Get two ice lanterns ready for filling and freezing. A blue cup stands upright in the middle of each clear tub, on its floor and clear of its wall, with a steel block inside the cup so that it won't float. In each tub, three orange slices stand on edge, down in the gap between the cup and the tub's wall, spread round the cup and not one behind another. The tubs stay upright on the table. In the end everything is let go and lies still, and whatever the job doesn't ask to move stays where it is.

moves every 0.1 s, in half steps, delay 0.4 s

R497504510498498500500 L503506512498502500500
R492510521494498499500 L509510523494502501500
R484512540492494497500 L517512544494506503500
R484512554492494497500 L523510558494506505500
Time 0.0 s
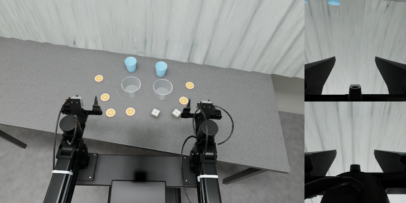C560 R558685358505508600400498505084 L431685363505509600400503504084

R483506562494494497500 L524506566496508504500
R481500565496494496500 L524498568498508504500
R481504565496494496500 L526502568498508504500
R481510563492494497500 L527508565494508505500
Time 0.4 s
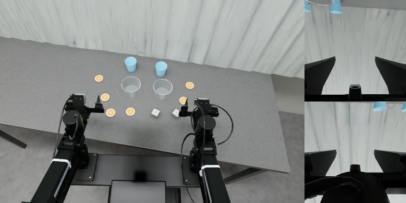C560 R555692365501520598400499502084 L433692369507520598400503507084

R481512563491492495500 L527514565492508505500
R481516563489492495500 L527518565491510505500
R479520561487492495500 L527520563491510505500
R477522561486492498500 L527522563491510505500
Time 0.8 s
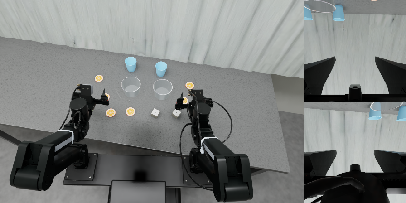C560 R551695377497529596400500497084 L437696382510527596401501511084

R478528559484492498500 L527524563489510505500
R478532557483490496500 L529526563486510504500
R478532557483490496500 L529530561484510504500
R476532557481490496500 L529536559483510506500
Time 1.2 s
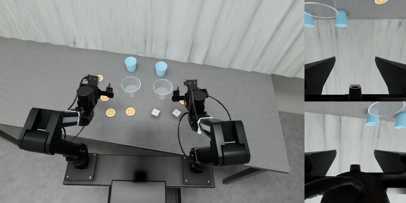C560 R547699389494537593400502492084 L442700395514534593401499515084

R476534557481490496500 L529536559483510506500
R478536557481490496500 L529536557483510506500
R478536555479492496500 L529536557485510506500
R478536555479492496500 L529538557485510506500
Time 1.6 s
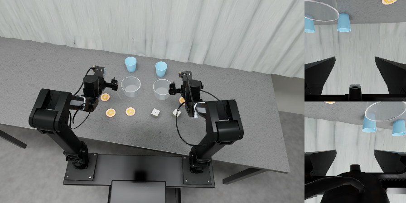C560 R543704401490546588401503487084 L446704408518542589402498520084

R478538555479490496500 L529538557483510506500
R478540553479490496500 L529538557482510504500
R478538553479490496500 L529540557482510504500
R478538553479490496500 L528542555481510506500
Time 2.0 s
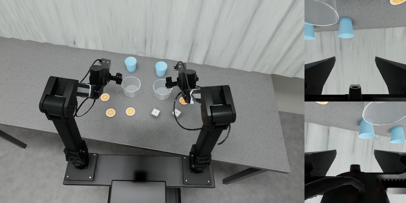C560 R539709413486556582402504481084 L451709420520551584403497525084

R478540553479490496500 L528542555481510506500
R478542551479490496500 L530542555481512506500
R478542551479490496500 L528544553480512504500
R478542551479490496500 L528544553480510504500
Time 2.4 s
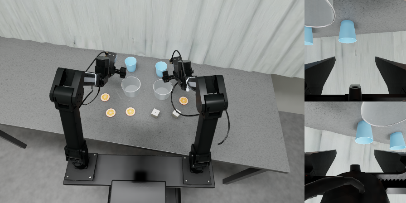C560 R535714425483565574403503475084 L455714433523559578405497530084

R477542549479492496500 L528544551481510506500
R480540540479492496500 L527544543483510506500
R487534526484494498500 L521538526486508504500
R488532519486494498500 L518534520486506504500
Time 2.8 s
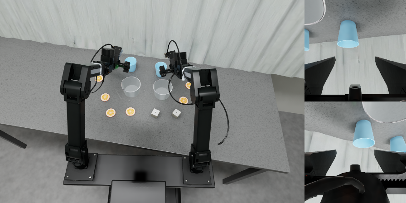C560 R531720437481573566405503470084 L460719446525567570406498535084

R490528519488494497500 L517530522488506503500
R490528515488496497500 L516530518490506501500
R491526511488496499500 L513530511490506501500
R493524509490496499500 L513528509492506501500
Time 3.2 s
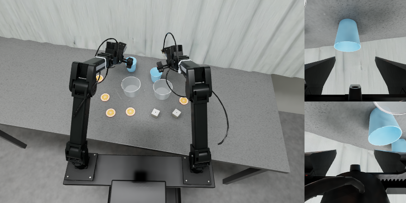C560 R528724445480578559406502466084 L463723454525572564408498538084

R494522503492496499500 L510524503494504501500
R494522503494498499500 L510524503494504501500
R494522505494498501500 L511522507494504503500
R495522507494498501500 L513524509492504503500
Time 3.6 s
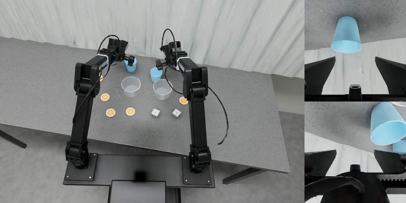C560 R527725448480581555407501464084 L465725458526574561408499540084

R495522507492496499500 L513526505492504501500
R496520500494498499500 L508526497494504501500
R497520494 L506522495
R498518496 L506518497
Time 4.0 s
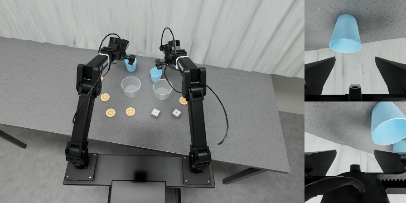C560 R526726450480582553407500464084 L465725461526575560409499541084

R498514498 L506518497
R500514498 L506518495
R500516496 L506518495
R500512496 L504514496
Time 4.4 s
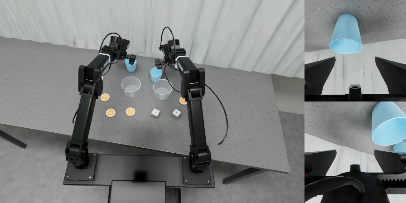C560 R526727451480583552407500463084 L466726461526576559409499541084

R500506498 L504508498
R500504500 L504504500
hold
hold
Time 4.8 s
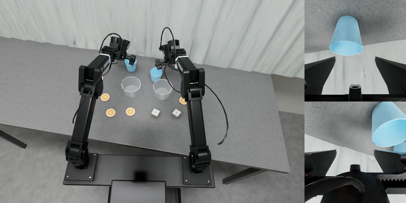C560 R526728451480583551407500463084 L466728461527577558409500542084

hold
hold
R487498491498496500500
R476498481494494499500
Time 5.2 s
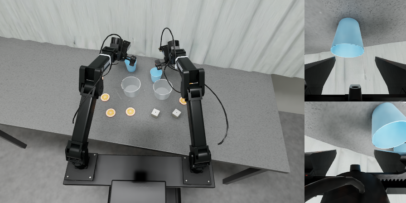C560 R526729450480584551407500463084 L467729460527577558409500542084

R462498466489492495500
R451492457487490493500
R455490461491492493500 L508502499
R466492468493494495500 L518506498
R477498474 L524510497
R487502477 L524514499
R491506489 L512516503
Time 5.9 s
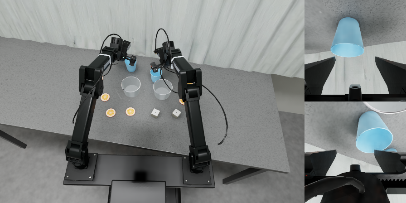C560 R516730443478588542410499456084 L467729460527577558409500543084

R492510501 L505518506
R497512506 L501518508
R501516508 L501516508
R503512506 L500510504
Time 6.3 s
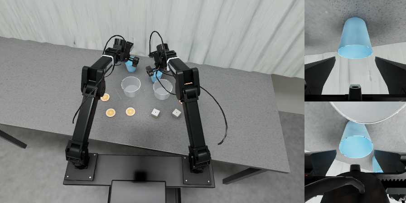C560 R512732437479590539411499454084 L472731460528577557410500544084

R504508502 L498504500
R504502502502502500482 L496500502500496500482
R504500504502502500482 L498500500500496500482
R502496504502502500490 L498498500500498500490
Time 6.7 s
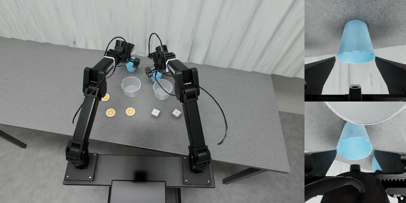C560 R511734438478589540411499454084 L472734461528577557410500543084

R502496504500502498492 L498498500500498500492
R502496502500502500492 L498500500498498502492
R502500500500502500492 L498500500498498502492
hold
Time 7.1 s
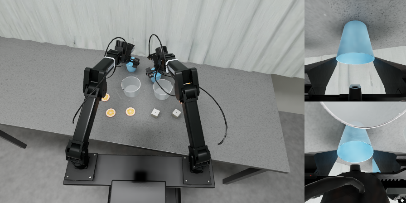C560 R511735438478589541411499455075 L472734461528577558410500543075

R500496502
R500486502 L500488498
R500478502 L500472498
R502454496 L502444478500502500490
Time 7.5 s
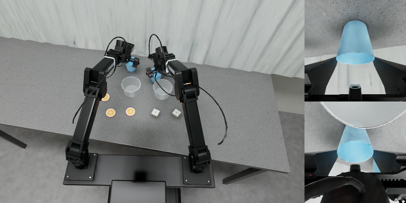C560 R512735438479589541411499455075 L472734461526577558409500542075

R503432490 L503416457502504500490
R506414479 L509402441506506497490
R511408471 L512408428508508497490
R515426456 L510432428506508497490
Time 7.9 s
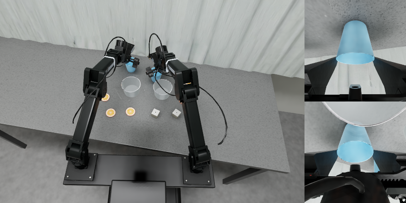C560 R512732438479589540410499455075 L471733458526579555409500542075

R516444450 L511446434506508499490
R510472467 L506466465504506500490
R512486464 L506472463504506500490
R516494450 L506476445504506500490
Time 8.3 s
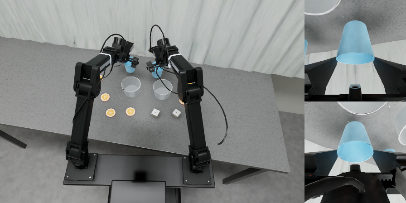C560 R513715433479588542410500455075 L472717444528579555411501545075

R518496446 L509478435504508500490
R515494458 L512478444506508497490
R513498472 L508484463506506497490
R510498479 L505488471506504499490
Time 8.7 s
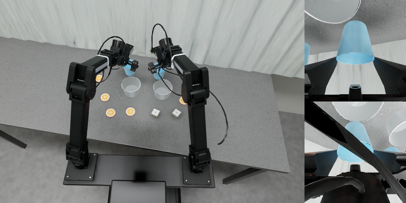C560 R516712424480590539410499455075 L473714433529579553412501547075

R510496481 L507488473506504499490
R508496483 L505488475
R507496487 L504488481
R507496489502502500490 L503488488
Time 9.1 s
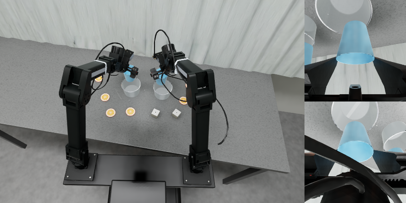C560 R518713416480589540410499456075 L474713424531579553413501550075

R505494493 L501488494
R506494495 L501488494504502498490
R503496494 L501488492
R505496491 L503488490
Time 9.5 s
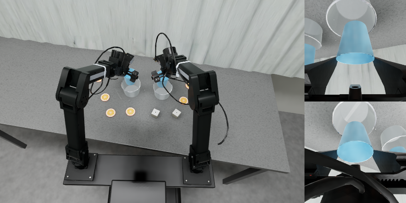C560 R520713413480589540410499456075 L474714418532579553414500551075

R505496493 L505488489
R504494498 L506488495
R502494502 L504486502
R502494502 L503486506
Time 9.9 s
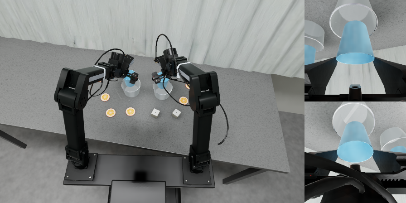C560 R520713411480589540410499456075 L474714416532579553414500552075

R502494502 L502486504
R502494502 L502486504
R502496502 L502486504
L502490504
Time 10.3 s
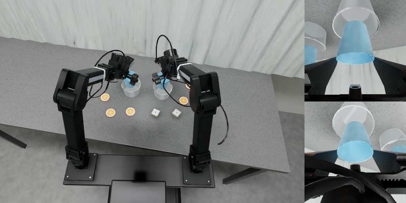C560 R520713411480589540410499456075 L475714415533578553415501552075

L502494502
L500496502
L500496502
hold
hold
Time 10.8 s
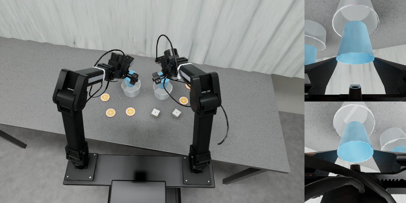C560 R521713411480589541410499456075 L475713415533578554415500552075

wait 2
R502508500 L500508502
R502518500 L500518502
R502536500 L498538502
R500552502 L498560498
R500564502 L498566498
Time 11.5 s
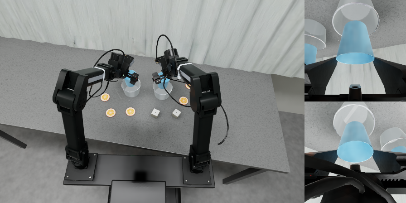C560 R521713411480589541410500456075 L475713416533577554415500552075

R500564502 L498564500
R500556502 L498556502
R498550502 L498552502
R498538502 L498540500
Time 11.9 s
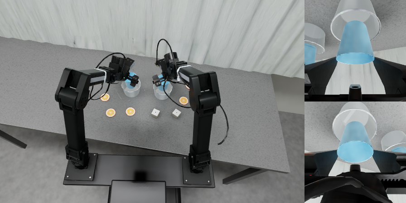C560 R521721410480589541410499457075 L475721416533577554415500552075

R500530502 L498532498
R500526502 L498526498
R500526500 L498526498
R500518498 L498520498
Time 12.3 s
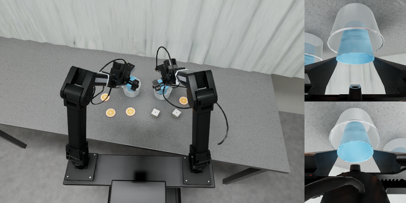C560 R521730410480589541410500457075 L475729416534577554415500552075

R500510498 L498514496
R500508498 L498510496
R500508498 L498510496
R500508498498498500514 L498512496498500502514
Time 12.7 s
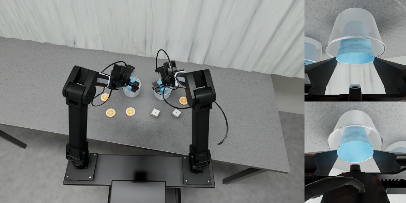C560 R521733411480589542410500457075 L475732416534577555415500552075

R500506498498500500510 L498510496498500502510
R500504498500500500507 L498508496498500502507
L498506498
L498506498
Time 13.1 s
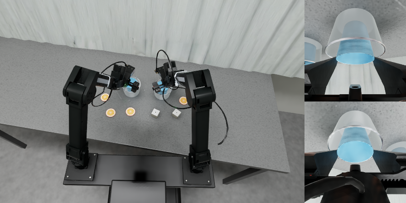C560 R521733411480589542410500457076 L475733416534577555415500552076

L498504498
hold
hold
R498492500 L500488498
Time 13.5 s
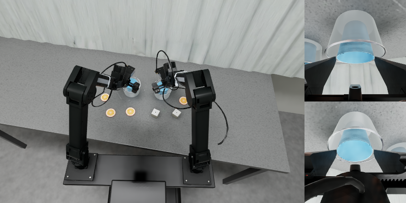C560 R521734411480589542410500457083 L475733416533577554415500552082

R498482500 L500472498
R500462498498496500500 L493458489
R500444496498494498500 L486450481498500500500
R497456474498484498500 L469478461496500502490
R499482452496476496500 L460506446494502503490
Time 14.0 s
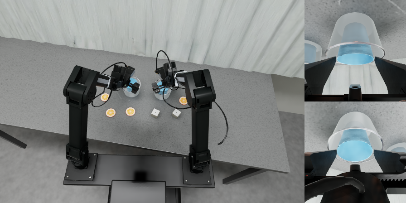C560 R521733411480589541410500457083 L474733415533578553415500552082

R497504436493472495474 L459520442494502503494
R497506438496472496474 L464512448496502500500
R495504440498472496485 L464510450498502500500
R492502443498472498500 L462512450498502500500
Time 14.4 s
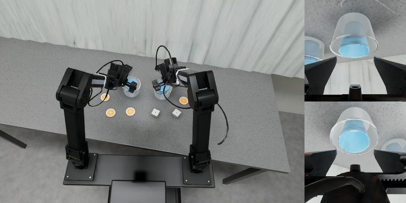C560 R521726407478590539414500450083 L469729408531580551414500552074

R492504445498472498500 L462514450498502502500
R492506443498470498500 L464514450
R494512444498470496500 L464516450500502500500
R494516446498470496500 L464518452498502500500
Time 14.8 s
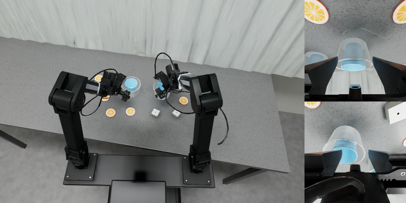C560 R522729395475592531423501436058 L461733396529583547415500552074

R493522453498470498500 L467522455498502500500
R493524458498474498500 L471522461500502500500
R493516473500480500500 L481512474
R494514479500484500500 L486508483502504500500
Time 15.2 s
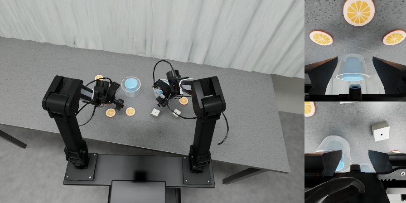C560 R522732384473593523435500424058 L453738385527585545415500552074

R494512483500486502500 L488508485
R496512482498488500500 L490510485500502500500
R494510487498490500500 L492510485
R495510489498492502500 L493506489
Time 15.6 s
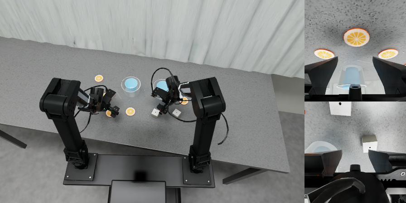C560 R521736378471594519446501416058 L447743378526587543415500552074

R495506491 L497504494
R495504491500496502500 L500502496
R497504492500494502500 L497504494
R497504492498494500500 L495506492500502498500
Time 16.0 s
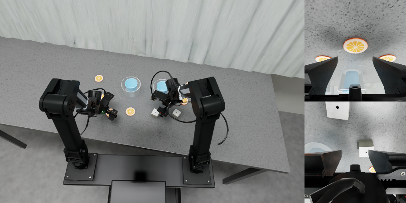C560 R521739375471594516451500413058 L445745375525587542415500553074

R495506491498494500500 L497504492
R495502492 L500500496
R497500494
R498498496 L504498502
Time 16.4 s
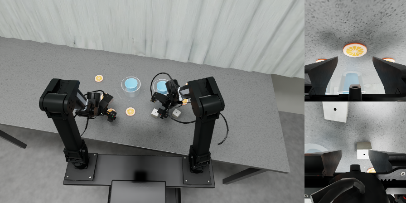C560 R521740374471594516453500411058 L444747373525587542415500553074

R498498496 L504498500
R498498496 L504496500
R498498496 L504496502
R498498496 L502496502
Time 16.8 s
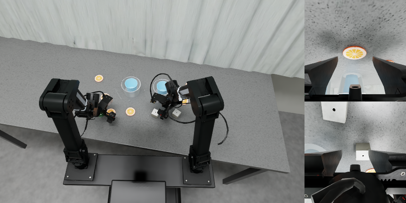C560 R521740374471594515455500411058 L443747373525587541415499553074

R498500496
hold
hold
hold
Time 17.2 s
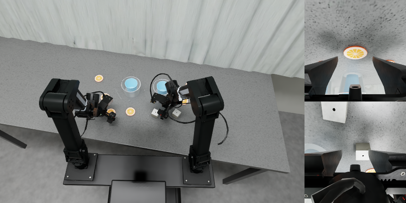C560 R520740373471594515455500411058 L444747373526587542415500553074

hold
R488502497
R475506497
R464510498
R460514499
R470518503
R481520508
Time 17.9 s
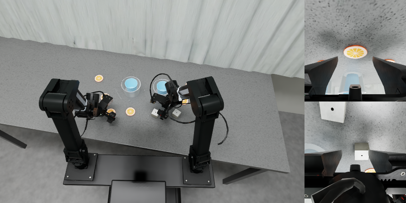C560 R518741373470594514456499410058 L444747373527587542415500553074

R491522511
R495520511
R499514508
R501506508
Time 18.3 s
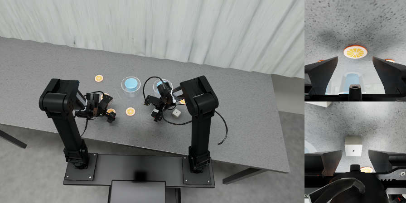C560 R511744371469594513457498410058 L444747373527587542415500553074

R503502508502504500467
R503502506502504500467
R502502504502502500480
R502502504500502498487
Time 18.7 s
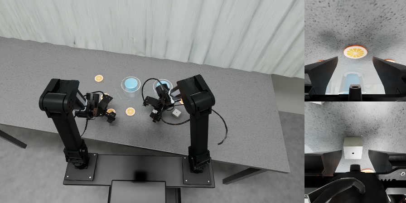C560 R510746372469594513457499410058 L444747373527587542415500553073

R502502504500502498486
R502502502500502498486
R502502502
R502502502
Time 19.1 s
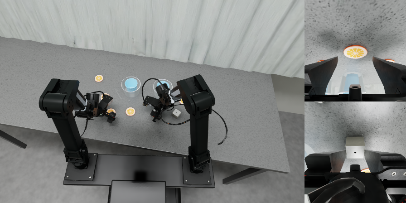C560 R510746372469594514456499410040 L444747373527587542415500553073

R502490502
R500478502
R486454518500504500490
R468430534500508504490
R453426552502512504490
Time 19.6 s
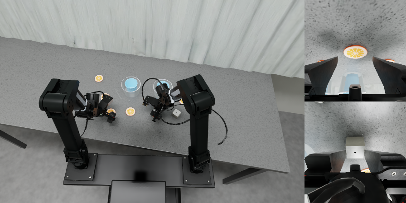C560 R510746372470594514456499410040 L444747373527587542415500553073

R444436555498516502490
R449450550498516500490
R456462541496514500490
R460468539496514500490
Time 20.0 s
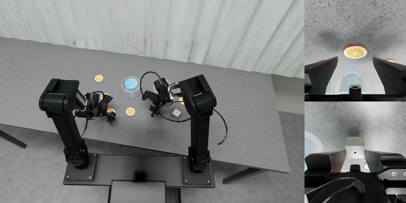C560 R506736379471594517451501413040 L444747373527587542415500553073

R459470543496514500490
R457474545498512500490
R457478545498512500490
R455482545498512502490
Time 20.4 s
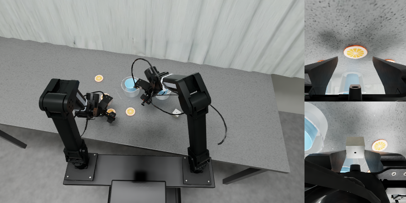C560 R497728389473594519443500418040 L444747373527587542415500553073

R455484547498512502490
R457490545498512500490
R460494541498512500490
R473496527498508500490
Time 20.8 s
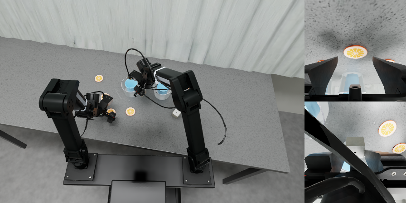C560 R488725400474594521437500423040 L444747373527587542415500553073

R478496523498506500490
R480494520500506500490
R480494518
R481496514500504500490
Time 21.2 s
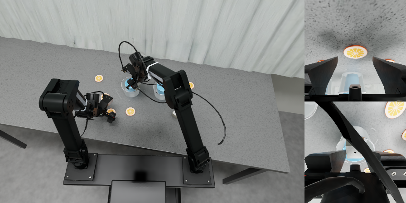C560 R481724408476594523432500427040 L444747373527587542415500553073

R485496512
R491496507
R493496509
R489496511500502500490
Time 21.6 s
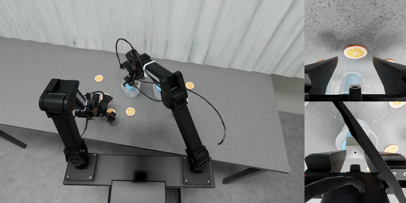C560 R477724412477594524429500429040 L444747373527587542415500553073

R487496512
R491496507498502500490
R494496503
R498496500
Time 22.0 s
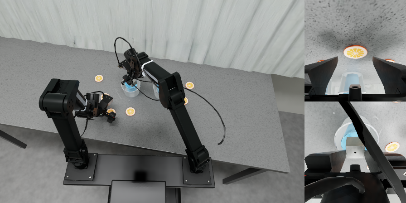C560 R476724414477594524429500430040 L444747373527587542415500553073

R498496500
R498496500
R498496500
R498496500
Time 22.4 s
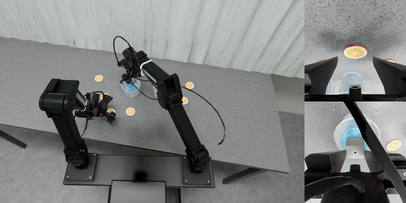C560 R475724415478595523428500431040 L444747373527587542415500553073

R498496500
R498496500
R498496500
R498496500
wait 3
R498508500
R496520498
R496534500
R496542500
R498538502
R500534502
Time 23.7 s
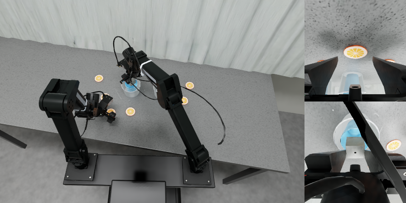C560 R474725415478595523428500431040 L444747373527587542415500553073

R500526502
R500526502
R500520502
R502514502
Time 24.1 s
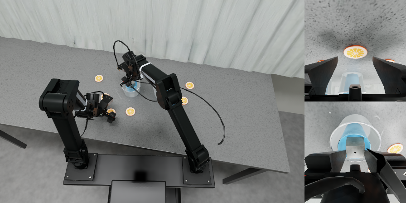C560 R474731414477595523428500431040 L444747373527587542415500553073

R502508500
R500506500
R502506500500500500514
R502506502500500500506
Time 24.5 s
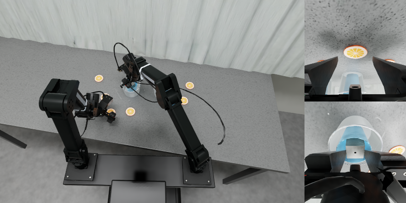C560 R474734414477595523428500431040 L444747373527587542415500553073

R502504500
R502504498
R500504498
hold
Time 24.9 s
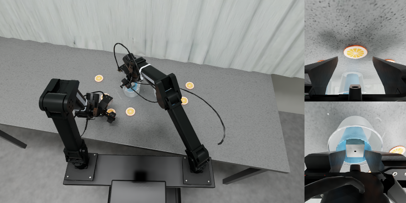C560 R474734415477594524428500431048 L444747373527587542415500553073

hold
hold
hold
R502488500
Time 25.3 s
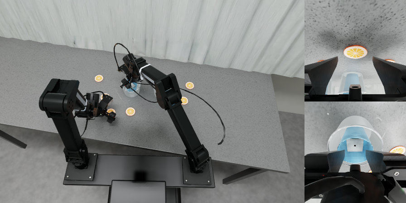C560 R474734415477594524428500431045 L444747373527587542415500553073

R502474500
R513460492
R524448485498498498500
R543462475498496496512
R559486467498496496512
R567502466498496496507
R561500471500496498500
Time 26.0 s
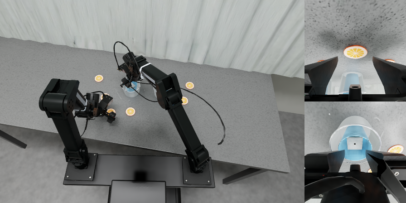C560 R475728413478595523428500431045 L444747373527587542415500553073

R557494473500494500500
R557494471500494500500
R561498469500494500500
R561498469500494498500
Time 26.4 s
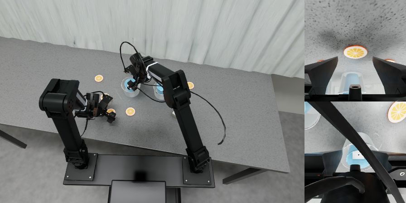C560 R488728406481596519429500430056 L444747373527587542415500553073

R559496471500494498500
R559496469500494500500
R561500467498494500500
R561502469498494498500
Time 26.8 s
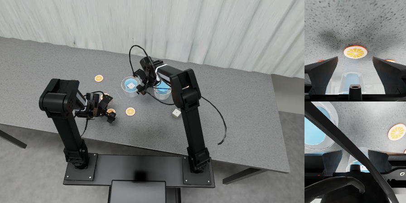C560 R501729399483597517431500428056 L444747373527587542415500553073

R559504469498494498500
R559504467500494498500
R559506467500494498500
R559508469500494498500
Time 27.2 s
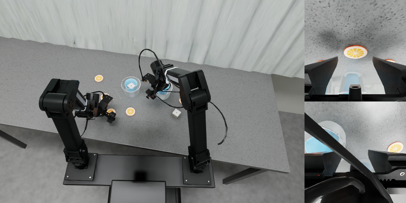C560 R513730392485598514432500427056 L444747373527587542415500553073

R559512469498492500500
R559516469498492500500
R555518470498492498500
R547516473500494498500
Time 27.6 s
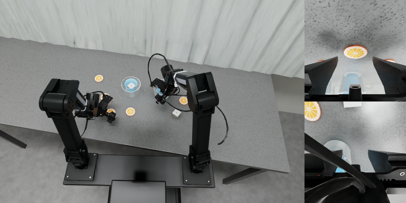C560 R526732386487598512434500425056 L444747373527587542415500553073

R532510480
R527508487502496500500
R523508489
R523506487500496500500
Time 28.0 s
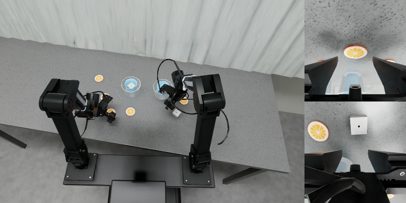C560 R537736379488599509436499423056 L444747373527587542415500553073

R517504490
R513502492
R508500495
R508500495500498502500
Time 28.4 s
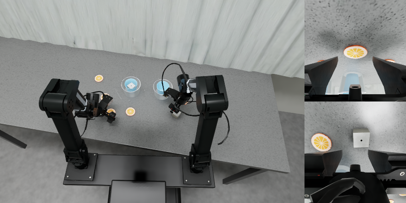C560 R542739377489599508437500423056 L444747373527587542415500553073

R507502493
R509502491500498500500
R507502491
R504500496
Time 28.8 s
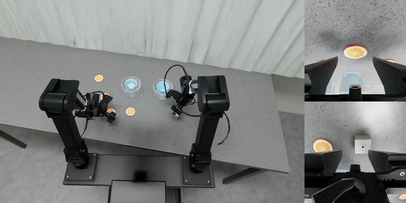C560 R545740376490599508437500422056 L444747373527587542415500553073

hold
hold
hold
hold
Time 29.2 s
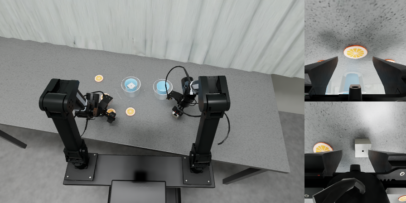C560 R546741375490599508438500422056 L444747373527587542415500553073

hold
hold
hold
hold
R489504491
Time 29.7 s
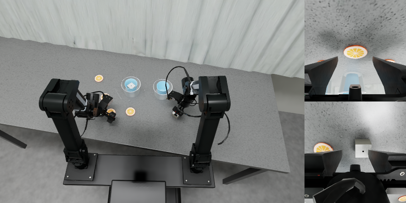C560 R546741375490599508438500422056 L444747373527587542415500553073

R478510482498498502500
R476518485
R477522493
R484524500
R490526503
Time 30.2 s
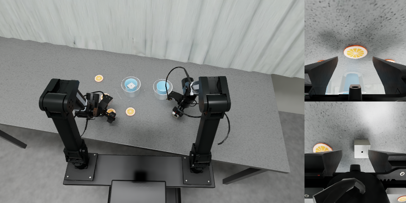C560 R546741373490599507439499421056 L444747373527587542415500553073

R494516505
R496508502
R498502500500502500468
R498502500500502500468
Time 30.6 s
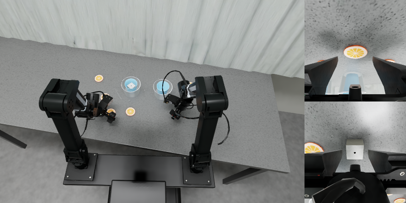C560 R542745372489599507440499420056 L444747373527587542415500553073

R498504500500502500481
R498504500500502500486
R498502500500502500486
R498502500500500500486
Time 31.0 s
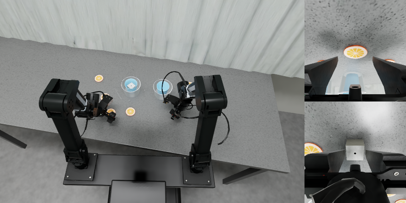C560 R542746372489599508439499420040 L444747373527587542415500553073

hold
hold
R500490500
R500476502
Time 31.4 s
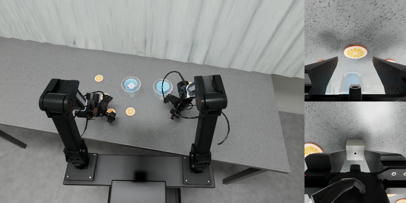C560 R542746372489599508438499421040 L444747373527587542415500553073

R490450517500508500490
R480426536500514500490
R472420555500524500490
R469424562498528498490
R470440558496528498490
R473456549496528498490
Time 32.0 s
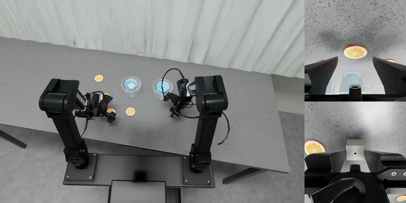C560 R540739376489599509435500424040 L444747373527587542415500553073

R475468547496526498490
R476472551496524498490
R476480553498522498490
R477486547498520498490
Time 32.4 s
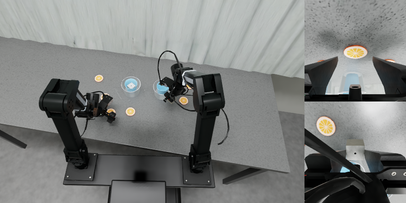C560 R532727389490599511424500435040 L444747373527587542415500553073

R486492534498516498490
R491494527498514498490
R491494525498512498490
R493494523500510498490
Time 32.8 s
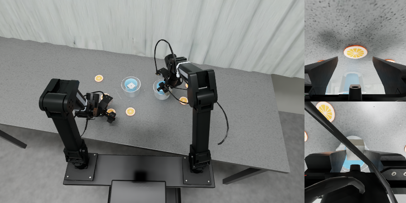C560 R527724400492599511416499446040 L444747373527587542415500553073

R494494519500508498490
R498494516500506496490
R499496510
R501496510500504496490
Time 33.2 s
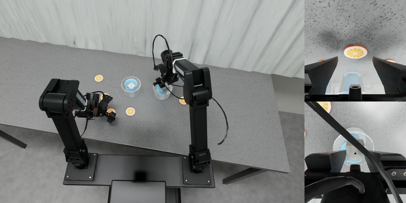C560 R524724405492599511412498452040 L444747373527587542415500553073

R497496512
R498494514500504498490
R499494510
R503494506
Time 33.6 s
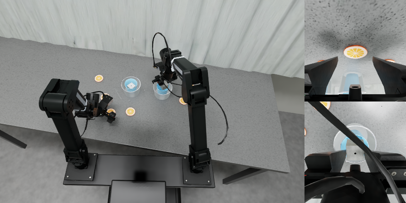C560 R523724408493599511411498455040 L444747373527587542415500553073

R504496502
R504496500
R504496500
R504496502
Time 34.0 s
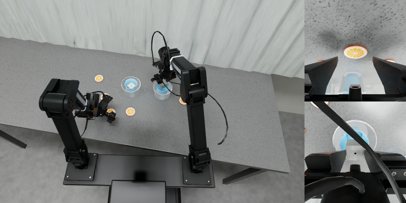C560 R522724410493599511410498456040 L444747373527587542415500553073

R504496502
R502496502
hold
hold
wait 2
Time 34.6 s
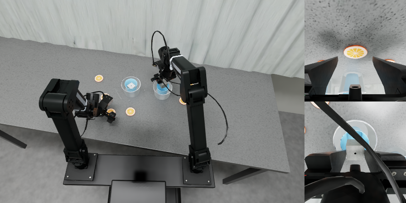C560 R522724410493599511410499456040 L444747373527587542415500553073

L502504504
L505508508
L505508508
L503510508
L503512508
L501508506
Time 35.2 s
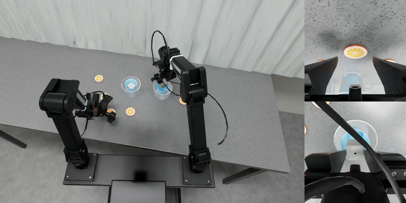C560 R522723410494599511410499456040 L444747373527587542416500554073

L498506504
L498506502
L498508500
L498508500
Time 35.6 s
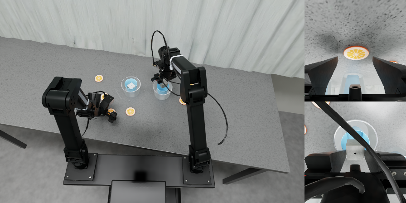C560 R522723410494599511410499456040 L445749374527587541416501554073

L498508500
L498508500
L498508500
L498508500
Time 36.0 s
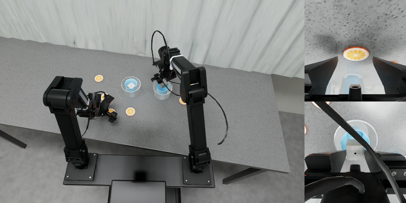C560 R522723410494599511410499456040 L445750374527587542416501554073

L498508500
L498508500
L498508500
L498506500
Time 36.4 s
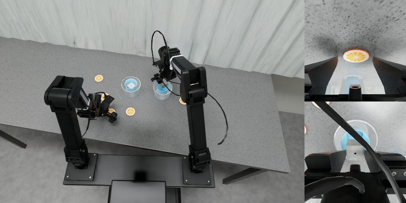C560 R522723410494599511410499456040 L445751374527587542416501554073

L498506500
L498510500
L500500500500500500500
L500500500
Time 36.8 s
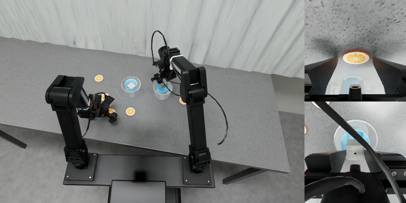C560 R522723410494599511410499456040 L445752375527587542416501554073

hold
hold
L498502498
hold
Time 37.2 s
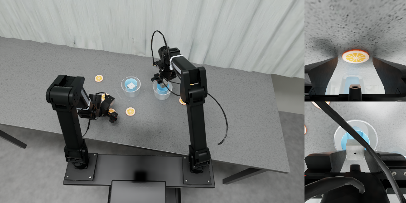C560 R522723410494599511410499456040 L446752375528586542416501554073

hold
hold
R500510500
R500522500
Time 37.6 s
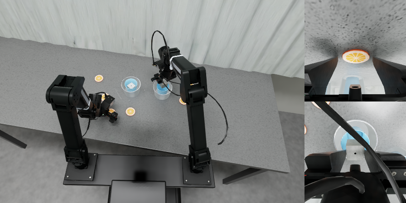C560 R522723410494599511410499456040 L446752375528586542416501554073

R500538500
R498546502
R498538504
R498528504
R498520504
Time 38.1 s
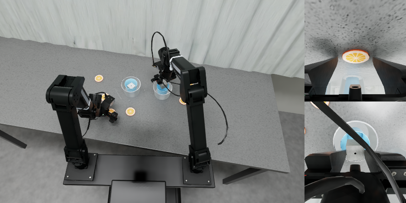C560 R522727409494599510410499456040 L446752375528586542416501554073

R498520504
R500514502
R500506502
hold
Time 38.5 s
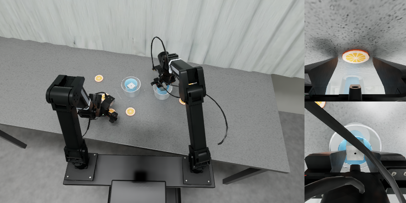C560 R522733410494599510410499456040 L446752375528586542416501554073

hold
R500502502502502500514 L500502498502500500471
R498502502502502500506 L500500498502500500471
R500500500 L500500500500500500483
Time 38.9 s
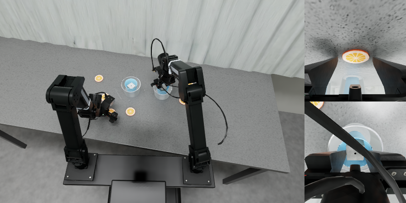C560 R522735410494599510410499456040 L446752375528586542416501554073

L500502500500500500490
L500502500500500500490
L500500500500500500490
hold
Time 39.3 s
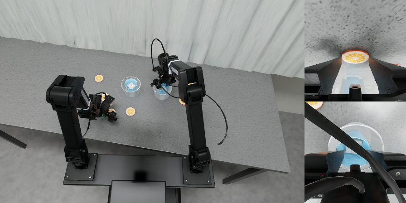C560 R522735410494599511410500457046 L446752375528586543416501554055

hold
hold
R500486500 L500492500
R500474500 L500484500
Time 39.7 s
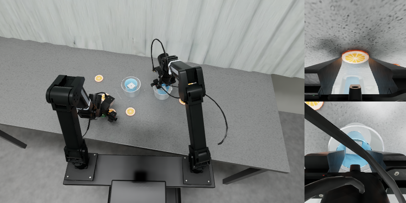C560 R522735410494599511410500457045 L446752375528586543416501554055

R491452493499500508500 L506468501504502498490
R482438486498500516500 L513454505507504493490
R463448474497498525478 L521450506513510487490
R448466464495498529478 L527450503518514480490
R441478456493500529488 L529450505522518477490
R437476459495500531500 L531446511524518477490
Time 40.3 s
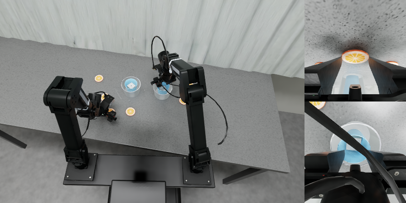C560 R521727409491599512410497457045 L446747375527586543416500554055

R437470463497500530500 L534444512526518477490
R438470465497500530500 L533444510526518477490
R440472465497500530500 L533444510526518479490
R439472463495500531500 L533442508528518479490
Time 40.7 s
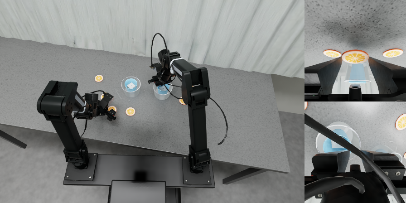C560 R512722401474596508412480458024 L450740375541577548420504560055

R440470465495500531500 L533442508528518477490
R440468465498500532500 L533442508528520477490
R440468465498500532500 L531442509526518477490
R437468463498500532500 L531442507526518477490
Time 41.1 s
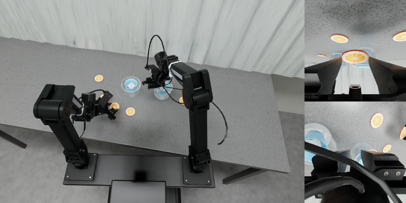C560 R501717394457590506417463458024 L455731375555565553427506568055

R440468465497500530500 L531442505526518477490
R446470470499500528500 L527446505524516479490
R460476480500500520500 L521458504519512486490
R466480486500500518500 L516466502515510488490
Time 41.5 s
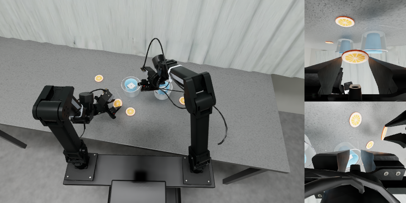C560 R490712386441581505425447461024 L461723376568549555435505576055

R470482487500500516500 L514470500511510489490
R474482487500500514500 L514472500511510489490
R479484490499500512500 L512476501511508491490
R481486492501498510500 L510478501509506493490
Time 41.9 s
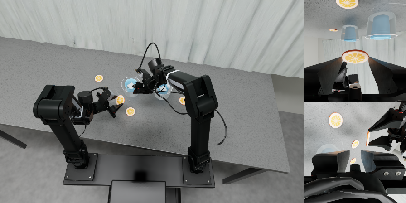C560 R482708380431572503432437461024 L464717377575537555440502580055

R485490494501498508500 L508480499508504495490
R487490495501498508500 L510482499508506495490
R487490493501500508500 L510482499507506493490
R485488492501500510500 L510480499507506493490
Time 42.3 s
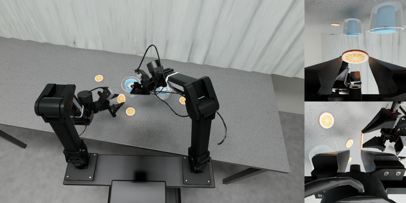C560 R479706378427568504436433463024 L466714377579531554443502582055

R485488496501498508500 L508482499508506495490
R490490499503498506500 L506486499506504495490
R494494501 L506490497504504498490
R496496500 L504490498
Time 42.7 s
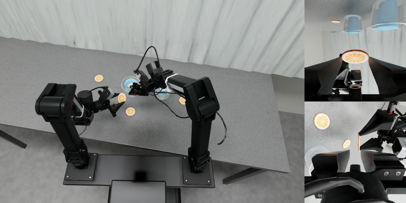C560 R477705377425566504438430464024 L467712377580527553444501583055

R498496502 L504492498
R498494502 L504492498
R496494502 L502494500
R496496500 L502494500
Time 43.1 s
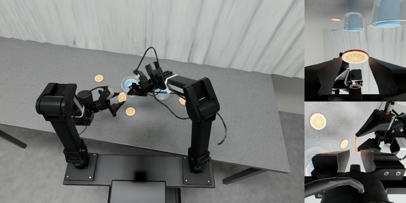C560 R476705377423564503439429464024 L467711377581526553445501584055

R498496500 L500496500
hold
hold
hold
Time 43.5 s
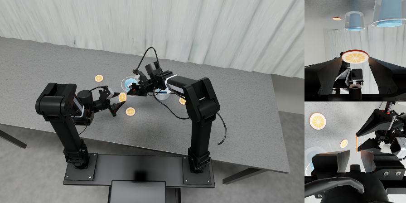C560 R476704377423564504439429464024 L468711377582525552446501584055

hold
R494508499
R488514499498498500500
R486518500
R486520500
R484518500
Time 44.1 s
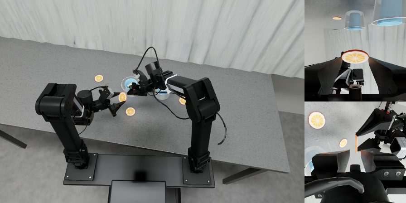C560 R475704377423563504440429463024 L468710377582525552446500584055

R484518502
R492512503
R498510504
R500506504498504498476
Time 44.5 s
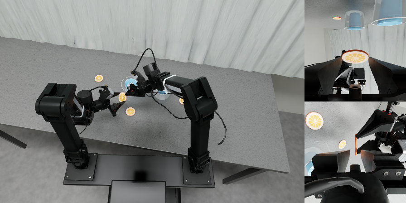C560 R472706376422563502441429462024 L468710377582525552446500584055

R502506504498504498476
R502508504500502498489
R500506502
R500506502
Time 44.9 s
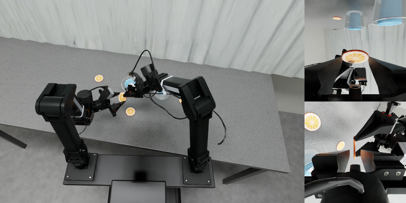C560 R471707376422563502442428462011 L468710377582525552446500584055

R500504502
R502504502
hold
L502498500500500500518
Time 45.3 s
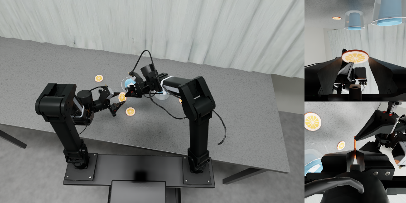C560 R471707376422563502441428462003 L467710377582525552446500584055

L502498500500500500518
L502500500500500498512
hold
hold
hold
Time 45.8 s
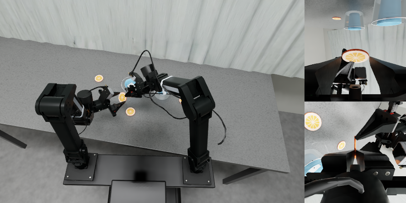C560 R471708376423563502441429462003 L468710377582525552446500584070

hold
R510492501 L492500497
R522484502 L485500492
R542488515501498494498 L471504489498500502500
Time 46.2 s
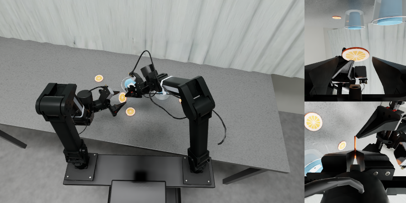C560 R471708376423563502441429462003 L468710377582524552446500584071

R555494528502494486498 L461508490496498504500
R562506535504492481498 L458522503491494511500
R564516533504492479498 L461534512484490518500
R564520533504492477498 L464542522480486520500
R564518535504492477498 L465548526480486520500
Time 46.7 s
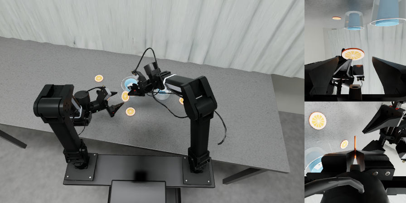C560 R477706380425566503439431462003 L463710376581526553445501584071

R565518537504490477498 L463548528480486520500
R564520535504490477498 L463548526480484520500
R564518535504490477498 L465548526480484520500
R562518533504492477498 L465548528480486520500
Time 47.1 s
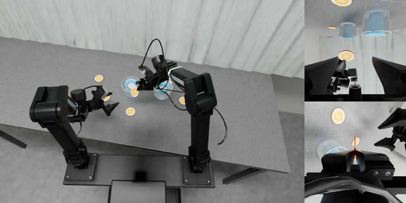C560 R489708388433575502432440457003 L456717379574539555439503579071

R564516535504492477498 L463546528480486520500
R564516535502492478498 L463546526480486520500
R564518535502492478498 L463546526480486520500
R564518533502490478498 L465546526480486520500
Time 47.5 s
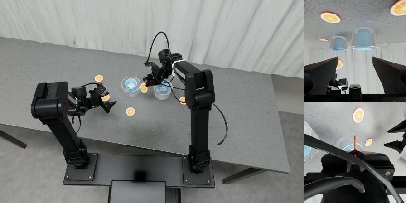C560 R500711396444583502427451452003 L450725385563555555432505573071

R564518531502490480498 L464546524480486520500
R564516531502492480498 L466546524480486520500
R562516531502492480498 L466544524480486518500
R555514528500492480498 L470540521482488516500
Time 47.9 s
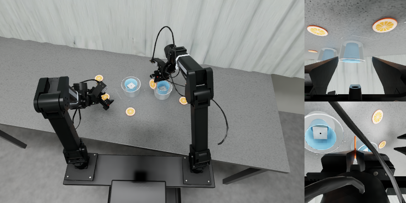C560 R512713405455589502423463448003 L444733391551568553425505566071

R540512518498494486498 L477530513487490512500
R533512510497496488498 L483524508489492509500
R529510511497496490498 L485520508491494509500
R529510509499496490498 L487518508491494507500
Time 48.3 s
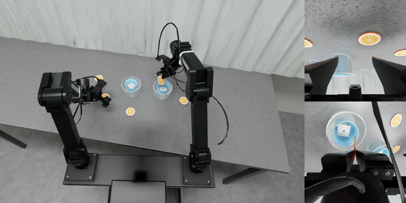C560 R523716413466594504422474443003 L438740396538579548420503559071

R525508505497496492498 L489516505492494505500
R519506504497498494498 L491514505492496505500
R512508499 L492512503494498505500
R514508498498498496498 L494510501496498504500
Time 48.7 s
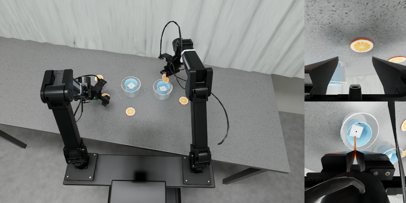C560 R528717416472596504422480441003 L435744398532583545417501556071

R514506502497498494498 L494510501496498504500
R517506504497498494498 L492512503494496503500
R514508500 L492512503494496503500
R510506497 L494508501
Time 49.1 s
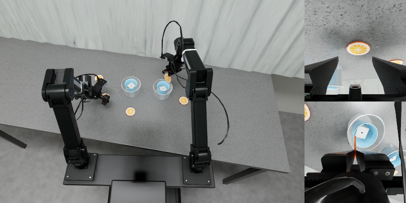C560 R530717418474597505422482440003 L434745399529585544416501554071

R506506495 L496504498
R503504494 L498504498
R503504494 L498504498
R503504494 L498504500
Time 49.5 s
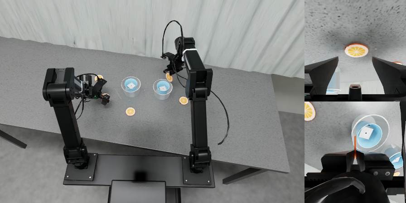C560 R533718419477597505422484440003 L433746400527586542415501553071

R503506494
R504504496
hold
hold
hold
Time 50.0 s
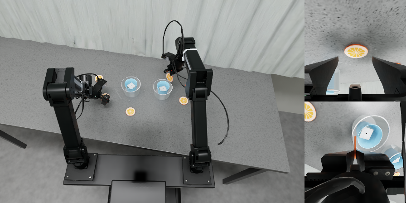C560 R533718419477597504422484440003 L433747400527587542415501553071

hold
R498510498
R496518498
R494526499
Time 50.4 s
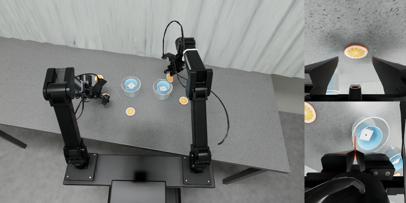C560 R533718418477597503422483440003 L433747400527587542415501553071

R490530501
R490532501 L502508504
R488530503 L503514506
R490526503 L505516509
R490520503 L505514511
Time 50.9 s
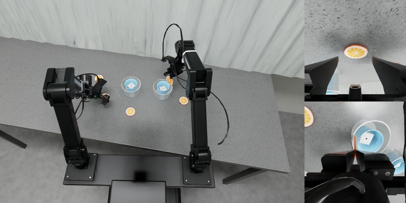C560 R533725417477597500422482440003 L433747400527587542415501553071

R492512505 L505514509
R492510505 L503514508
R494504505 L503506508
R494498505 L501500506
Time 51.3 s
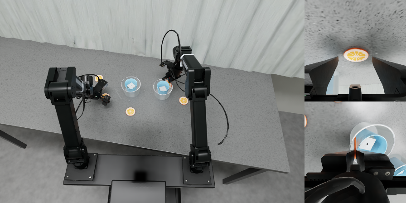C560 R532732416477597501422483439003 L433750401527587541415501553071

R494494503502500500514 L500502502502502500472
R494494503502500500507 L500500502502502500472
R496494502 L500500500500500500484
R496496502 L502500498500500500490
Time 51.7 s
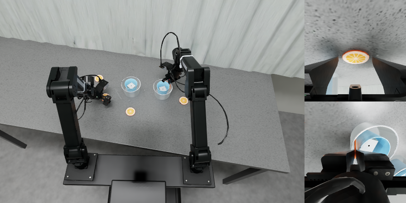C560 R531734416477597502422483439003 L434752402527587541415501553071

R496496502 L500502498500500500490
R496496502 L500502498500500500490
R498496502
R500496502
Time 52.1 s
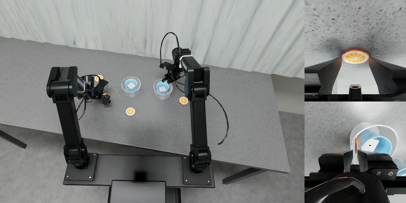C560 R531734416478597502422484439009 L434752402527587542415501553055

hold
R500486502 L500494500
R502472502 L502486498
R487462487497504508500 L507470493500502500490
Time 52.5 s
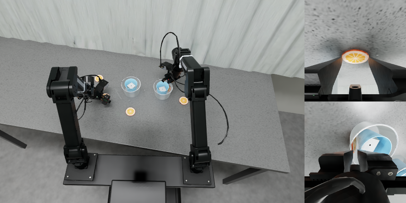C560 R531733416478597502422484439009 L434752402527587542415501553055

R471458473494506517500 L511456495504504498490
R452466463494506521515 L521450490511508491490
R443476456494506521515 L532452480516512484490
R437480457494506521508 L538452480522516479490
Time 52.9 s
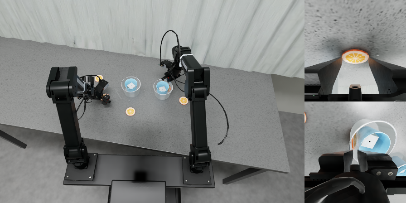C560 R530729417476597504422483440009 L434750401527587541415501553055

R437478461496508523500 L540448483524516479490
R439476463496508523500 L540448483524516481490
R442476464496508521500 L540448483524516481490
R442476464496508521500 L542448481524516479490
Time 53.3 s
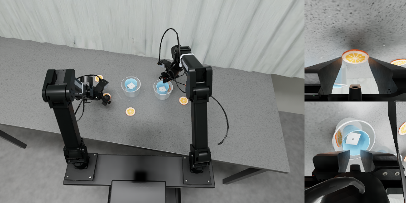C560 R521723408465594501422471444023 L439742396536582545419504558055

R441476462496508521500 L544446481524516479490
R439476463496506523500 L544446481524516479490
R439476463496506523500 L544446479524516479490
R439476463496508521500 L542446479524514479490
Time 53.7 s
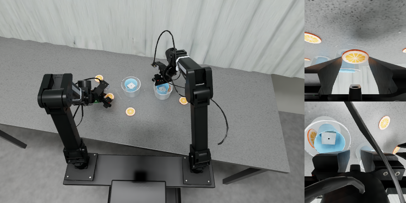C560 R510718401453588501424460449023 L446735391549571551425506565055

R440474465496508521500 L542446479524514479490
R440474465496508521500 L542446479524516479490
R442474464496508523500 L542446477524516479490
R444474466496508521500 L540446477522514479490
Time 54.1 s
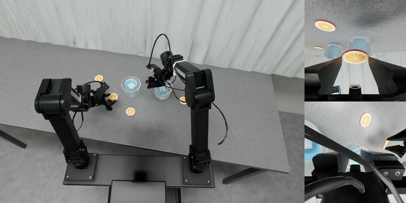C560 R499714392442582500428449453023 L453727386562557554431506573055

R448476472498506518500 L536450480520514482490
R462482480500504514500 L527460487517510486490
R470486485499504512500 L519470492513508490490
R474486487499504510500 L515474494511506493490
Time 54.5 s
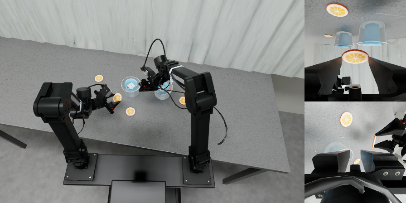C560 R488709384433574501433439458023 L461719381573542554439504579055

R477488489499504510500 L513478492509504493490
R479490490501504508500 L511482495507504493490
R481492492501502506500 L510484497506504495490
R488492497 L508486497504504496490
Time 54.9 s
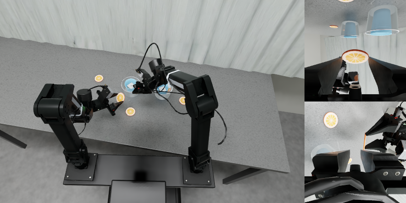C560 R481707380427569501436434461023 L465714378578533553443502582055

R492494497500502504500 L508488495504504496490
R489494495501502506500 L508486497506502495490
R487494495501502506500 L508486497506502497490
R488492497503500506500 L508488497506502497490
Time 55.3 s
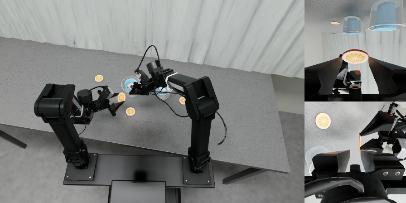C560 R478705378425566502438431462023 L466713377579530553444502583055

R492494499 L504490498
R496496500 L502490500
L502492502
L502492502
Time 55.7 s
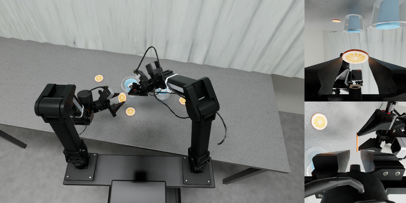C560 R476704377423564503439429464023 L467712377581528552445501584055

L502494500
L502494500
L500494502
L500496500
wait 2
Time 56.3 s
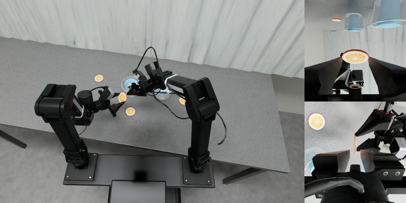C560 R475704376423564503440429463023 L467711377581527553445501584055

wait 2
R494506501
R488512499
R484518500
R484522500
R486522504
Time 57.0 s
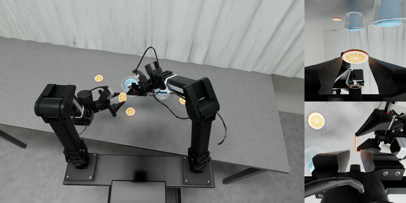C560 R475704377423563503440429463023 L467711376581526552446500584055

R487520506
R492514505
R498508504
R501506506500502498477
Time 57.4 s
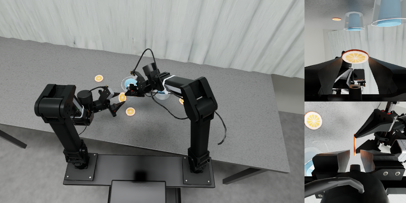C560 R472706376422562503442429462023 L467710377581526552446500584055

R501506506500502498477
R500506504500502498490
R500506502
R500506502
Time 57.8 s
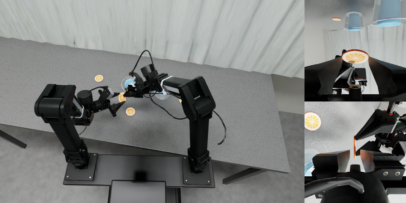C560 R471707376422563502442429462011 L467711377581526552446500584055

R500504504
R502504504
R502504502
L502498500500502500519
L502498500500502500519
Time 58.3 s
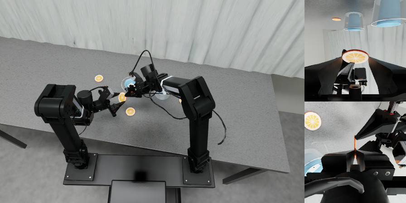C560 R471708376422563502441429462003 L467711377581527553445500584055

L502500500500502500512
L500504500
R500498498
R500498498
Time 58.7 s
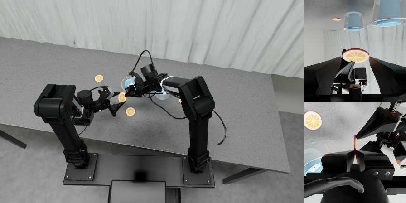C560 R471708377423564503440430462003 L467710377581526552446500584071

R498498496
R506492497 L487500493
R516488500 L473498489
R527488509497506494498 L456506503494496505500
R534490518498512486498 L446516518489492509500
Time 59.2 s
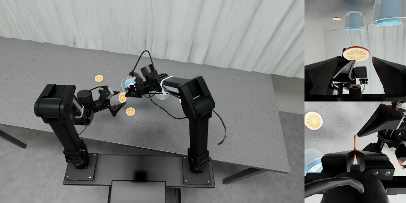C560 R471708377423564503440429462003 L468710377581526552446500584072

R538500530500518478498 L448528536485490514500
R538508536499522472498 L457536547483490514500
R540512538497526470498 L460540555484490516500
R540516538495526470498 L458540555484488516500
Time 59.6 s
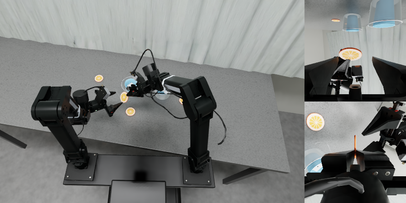C560 R474707378425566504437430465003 L460711378579530554443501582072

R540520538495526470498 L456540553484488516500
R540518538495526470498 L456540553484488516500
R529512523496516480498 L471526531489492511500
R531512523496516480498 L471526531489492511500
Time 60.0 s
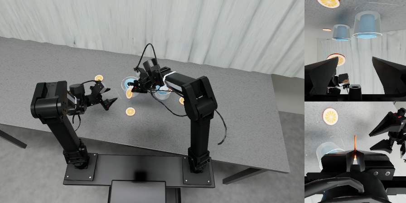C560 R480708384438577513423442474003 L452717388572542555438503579072

R535514528495520476498 L465530546485490512500
R540516536497524470498 L456536557484486516500
R542516535496526468498 L456540553484486516500
R544518535494526468498 L456540553484488516500
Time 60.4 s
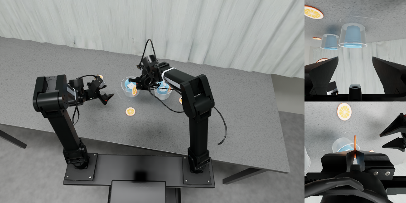C560 R485710390450585517413452485003 L447723396566552555434504575072

R544518533495526470498 L454540554482488516500
R544518533495526470498 L456538553481488514500
R546516533494526468498 L455540551481486514500
R548514533494526468498 L455540551482486516500
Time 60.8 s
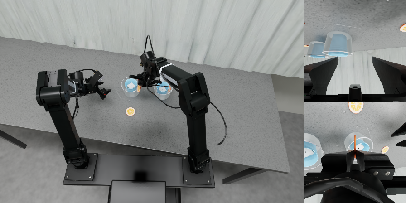C560 R491712397469592522405468498003 L439729408556563554428504569072

R550516531494526468498 L455540551482486516500
R550516531494526468498 L455538549481486514500
R545514525495524470498 L461536543483488512500
R536510514495518476498 L471528527487490508500
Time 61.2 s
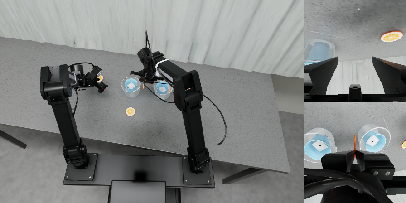C560 R497714404488597523402485513003 L431736419545573551423503564072

R533508510496514480498 L476524521489492507500
R532508513498514482498 L476522521491492507500
R530508513498514482498 L478520521491492507500
R527508507496512484498 L482518516492494505500
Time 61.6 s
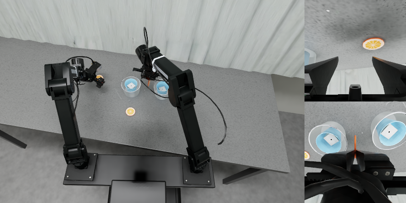C560 R502716410505598521403500525003 L424741428536581547419502559072

R525506503496510486498 L485516512492496503500
R520504502497506488498 L491512505494496501500
R521504504499506488498 L491512505494496503500
R521504504499506488498 L489512509496496502500
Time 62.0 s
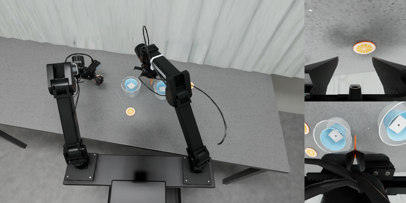C560 R505717413513597520405507531003 L421744433531584545417500556072

R523504504499508488498 L487514510496496502500
R523506504497508488498 L489514509494496503500
R520504502497506490498 L491512505496496502500
R518504496497504490498 L494508499
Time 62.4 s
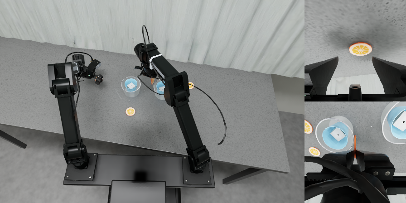C560 R506717414517597519406510534003 L419745435529586543417500555072

R514502496499502492498 L496506498
R512502499499502494498 L496506500
R512502499499502494498 L496504500
R510502499501502494498 L496504500
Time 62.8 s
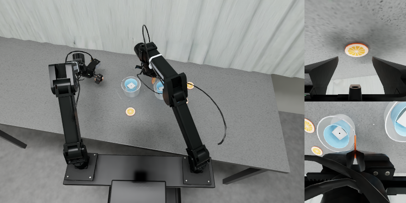C560 R507718415520596518408513536003 L418746436527587542416500554072

R510502499 L496504500
R504500500 L496502500
L498502502
hold
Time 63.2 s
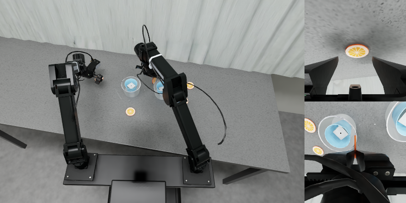C560 R508718415522596517408515536003 L418747436527587542416500554072

hold
hold
hold
hold
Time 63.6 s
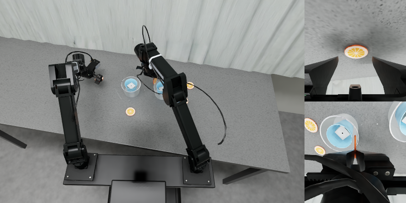C560 R509719414523596517408516537003 L418747436527587542415500553072

hold
R500506500
R502516500
R504528502
R504536502
R506538503 L502506504
R506538503 L505514508
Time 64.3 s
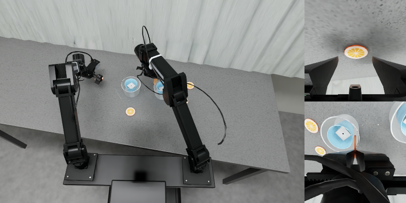C560 R509720414524596517408516537003 L418747436527587542415500553072

R504532504 L505518508
R502526504 L505518508
R502522504 L503514508
R502520502 L505514506
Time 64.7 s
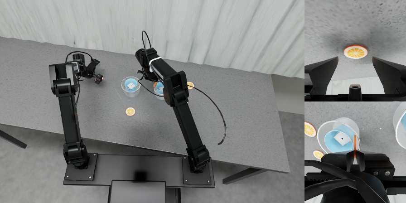C560 R511728413524596517409517537003 L418748436527587542415500553072

R502510502 L502508504
R500502502
R500500502500498502514 L502502500498500500472
R500500502498498502507 L502502498498500500472
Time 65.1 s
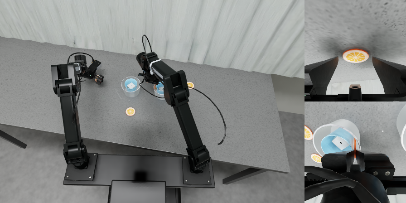C560 R511733413524596517409516538003 L419752438527587542415500553072

L502502496498500498484
L500502496498500498490
R498506496 L500502498498500498490
R498504496 L502502498500500500490
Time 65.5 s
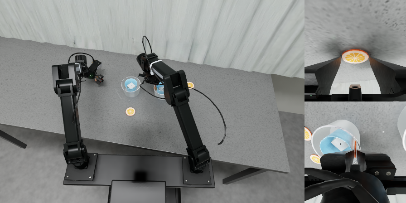C560 R511733414523595518409515538011 L419752438527587542415500553055

R498504498
R500504498
hold
R498490500 L502486498
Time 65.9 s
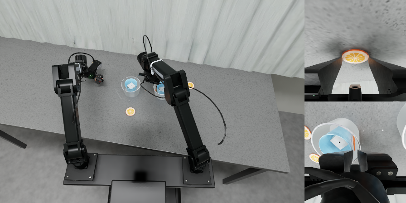C560 R511732414523596518408515537009 L419752438527587542415500553055

R496476500 L504474496
R494466499503494508500 L523456487504504496490
R493462495502486516500 L541438485511506491490
R490462499504484520500 L543438491515508490490
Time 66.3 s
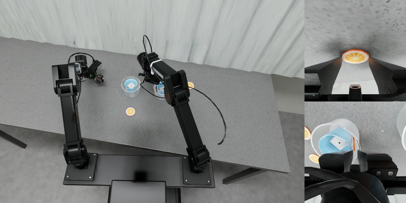C560 R511732414523596517408515537009 L419752438527587542415500553055

R492460505508484519515 L547442491517508488490
R492464499506484519515 L553446484517508488490
R489462495506482521508 L560442483519510486490
R492470501506488515500 L542454497515508490490
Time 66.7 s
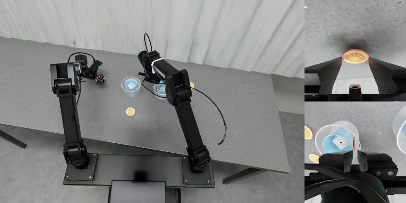C560 R510727412515597518405509531009 L425745433531585542417503556055

R492470501506488515500 L540454496515508490490
R491468495506484519500 L547452485515508490490
R491460495507482523500 L562442481519510486490
R492468503508488515500 L544454495517506490490
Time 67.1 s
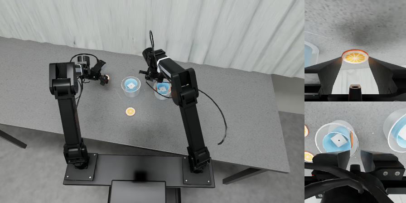C560 R510721411502598520403497523023 L434738429540579546420505560055

R492470501506488515500 L540454494515506490490
R491468495506486517500 L545450485517508490490
R489458493506482521500 L560440481519510486490
R492468501508488515500 L543454493515508490490
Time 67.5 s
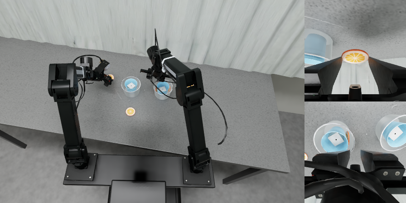C560 R509717409490597521402487515023 L443731424547574549423506564055

R492470499506488515500 L539454492515506490490
R491466495506484519500 L546450483517508488490
R491458493507482523500 L562440479519510486490
R492466499508488515500 L543452491515508490490
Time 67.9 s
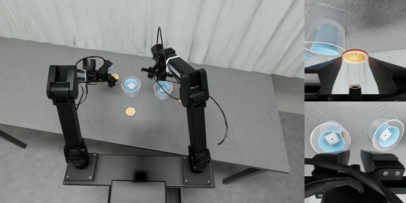C560 R508712407478595521403477506023 L452725420553567551427506568055

R490470497506486515500 L539454492515506490490
R489466493506484519500 L544450483517506488490
R491458491507482523500 L560440477519510486490
R494466497508488515500 L543450489517508488490
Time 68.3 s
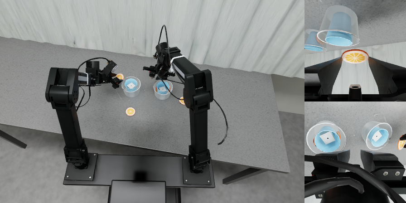C560 R507708405467592519406467499023 L461719415560560552431507572055

R491468495506486515500 L539452490515506488490
R491464491506484519500 L546450483517506488490
R491456489507482523500 L560440475519510486490
R493466495506488517500 L541452487515506490490
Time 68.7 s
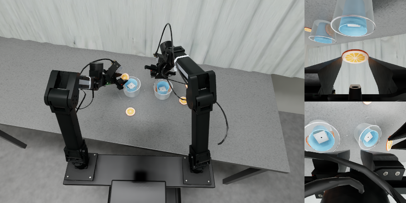C560 R506703404456588518410457490023 L469712411566553553434506575055

R491468491506486517500 L539452488515506490490
R491464489506484519500 L546448483517506488490
R491458489506482521500 L552444480519508488490
R493466493506486515500 L535452488515504490490
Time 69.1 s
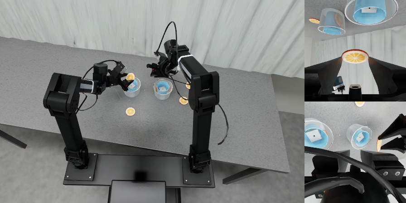C560 R505699402446583515416448483023 L478706406572545553438505579055

R490456487506482521500 L537452486515504490490
R488446483507476529500 L548446480517506488490
R490446483507476529500 L544448483517506488490
R490456485507480523500 L529456491513502490490
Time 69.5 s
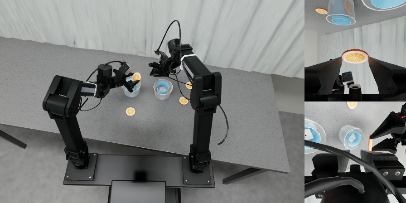C560 R504695400437577511424440475023 L486700402577537552443504582055

R491476489504488514500 L512470501509498495490
R494486497503494508500 L504478504508498497490
R496492500503498506500 L499482506506498497490
R498492500 L498484504506498497490
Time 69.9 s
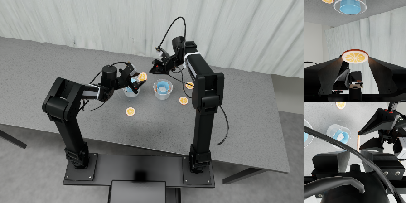C560 R503687398425566504437431465023 L494695398581529550447503584055

R498492502 L498482504506498497490
R498490502 L498482504506498497490
R498492502 L498486504
R498494502 L498492504
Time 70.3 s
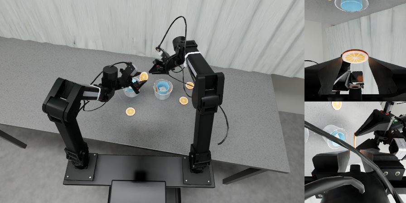C560 R503686397424565502439429464023 L495694398581528551446502584055

R500496500 L500496502
R500496500
hold
hold
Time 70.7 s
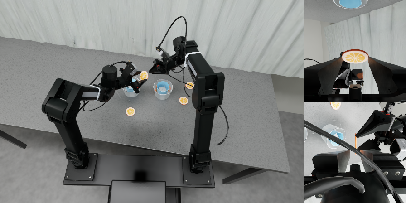C560 R502686397423563502440429464023 L495692398581527552446501584055

hold
R494504499
R486510500
R482516500
R482516500
R482516500
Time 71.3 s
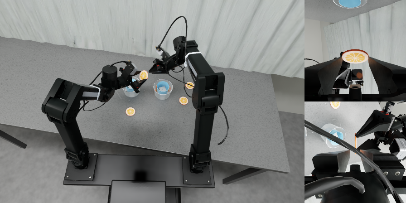C560 R502686397422563503441429463023 L495692398581526552446501584055

R484516502
R490512503
R498508502
R502508502498500496477
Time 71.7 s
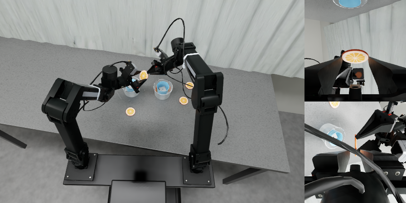C560 R499688397422562503441428462023 L495692398581526552446501584055

R502510502498500496477
R502510500498500496490
R498508498
R498508498
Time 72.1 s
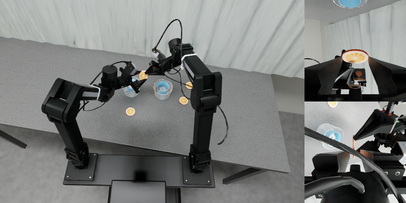C560 R498688397422562503442428462011 L495692398581526552446501584055

R500506498
hold
hold
L500498500502500500519
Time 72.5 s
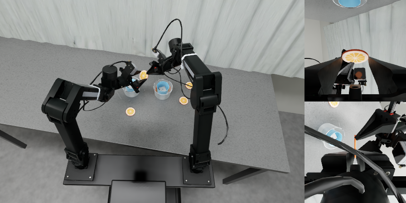C560 R498689397422563503441429462003 L494692398581526552445501584055

L500498500502500500519
L500500500500500500512
L500504498
L500504498
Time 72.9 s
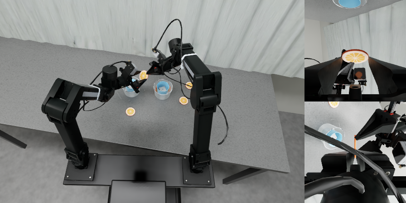C560 R498689397422563502441429463003 L494692398581526552445501584060

hold
hold
R508492501 L496500496
R518488500 L489500493
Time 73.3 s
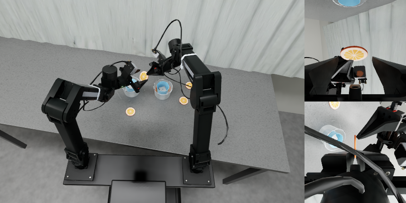C560 R498690397423564502440429463003 L494691398581526553445501584072

R526494499507490493498 L476496487
R528502497513482487498 L464494484
R524518495518474482498 L456494483496496504500
R523530493518470480498 L454496483493492507500
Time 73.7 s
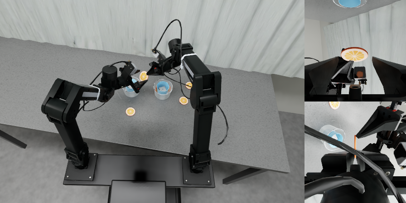C560 R499689397423564502440429463003 L494692398581526552446501584072

R524532495518468478498 L452498485489488509500
R526530495518468478498 L449502490487484512500
R524532495518468478498 L447504492485482512500
R521532494518468478498 L447504490485482512500
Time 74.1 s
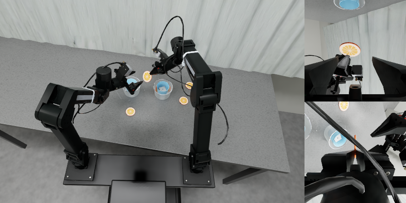C560 R503691397429571499441439447003 L486690394579529554443502582072

R521532494518468480498 L447506490485482512500
R524530495518470480498 L445504490485482512500
R522530496518470480498 L445504490485482512500
R522532496518468478498 L445502490485484514500
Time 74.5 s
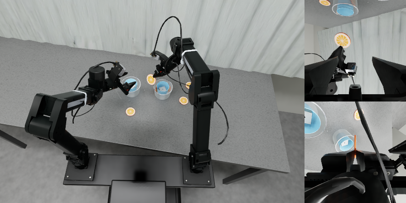C560 R508696397440580495445455429003 L477689392572538558436505576072

R522532498518468478498 L447500492485484514500
R522530500520468480498 L447500490485482512500
R522530498520468480498 L451500491487484510500
R522526500520468480498 L457500493489486509500
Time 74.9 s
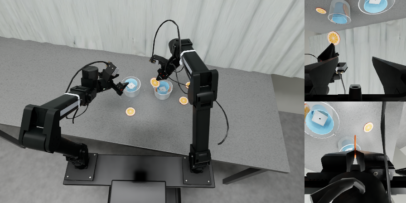C560 R513702397453588495456471415003 L467689390563548561427507568072

R520522502520470480498 L467500494493490509500
R520524502520470480498 L475500495495494507500
R522524502520470480498 L486498500
R520522502520470482498 L492496503
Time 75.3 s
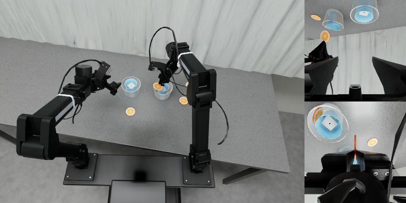C560 R516708396466594497472487405003 L459689388553557562421508560072

R512510503515480488498 L496496502
R510508503511484491498 L496498502
R510510501511484491498 L496498502
R510512501511484489498 L496498502
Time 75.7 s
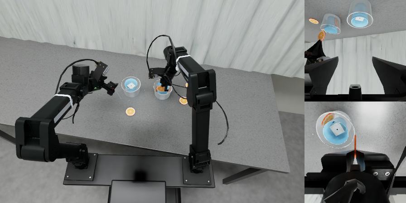C560 R520714396478598503490501400003 L456689387551560562419508559072

R508508501509486491498 L496498502
R508506501509488493498
R508506499509486493498
R508508501509486491498
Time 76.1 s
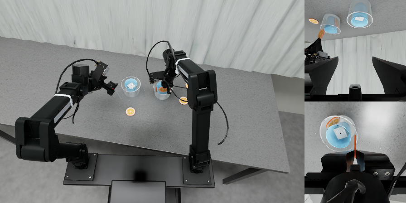C560 R523716396485598508501508400003 L456689387550560562419508558072

R506504501507490493498
hold
hold
hold
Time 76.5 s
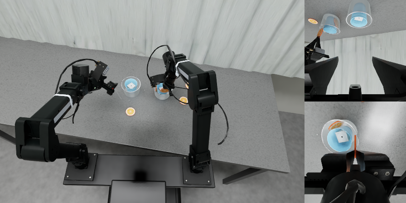C560 R525718396489599512510514401003 L456689387550560562419507558072

hold
hold
hold
hold
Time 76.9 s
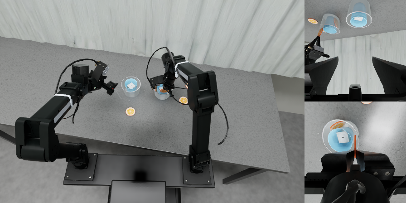C560 R524718397490599514514515402003 L456689387550560562419507558072

hold
R498510500
R498518502
R499530506
R497542508
R497548508
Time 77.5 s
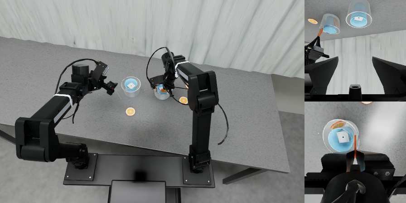C560 R524718396490599514514515402003 L456689387550560562419507558072

R499546508
R499540508
R499536506
R499530506
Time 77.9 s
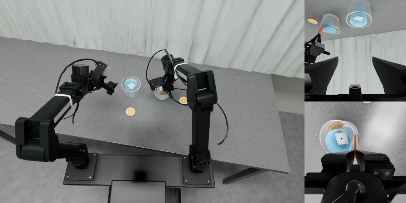C560 R524725397490599514514515402003 L456689387550560562419507558072

R498526504
R500518502
R500510502
R500506502498500502514
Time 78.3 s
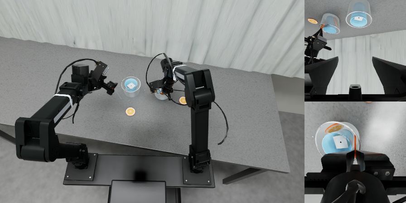C560 R524731398490599514513515402003 L456689387550560562419507558072

R500506500498500502507
R500506500
R500506500
R500506500
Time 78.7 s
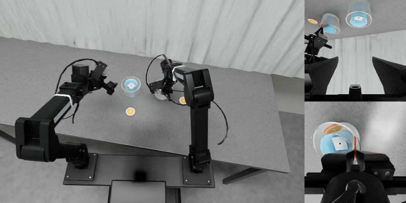C560 R524732399490598514513516402005 L456689387550560562419507558072

hold
hold
hold
hold
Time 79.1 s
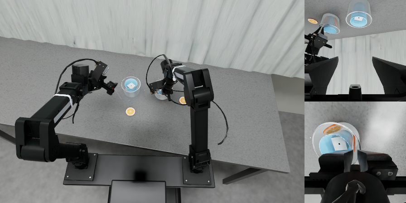C560 R524733398490599514513515402009 L456689387550560562419507558072

R500488498
R502474496
R480472484497506506500
R461474476496510515500
R444492470494514519540
R432506467492514519540
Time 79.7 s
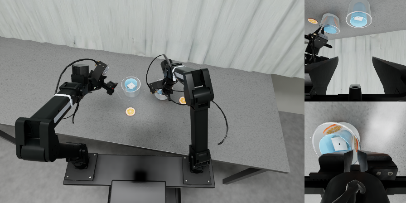C560 R524732398489599514513515402009 L456689387550560562419507558072

R430512470494514519540
R430512472496516519532
R432512471496516519519
R431510476496516521507
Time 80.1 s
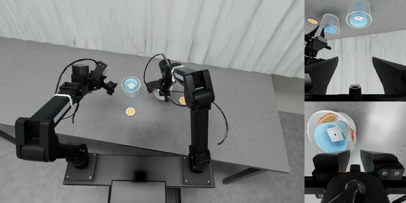C560 R515730393481598511506512401041 L456689387550560562419507558072

R431512478496516521500
R431512478496514519500
R437522477494514519500
R445528480494514519500
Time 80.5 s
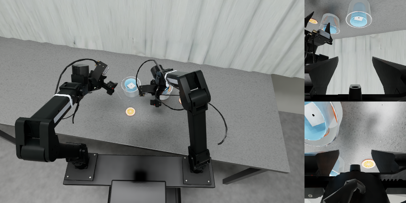C560 R503734387471595509497508400072 L456689387550560562419507558072

R460522486496512515500
R471518493499510510500
R477520496499510510500
R481522494497508510500
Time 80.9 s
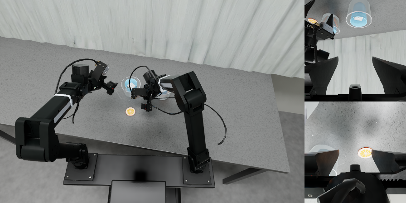C560 R491738382461592508489504401072 L456689387550560562419507558072

R483518496499506508500
R484512498499506506500
R488508499500504504500
R490508499498504504500
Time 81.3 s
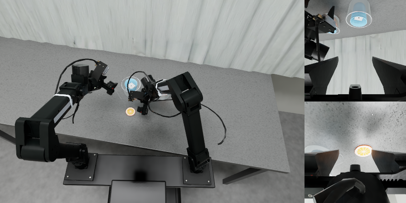C560 R487742381456589509483501402072 L456689387550560562419507558072

R492512499498504504500
R492514497499504506500
R492510497500504504500
R494504499
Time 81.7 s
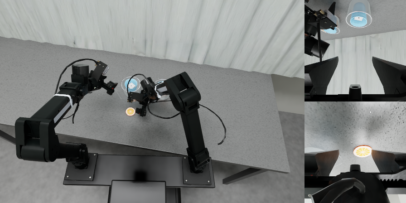C560 R485744380454588510480500402072 L456689387550560562419507558072

R496500500
hold
hold
hold
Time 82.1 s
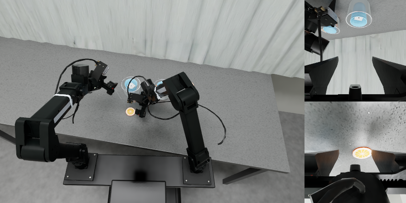C560 R484746380452587510479499402072 L456689387550560562419507558072

R494502499
R490504497
R490504497
R490502499
R488502499
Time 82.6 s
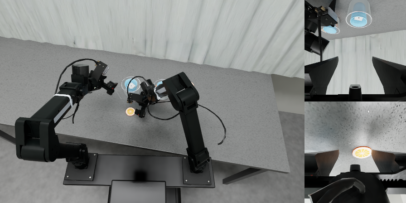C560 R484746380452587510478499402072 L456689387550560562419507558072

R490502499
R490502499
R490502499
R492502501
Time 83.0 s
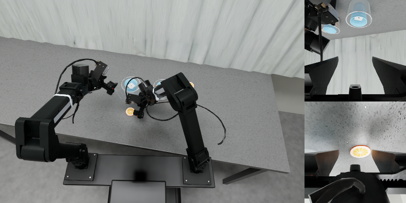C560 R481747379452587510479499402072 L456689387550560562419507558072

R490504499
R488504499
R490504499
R490502499
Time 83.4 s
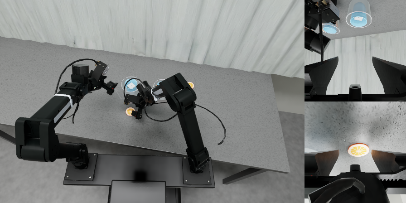C560 R479747378452587510479499402072 L456689387550560562419507558072

R488502499
R490502501
R492506499
R494510501
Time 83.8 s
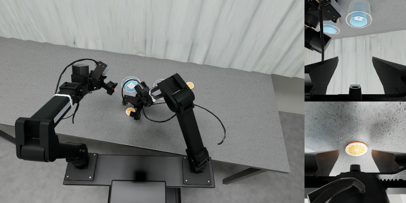C560 R477748377452587510479499402072 L456689387550560562419507558072

R496510502
R498508502
R500506504
R500506504
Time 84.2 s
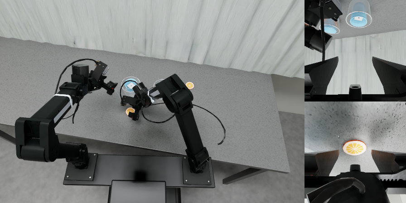C560 R475749376452587510479499402072 L456689387550560562419507558072

R500506504
R500506504
R500506504
R500506504
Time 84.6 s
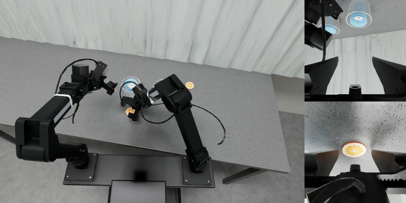C560 R475750376452587510479499402072 L456689387550560562419507558072

R502506504
R502508502
R504510500
R504512500
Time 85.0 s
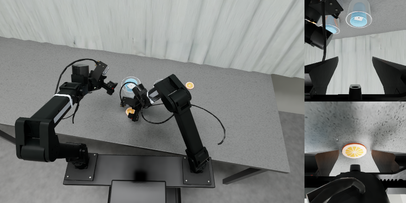C560 R475751376452587510479499402072 L456689387550560562419507558072

R500500500500500500500
R500500500
hold
hold
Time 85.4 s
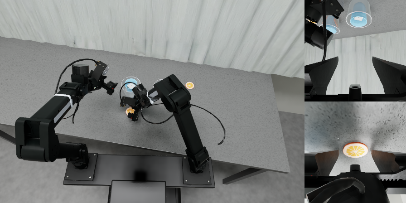C560 R474751377451586511479500402072 L456689387550560562419507558072

R502502500500500500472
R502502500500500500472
R502502498500500500484
R500502498500500500491
R502490498500500500491
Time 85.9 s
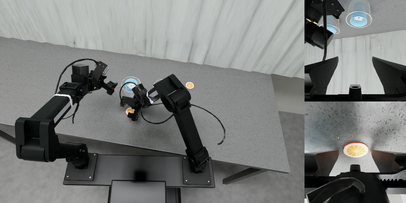C560 R474751377451586511479500402061 L456689387550560562419507558072

R504478500500500500491
R522456498503504508490 L516504496496500496500
R534436500510510517490 L530508495489502495500
R545434505513514527490 L547514491481504492460
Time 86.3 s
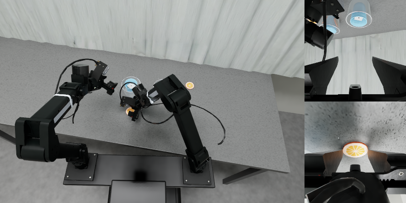C560 R474751377451586511479500402054 L456689387550560562419507558072

R549438511516516530490 L557520488475506491460
R535454508513512525490 L545518487479504492465
R533450508515512524490 L547518487477504493484
R543444507517512528490 L557520486475506491494
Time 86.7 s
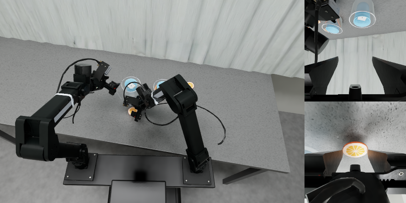C560 R481743375445582516474501403054 L461690387553561559420512559058

R533452508515510524490 L547518487479504492500
R537450510515512524490 L547518487477504491500
R547444505515512526490 L557518486475506489500
R537452506515510523490 L549516484477506491500
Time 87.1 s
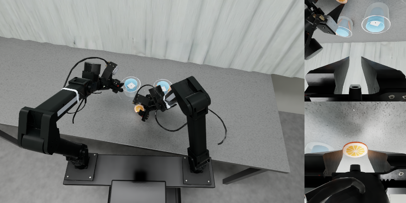C560 R490736374436572526465502406054 L471692385558566548424524560024

R537450508515512524490 L549516484477506491500
R547444505515512526490 L557518486475506491500
R539450506515510523490 L549518484477506493500
R539450506517510522490 L548518482477504491500
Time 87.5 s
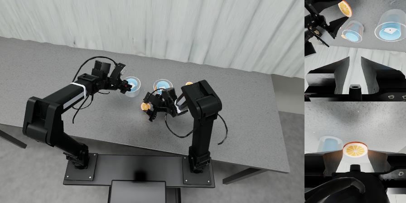C560 R499729375429561536456503410054 L480695383563568537427536559024

R548446501517512526490 L557518484475506489500
R541450505515512523490 L549514484479506490500
R537450504515510523490 L551514486477506491500
R538452502514508521490 L555516486475506491500
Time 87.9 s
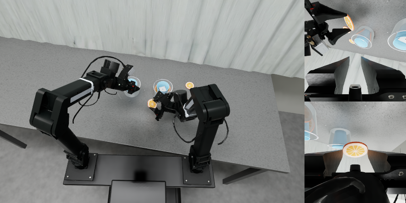C560 R507722374425548545450502414054 L489698381568569526431546556024

R532460502514508517490 L546518483477506493500
R518468502511504511490 L538516484481504494500
R510478503507502507490 L535512488483504496500
R510484501505502506490 L533512488483504496500
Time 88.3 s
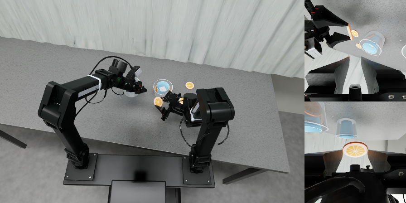C560 R516715374423534554442499418054 L500700379573567514437558552024

R508484501506502503490 L527510489485504496500
R506486501506502503490 L521512490488502497500
R504488504 L515510490490502497500
R504490502 L513508492492502497500
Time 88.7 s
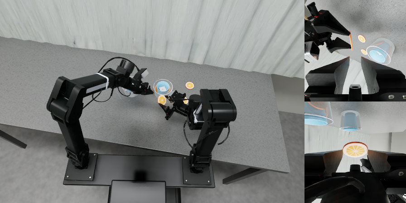C560 R518712374423528557440499420054 L506702378575565506440565548024

R502492502 L515508494492502497500
R502492502 L517508494492504499500
R500492502 L517508492492504499500
R500492502 L511508491494502499500
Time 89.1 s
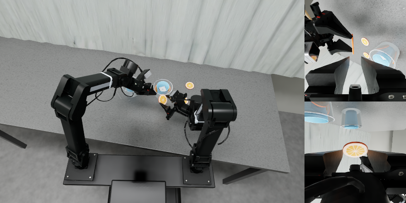C560 R519711374423526558440499420054 L509703377577564502442568544024

R500494502 L505508491
L504508496
L502506496
L502506496
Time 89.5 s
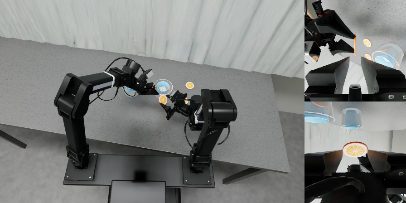C560 R519711374423526558440499420054 L512703377578563499443570543024

L502504496
L502504496
hold
hold
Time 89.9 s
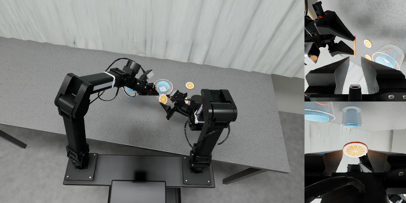C560 R519710374423525558440500420054 L512703376578563499444571543024

hold
hold
L508508499
L518516498
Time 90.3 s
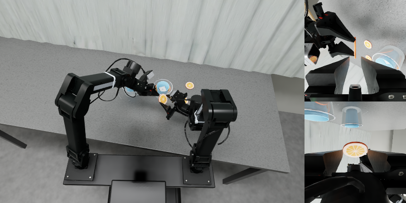C560 R519710374423525558440500420054 L512704376578563498444571543024

L522520500
L521518504
L511510507
L505502506
L501498506502498500476
L501500506502498500476
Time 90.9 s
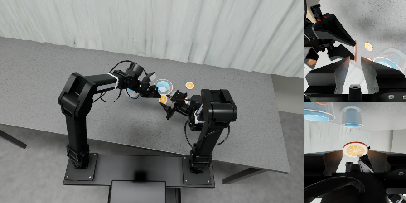C560 R519710374423525558440500420054 L516707375578563497444572542024

L501500506502498500490
L499500506
L499500506
L499500506
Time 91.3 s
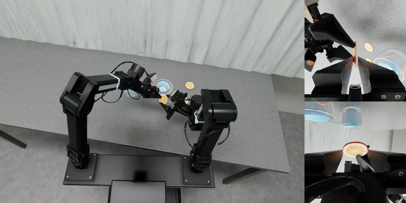C560 R519710374423525558440500420054 L516708375578562497444572542003

L498500504
L500500504
R500500500500500500519
R500500498498500500519
R500500498498500500513
L500500496
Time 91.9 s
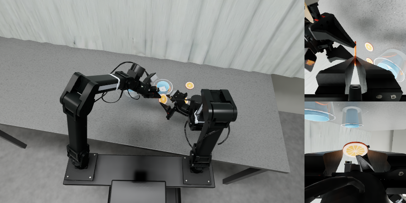C560 R519710374423525559439500420054 L516708375578562497444572542003

L500500496
L500500496
L500500496
R508498495 L488492499
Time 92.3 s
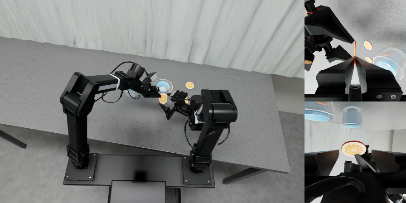C560 R519710374423525559439500420072 L516708376578563499443571542003

R517498488 L476486503
R533506488498500496500 L460490523505506508498
R545514489493502493500 L452496538510510515497
R547530503486504485500 L445510546510512519497
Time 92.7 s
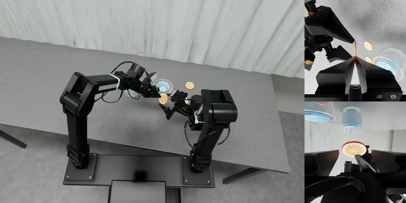C560 R520710374423526559439499421072 L516708376578563498444571542003

R540542514482504482500 L443522545509512523497
R537548522480506480500 L443522547509514523497
R539550524479508478500 L443520545511514523497
R539552526479508478500 L443520545511514523497
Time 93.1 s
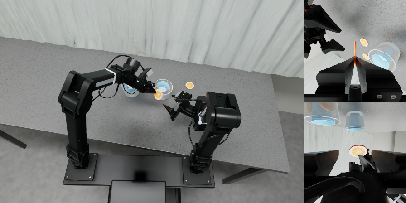C560 R528712373426531560437498422072 L508706383574567498441566547003

R539552526479508478500 L443520547510514521497
R539552526479508478500 L443520547508512521497
R541550526479508478500 L443522545509512523497
R541550524479508478500 L445520544509514523497
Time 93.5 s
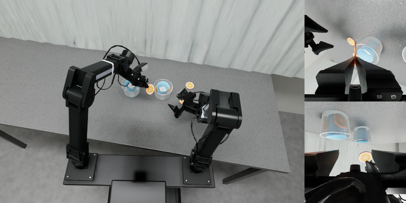C560 R534720379433547558433497426072 L497709394564577498437554556003

R541550524479508478500 L445520544508514521497
R541550524480508480500 L443520545506512521497
R541548524480510480500 L443520545506512521497
R539548524480508480500 L444520542506512521497
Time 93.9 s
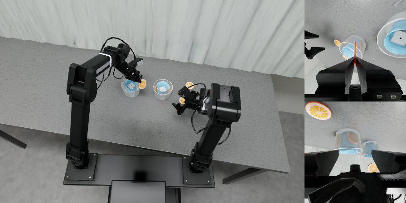C560 R542729384444563554429497430072 L487712404554584499435542564003

R534544520480508482500 L450518536506512519497
R523532511484504486500 L464514522504510516497
R519526508489502489500 L472512517501508512497
R517524508491502491500 L474512517501506510497
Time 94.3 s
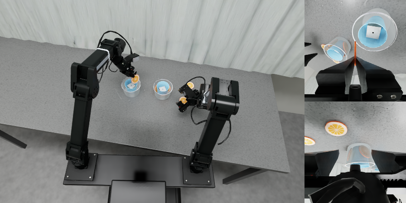C560 R549737390456576548424497435072 L477715415543590502436530571003

R515522506491502491500 L474512515499504510497
R513518505491502493500 L477512511499504510497
R508516503493502495500 L485510506499504508497
R506514501 L488508501
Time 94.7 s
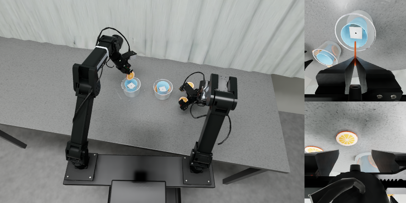C560 R553742393463582543422498437072 L471716421537593503438522575003

R504512502496500496500 L488508501498502504497
R506510503 L488508503
R506512503496500496500 L487508506499502506497
R506514503494500497500 L487508506499502506497
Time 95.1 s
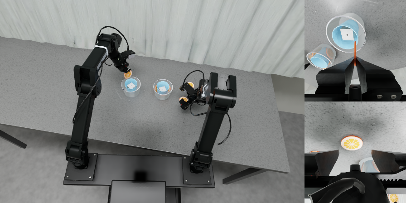C560 R555744394467585541421499438072 L468717423533594504438518577003

R504510500 L490508499
R502506498 L495508494
R500506496 L497506494
R500504498 L500504496
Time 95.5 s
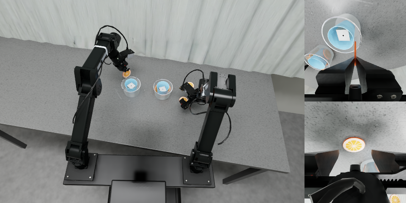C560 R556746395469586540421499439072 L466718425531595505439516578003

R500504498 L500504496
R500504498 L499506494
R500504498 L499506494
hold
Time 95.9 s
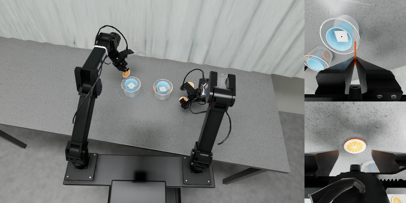C560 R557746395469587539421499439072 L466718425530595505439516578003

hold
hold
hold
L502506500
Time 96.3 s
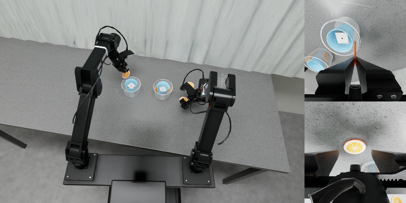C560 R557746394469587538421499439072 L466719425530595503439517577003

L502516500
L504526500
L506530499
R498508504 L506534499
R495514509 L506534501
R493516511 L506528501
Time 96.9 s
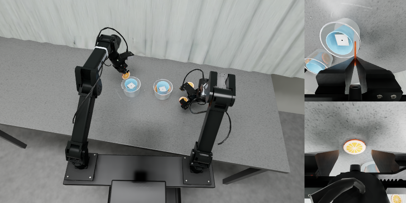C560 R557746394469587538421499439072 L466723424529596502439517577003

R495514513 L506522501
R497514510 L504516502
R497514508 L502516502
R499508508 L502508502
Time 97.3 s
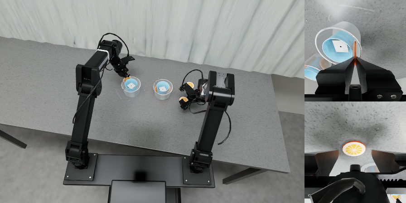C560 R556749395469587537422498438072 L466730423529596502439517578003

R500504502 L502498504
R500504498498502500472 L502496504502500500514
R500504496498502500472 L500496502500500500506
R499504494498502500483
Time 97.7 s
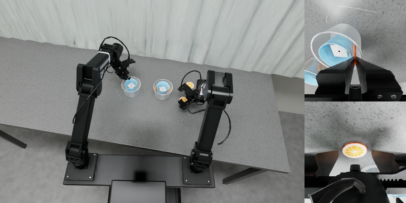C560 R555751397469587539422500438072 L467734422529596503439517578003

R499504494498502500491
R499504494498502500491 L500502496
R499504494498502500491
R499504494
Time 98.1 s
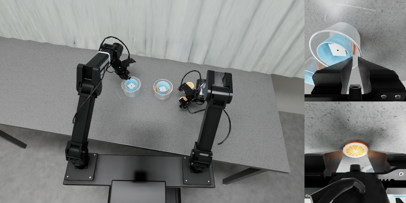C560 R555751397469587539422500438054 L467733423529595504439516578008

R499504494
R499504494
R499496494 L500486502
R499488494 L498472504
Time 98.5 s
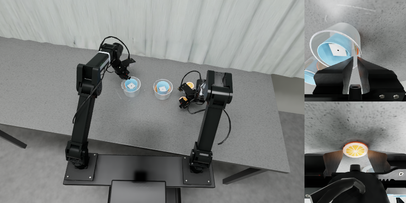C560 R555751397469587540421500438054 L467733423529596503439516578008

R493472491500500502490 L515460486497494490500
R487456491505498506490 L528460465490490483500
R475446489513496513490 L543460455490488479515
R460446482518492520490 L555462454492488479515
R452446481523490524490 L559468453494488479509
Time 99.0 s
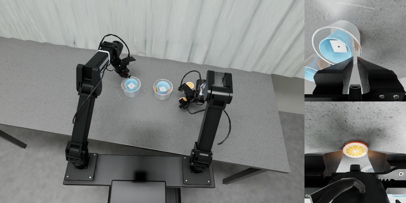C560 R555750395469587538421499438054 L468729422531595503439518577008

R450444484525490523490 L557468453494488479500
R452442483527490523490 L555466456494488479500
R452442483527490523490 L555466456494486479500
R469458495520494516490 L536476476496490486500
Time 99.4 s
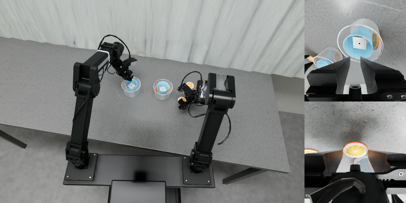C560 R549741391460581543424497435054 L476723412542591498436531571022

R469458493518494516490 L536476476496492486500
R462452486520492520490 L540474465494490485500
R451442479525490523490 L553466454494488481500
R449440480527490523490 L559464453494488479500
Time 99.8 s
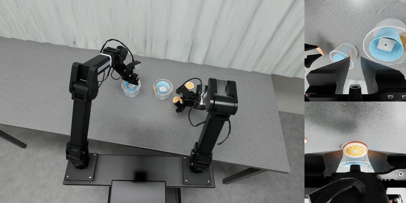C560 R541733386448569550428496431054 L486719403552585496436542564022

R469456493520492516490 L536474476498492486500
R471456493520492516490 L534476476496490486500
R464450484522492518490 L541472467496488482500
R455442477525490521490 L553466456494488479500
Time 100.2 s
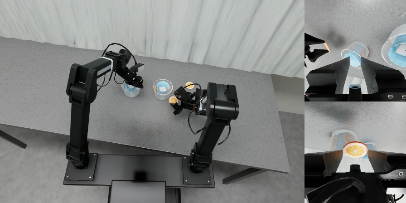C560 R533726381438557555431496427054 L494715393560580495436552557022

R460444482523492522490 L552464460496490480500
R471456489518494516490 L536474476496492486500
R479464494515496510490 L528478483499492488500
R483470496513496509490 L524480485499492490500
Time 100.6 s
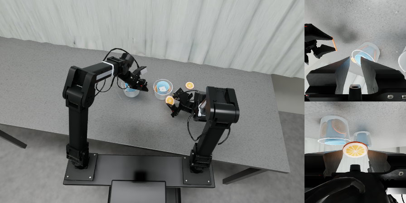C560 R527720378431544557435497424054 L501711386568574495438560551022

R487474495511496509490 L526478485499494490500
R490478497509496507490 L523480489501496490500
R490482497507498505490 L517484492501496492500
R492486499506498503490 L512486497501496494500
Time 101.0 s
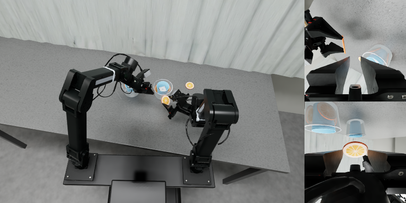C560 R522715375426534558438498422054 L507708380572569496440566546022

R494486499506498503490 L510486499504496496500
R496486498506498503490 L512486497504498496500
R494486497506498503490 L513486494503498494500
R494486497506498503490 L511486495501496494500
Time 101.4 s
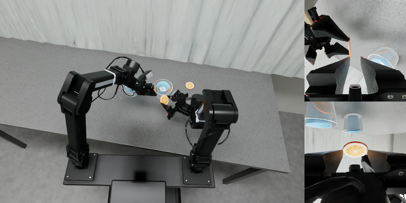C560 R521713375424530558439498421054 L510706377575566496442569543022

R496488498 L508488499
R498490500 L506488503
R498492500 L505490506
R498492500 L503490506
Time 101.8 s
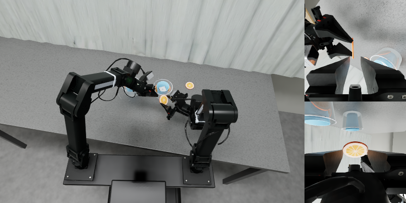C560 R520712374424528558439499420054 L511706375577564496443571541022

R498494500 L503490506
R498496500 L503492506
L502494504
L500496502
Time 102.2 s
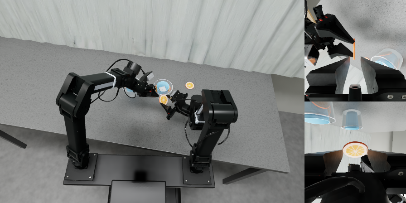C560 R520711374423527558440499420054 L512705375577564496443571540022

hold
hold
hold
hold
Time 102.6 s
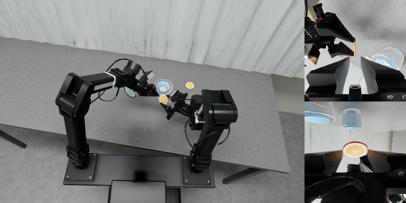C560 R520711374423527558440500420054 L512704376578563498444571542022

L506508501
L512514501
L518518498
L518522498
L516520500
L514518500
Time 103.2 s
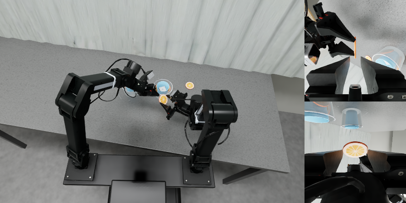C560 R519711374423527558440500420054 L513704376578563498444571542022

L508512501
L504508502
L500506502500500500477
L500506500500500500477
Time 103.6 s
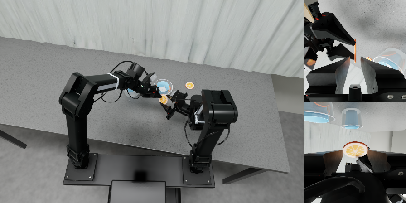C560 R519711374423527558440500420054 L516707375578563498444571542022

L500506500500500500490
L500506500
L500506500
L500504500
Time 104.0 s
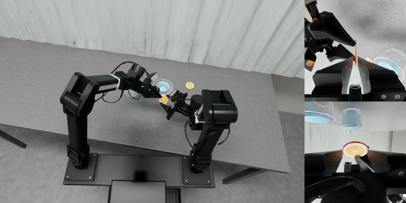C560 R519711374423527558440500420054 L517708375578563498444571542003

L500504500
hold
R500498500500500502520
R500498500500500502520
R500500500500500500513
R502504500 L500494500
R502504500 L500496500
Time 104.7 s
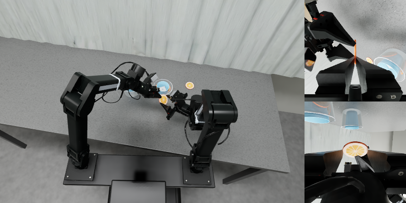C560 R520711374423527558440499420059 L517708376578562498444571542003

L500496500
L500496500
R513500494 L494492501
R523500487 L486488502
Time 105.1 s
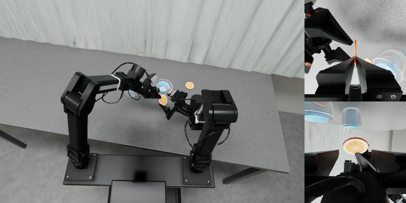C560 R519710374423526558440499420072 L517709375578563498443571542003

R540508496496502496500 L477488511499496506498
R549514505489504491500 L472490519499492512498
R549526525485508488500 L471500529500486522498
R540536536483508488500 L470510536501482526498
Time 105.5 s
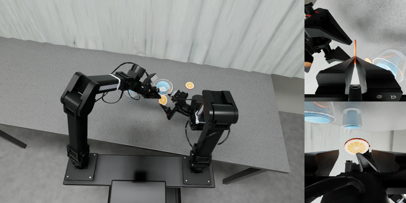C560 R522710373424527559438499421072 L516708376578563498443571542003

R539540544482508486500 L470514540501480528497
R541542544482510486500 L468520540499480530497
R541542544482510486500 L468522538497478530497
R541542544480512486500 L468522538497478528497
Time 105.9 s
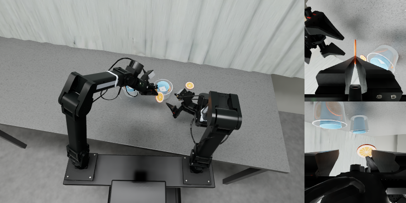C560 R531714378429536560435497424072 L512706381571571504434564539003

R541538546480512486500 L468522538497478528497
R541540546480512486500 L468520538497478530497
R541540546482510486500 L468520538499478530497
R541540544482510486500 L468520536499478530497
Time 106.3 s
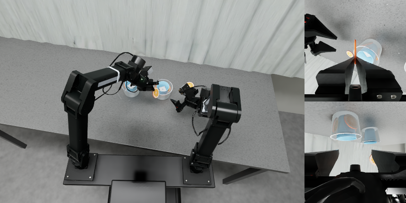C560 R539721388437548560429496429072 L507709388556582512420551531003

R541540544482512486500 L468520536497478530497
R541540544480512486500 L468520534497478530497
R541540544480512486500 L468520534497478530497
R543540543480512486500 L467520532499478530497
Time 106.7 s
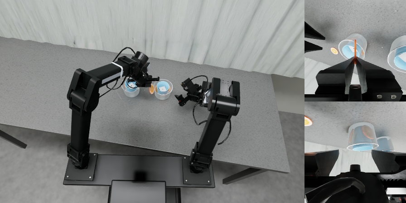C560 R546727398446560559424495435072 L502711396539590518409535521003

R543542541480510486500 L467520532499478530497
R543542541480510486500 L466520534499478530497
R541542540480510486500 L465520532497478530497
R534538534483510488500 L467518526497480528497
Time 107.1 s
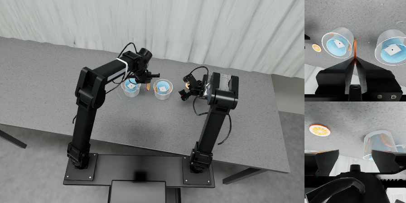C560 R554734407457571556419496442072 L497714403520595522402519510003

R525530521487508491500 L472514515498484520497
R520524518489506493500 L475514513498486518497
R516522518489506495500 L479510514500488516497
R514520517489506495500 L479512510498488516497
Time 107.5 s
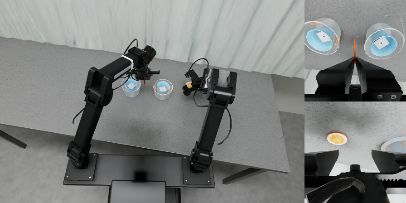C560 R562740416467580550415498448072 L493716410502597524400502499003

R511520511492504497500 L481512508498490514497
R507518507492502499500 L483512506499492512497
R504514504494502499500 L484510502499494510497
R506514503494502499500 L486508504499492510497
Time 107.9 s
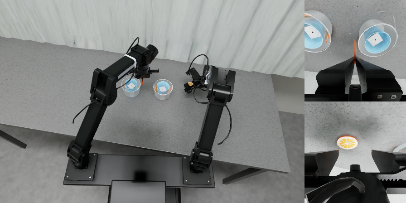C560 R566743420473584547413500451072 L491717414493597524400494493003

R507514507494504499500 L487508506499492510497
R507514507494504499500 L485510506499492510497
R507514505494504499500 L484510504499494510497
R502512502 L486508502499494508497
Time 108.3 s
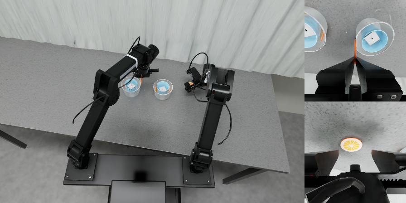C560 R567745422475585545413500452072 L490717415488596524401490490003

R500510498 L488508499499496506497
R498508498 L490508497499496506497
R498508498 L490508499498496504497
R498506498 L490508499498496504497
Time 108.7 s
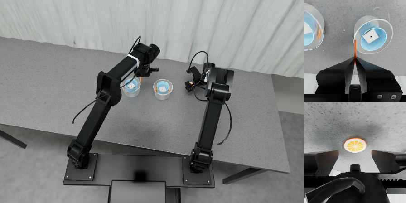C560 R569746424477587544412500453072 L489718416484596524402487488003

L492508499
L492506499
L494502501
hold
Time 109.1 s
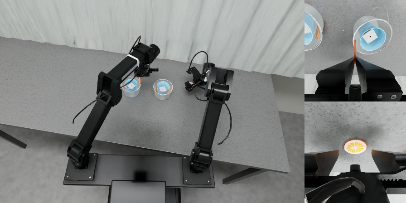C560 R569747423477587543411499454072 L489718416484596523402486488003

hold
hold
hold
L498510500
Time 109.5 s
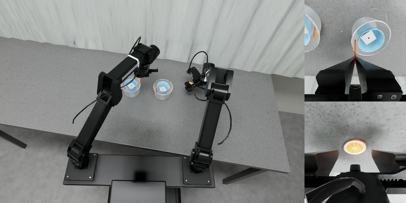C560 R569747423477587543411499454072 L488718416482596523402485487003

L498518500
L496526500
L498526504
R498506504 L499526508
R497514508 L499528508
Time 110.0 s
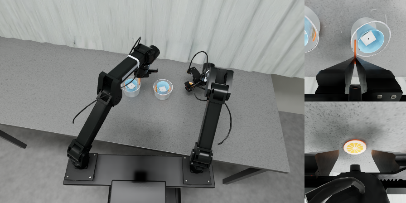C560 R569747423477587543411499454072 L487722415481596521402483487003

R495518509 L501524506
R497518508 L501520506
R499514510 L503514506
R499512510 L503510506
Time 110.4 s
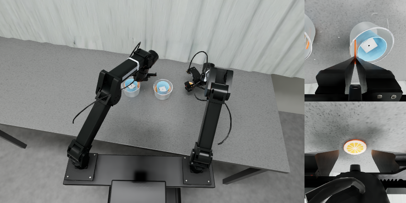C560 R568748424476587543412499453072 L485729415480596521402483486003

R499508506 L505500506
R500506500 L503494506
R500506498500498500472 L502492504502502498514
R500506498500500500472 L502492504502502498506
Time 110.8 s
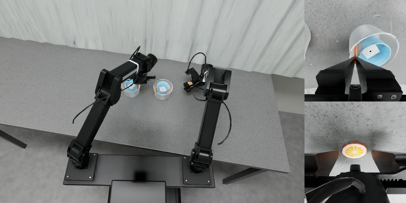C560 R568751426476587543412499453072 L485734415481596522402484486003

R500506496500500500483 L502492504
R499506494498500500490 L504494502
R499506494498500500491 L504494502
R499506494498500500491 L504496502
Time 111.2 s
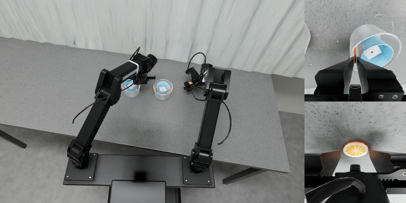C560 R568751426477587544412500453055 L485734415481596522402484486010

R499506494
R499504494
R500504496
R497492494 L504488500
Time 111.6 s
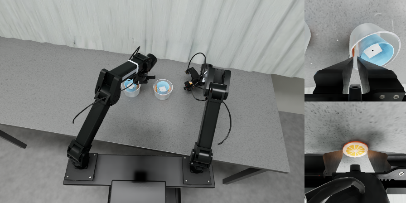C560 R568751426477586545412500453055 L485734415481596523402484486008

R497480492 L504478500
R474456487502496504490 L506462495499508490500
R454432485511492509490 L505454491498514480500
R441424491519490512490 L505456491499516476516
R435428495524488513490 L501466492502516478515
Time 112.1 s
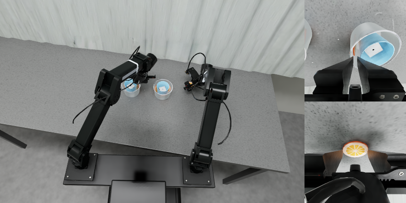C560 R567751425476587543412499453055 L485732416482596523402485486008

R439438493522488514490 L503474488500516480509
R439438493522488514490 L505472489500516478500
R441434495524490513490 L503470490500516478500
R439434495524490513490 L503468490500516478500
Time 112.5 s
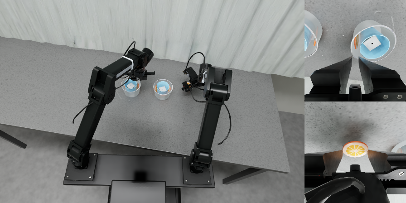C560 R558741420469583546414497449055 L486723414497597523400498495021

R439434495522490516490 L503470488500516480500
R439434493522490516490 L503470488500516478500
R441434493522490514490 L503470488500516478500
R439434491524490513490 L505468489500516478500
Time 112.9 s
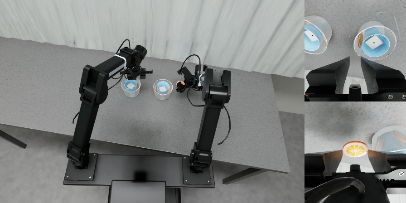C560 R546733415460576551418495443055 L486717411513597522401512504022

R439434491524490513490 L505468487502518478500
R439434491522490514490 L505468487502518478500
R439432491522488516490 L503468488500516478500
R438432489522488516490 L505466487500516478500
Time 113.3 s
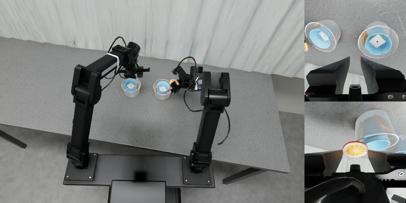C560 R535725411450567555422494437055 L486711409527594520404525512022

R440434489522490516490 L504468483500516478500
R438432489524490513490 L504468481500518478500
R438432487524490515490 L502468482500518478500
R440432487522490516490 L502468482498518478500
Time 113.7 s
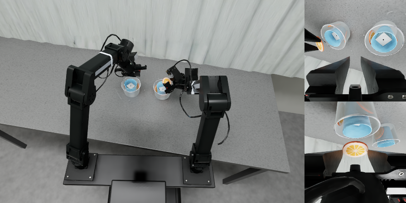C560 R523716407442558557427493432055 L486705407542589517410538521022

R440430487522490516490 L502466482497518476500
R442432486522490514490 L504466481497516476500
R448436488520492514490 L504466483500514480500
R465450494517494510490 L505476487500512486500
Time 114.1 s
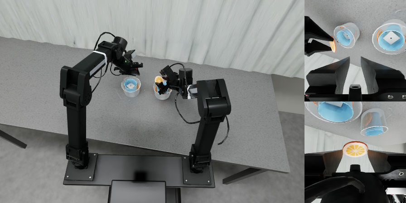C560 R512708403434547558432494427055 L486699404555583512419550529022

R463448492517494510490 L502468486500516480500
R452440487519494512490 L502458480499520472500
R457442491517494512490 L502460480499518472500
R472452497515496510490 L504470481498516478500
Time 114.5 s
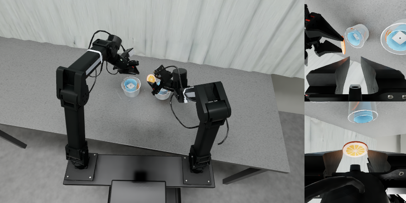C560 R502701400427538558437496423055 L486693402565576507428559535022

R490466501511500505490 L505482487499510488500
R496472502510500503490 L503494494499506494500
R499476506508502503490 L504502496
R501478506508502503490
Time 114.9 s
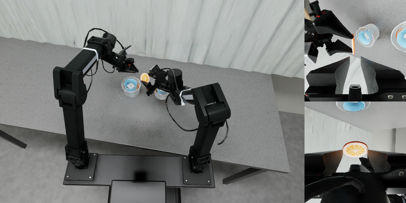C560 R495695397423530556440497420055 L486686399576565500440569541022

R501480506506502501490
R501480506506500501490
R500482504
R500490502
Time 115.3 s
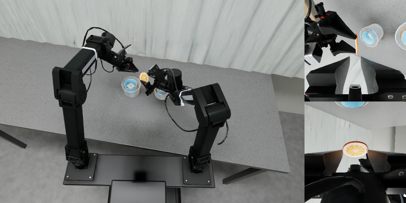C560 R494694397423529557440498420055 L486685399577564499442570543022

R500494500
hold
hold
hold
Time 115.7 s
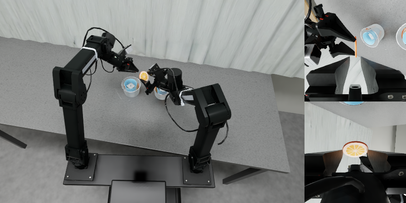C560 R494692397423527557440499420055 L486685399577563498443571542022

hold
L506506499
L512514499498500498500
L516518498
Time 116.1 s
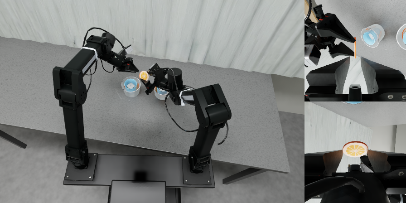C560 R494692397423527557440499420055 L486685399577563498443571542022

L518516500
L518512502
L517510504
L509508505
L502504504
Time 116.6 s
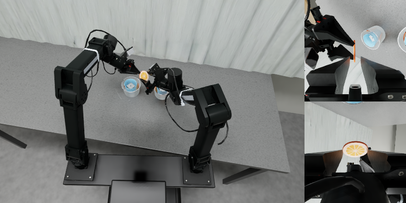C560 R494692397423527557440499420055 L489689398578563496444572542022

L500502504500498500477
L500502504500498502477
L500500502500498502490
L498502504
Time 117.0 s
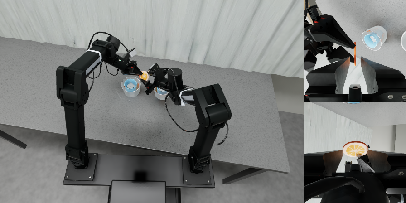C560 R494692397423527557440499420055 L491690398578562497445572542022

L498502504
L498502502
L498502502
L498502502
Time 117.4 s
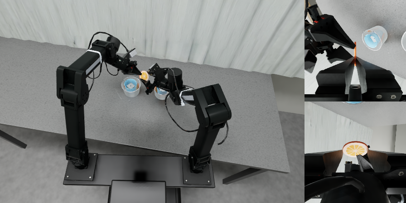C560 R494692397423527557440499420055 L491690398578562497445572542003

R498500500500500500519
R498500500500500500519
R500500500500500500513
L502496498
L502496498
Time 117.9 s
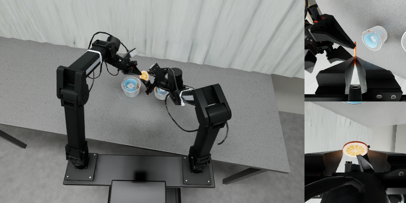C560 R494692397423527558440499420059 L491690398577563497443571541003

L502496498
L502496498
R506500497 L492492499
R511500493 L480490500
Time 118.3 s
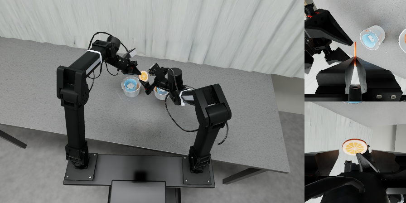C560 R494692397423527557440499420072 L491691398577564498443571542003

R524498485 L476496501506510503498
R532498480 L478504500515520510497
R540498477496506496500 L482518498520528514497
R544502477489510493500 L480528498520532518497
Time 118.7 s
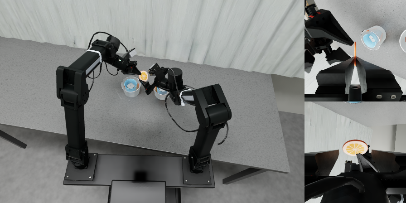C560 R495691397423526558440499420072 L490690398578563497443571541003

R548504480485514492500 L480532498520534520497
R553508484483516490500 L480534498522534520497
R553510486483518488500 L480534498522534520497
R553508486483518488500 L482532498522534520497
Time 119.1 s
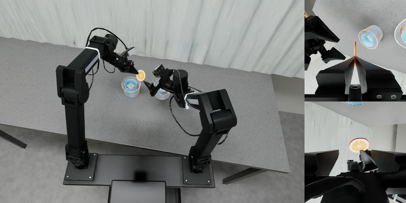C560 R502689393424528559438498422072 L486690399573568493447563557003

R553510484483518488500 L484532498520534520497
R553510484483516488500 L484532498520534520497
R553508484483516490500 L482532498520534518497
R553504484483518490500 L482532500520534518497
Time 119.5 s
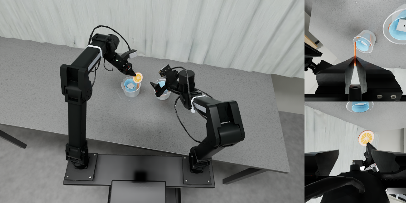C560 R511689390433538563430496429072 L483696399563577490454548575003

R553504484483518490500 L482530500520534518497
R553504484483516488500 L484530500520534520497
R547506485485514490500 L482532500520534520497
R541504487487514491500 L482532500520534520497
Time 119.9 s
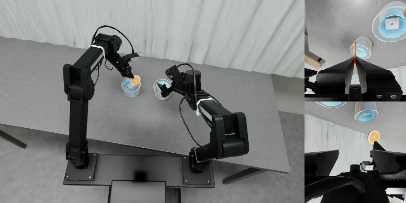C560 R521689387442548566423493437072 L480701400552584489467532589003

R531504490489510493500 L482532502522532518497
R523502493493508495500 L484528504522534518497
R513502494496504496500 L485522506524534517497
R508502497 L484522504524534517497
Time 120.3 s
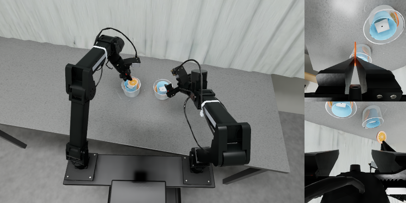C560 R529689385451557566417492445072 L477706400540591490484518597003

R504502500 L482522504524534517497
R504500502 L483522506522532518497
R504500502 L489514505515522512497
R504500502 L492512505513518511497
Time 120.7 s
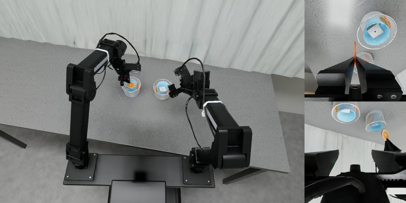C560 R531689384454560565415492447072 L474711400529596496503503600003

L492512503513518509497
L490512503513520511497
L492508503509514509497
L494508503509514509497
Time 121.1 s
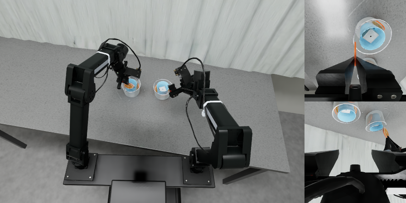C560 R532689384454560566415493447072 L471715401521598502519494598003

L492510501511516509497
L492510501511518509497
L494504503509512507497
L498500500504506504497
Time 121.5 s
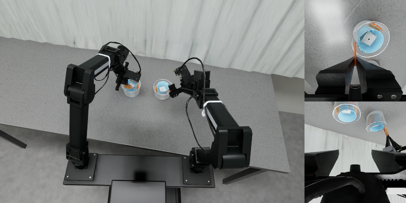C560 R532689384454560566415493448072 L470717401517598507529489595003

hold
hold
hold
L500508498
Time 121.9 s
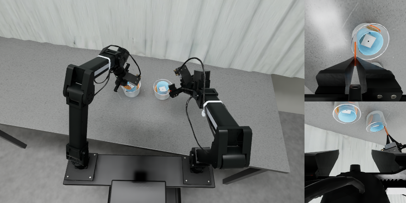C560 R532689384455560566415493448072 L469719402514598511537485592003

L498518500
L500530504
L501542506
L501548506
L501546508
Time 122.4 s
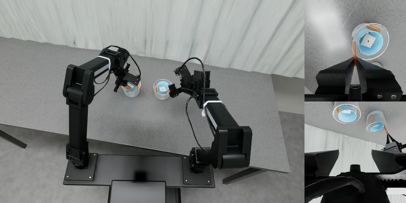C560 R532689384455560566415493448072 L469720402514598511537484591003

L501540508
L500536504
L500530502
L500528502
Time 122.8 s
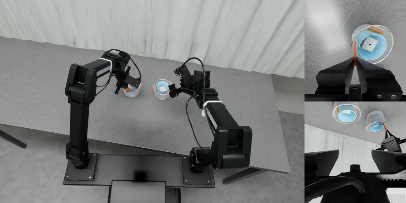C560 R532689384455560566415493448072 L469727403514598511537484591003

L500518500
L498510498
L498506498498498500514
L498506498498498500506
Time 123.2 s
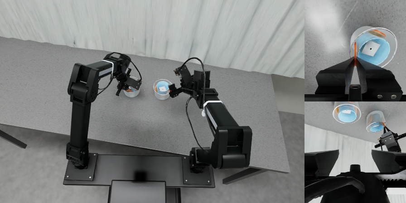C560 R532689384455560566415493448072 L470732404514598511537484591003

L498506498
L498506498
L500506498
hold
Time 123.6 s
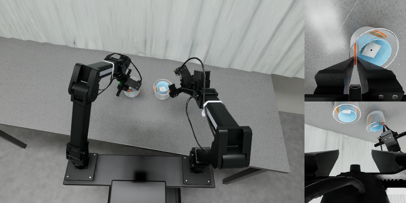C560 R532689384455560566415493448072 L470733404514598511537484591011

hold
hold
hold
L498488498
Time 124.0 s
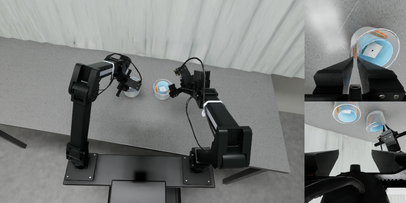C560 R532689384455560566415493448072 L470733404514598511537485592008

L498474496
L484450480502488496500
L472432465503476490500
L456428453502466486517
L452434445502462484517
L449436441502460484510
L449434443504462483500
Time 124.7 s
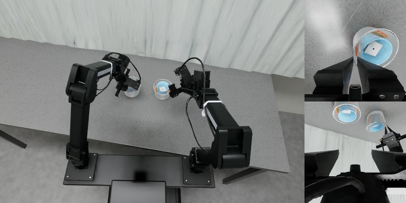C560 R532689384455560566415493448072 L466726400515598512530484594008

L456440451504466485500
L463448456502470486500
L476464466501478490500
L483474476501486492500
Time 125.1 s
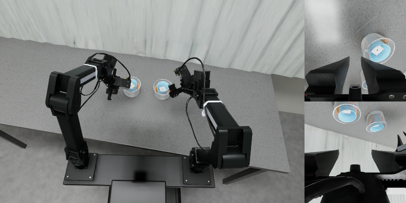C560 R532689384455560566415493448072 L456714388520596518505481598024

L494486487500494496500
L499492494
L502494500
L504494500
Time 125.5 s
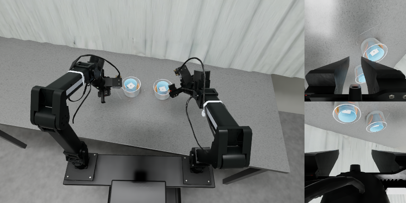C560 R532689384455560566415493448072 L450707382522595523488479597024

L504494500
L502494500
L502494500
L502496500
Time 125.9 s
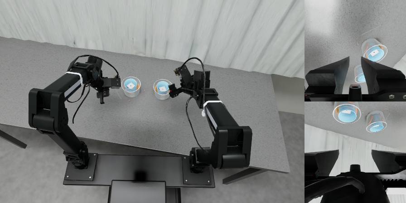C560 R532689384455560566415493448072 L449707381522595522487480597024

L502496502
hold
hold
hold
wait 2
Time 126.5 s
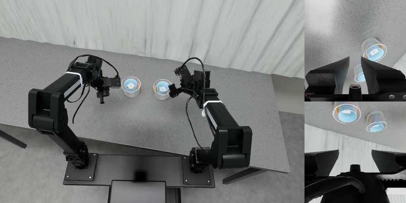C560 R532689384455560566415493448072 L450706381523595523487480597024

hold
hold
hold
hold
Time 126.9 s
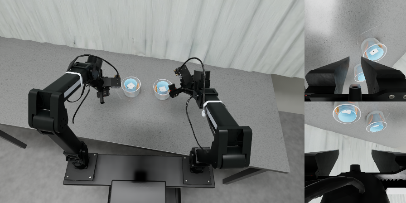C560 R532689384455560566415493448072 L450706381523595523487480597024

hold
hold
hold
hold
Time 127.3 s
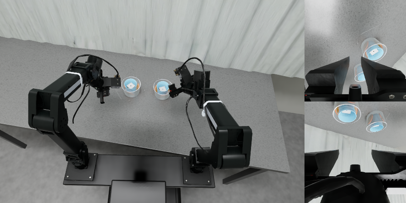C560 R532689384455560566415493448072 L450706381523595523487480597024

hold
hold
hold
hold
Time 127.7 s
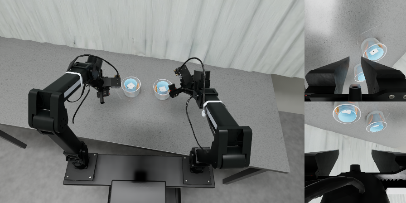C560 R532689384455560566415493448072 L450706381523595523487480597024

done
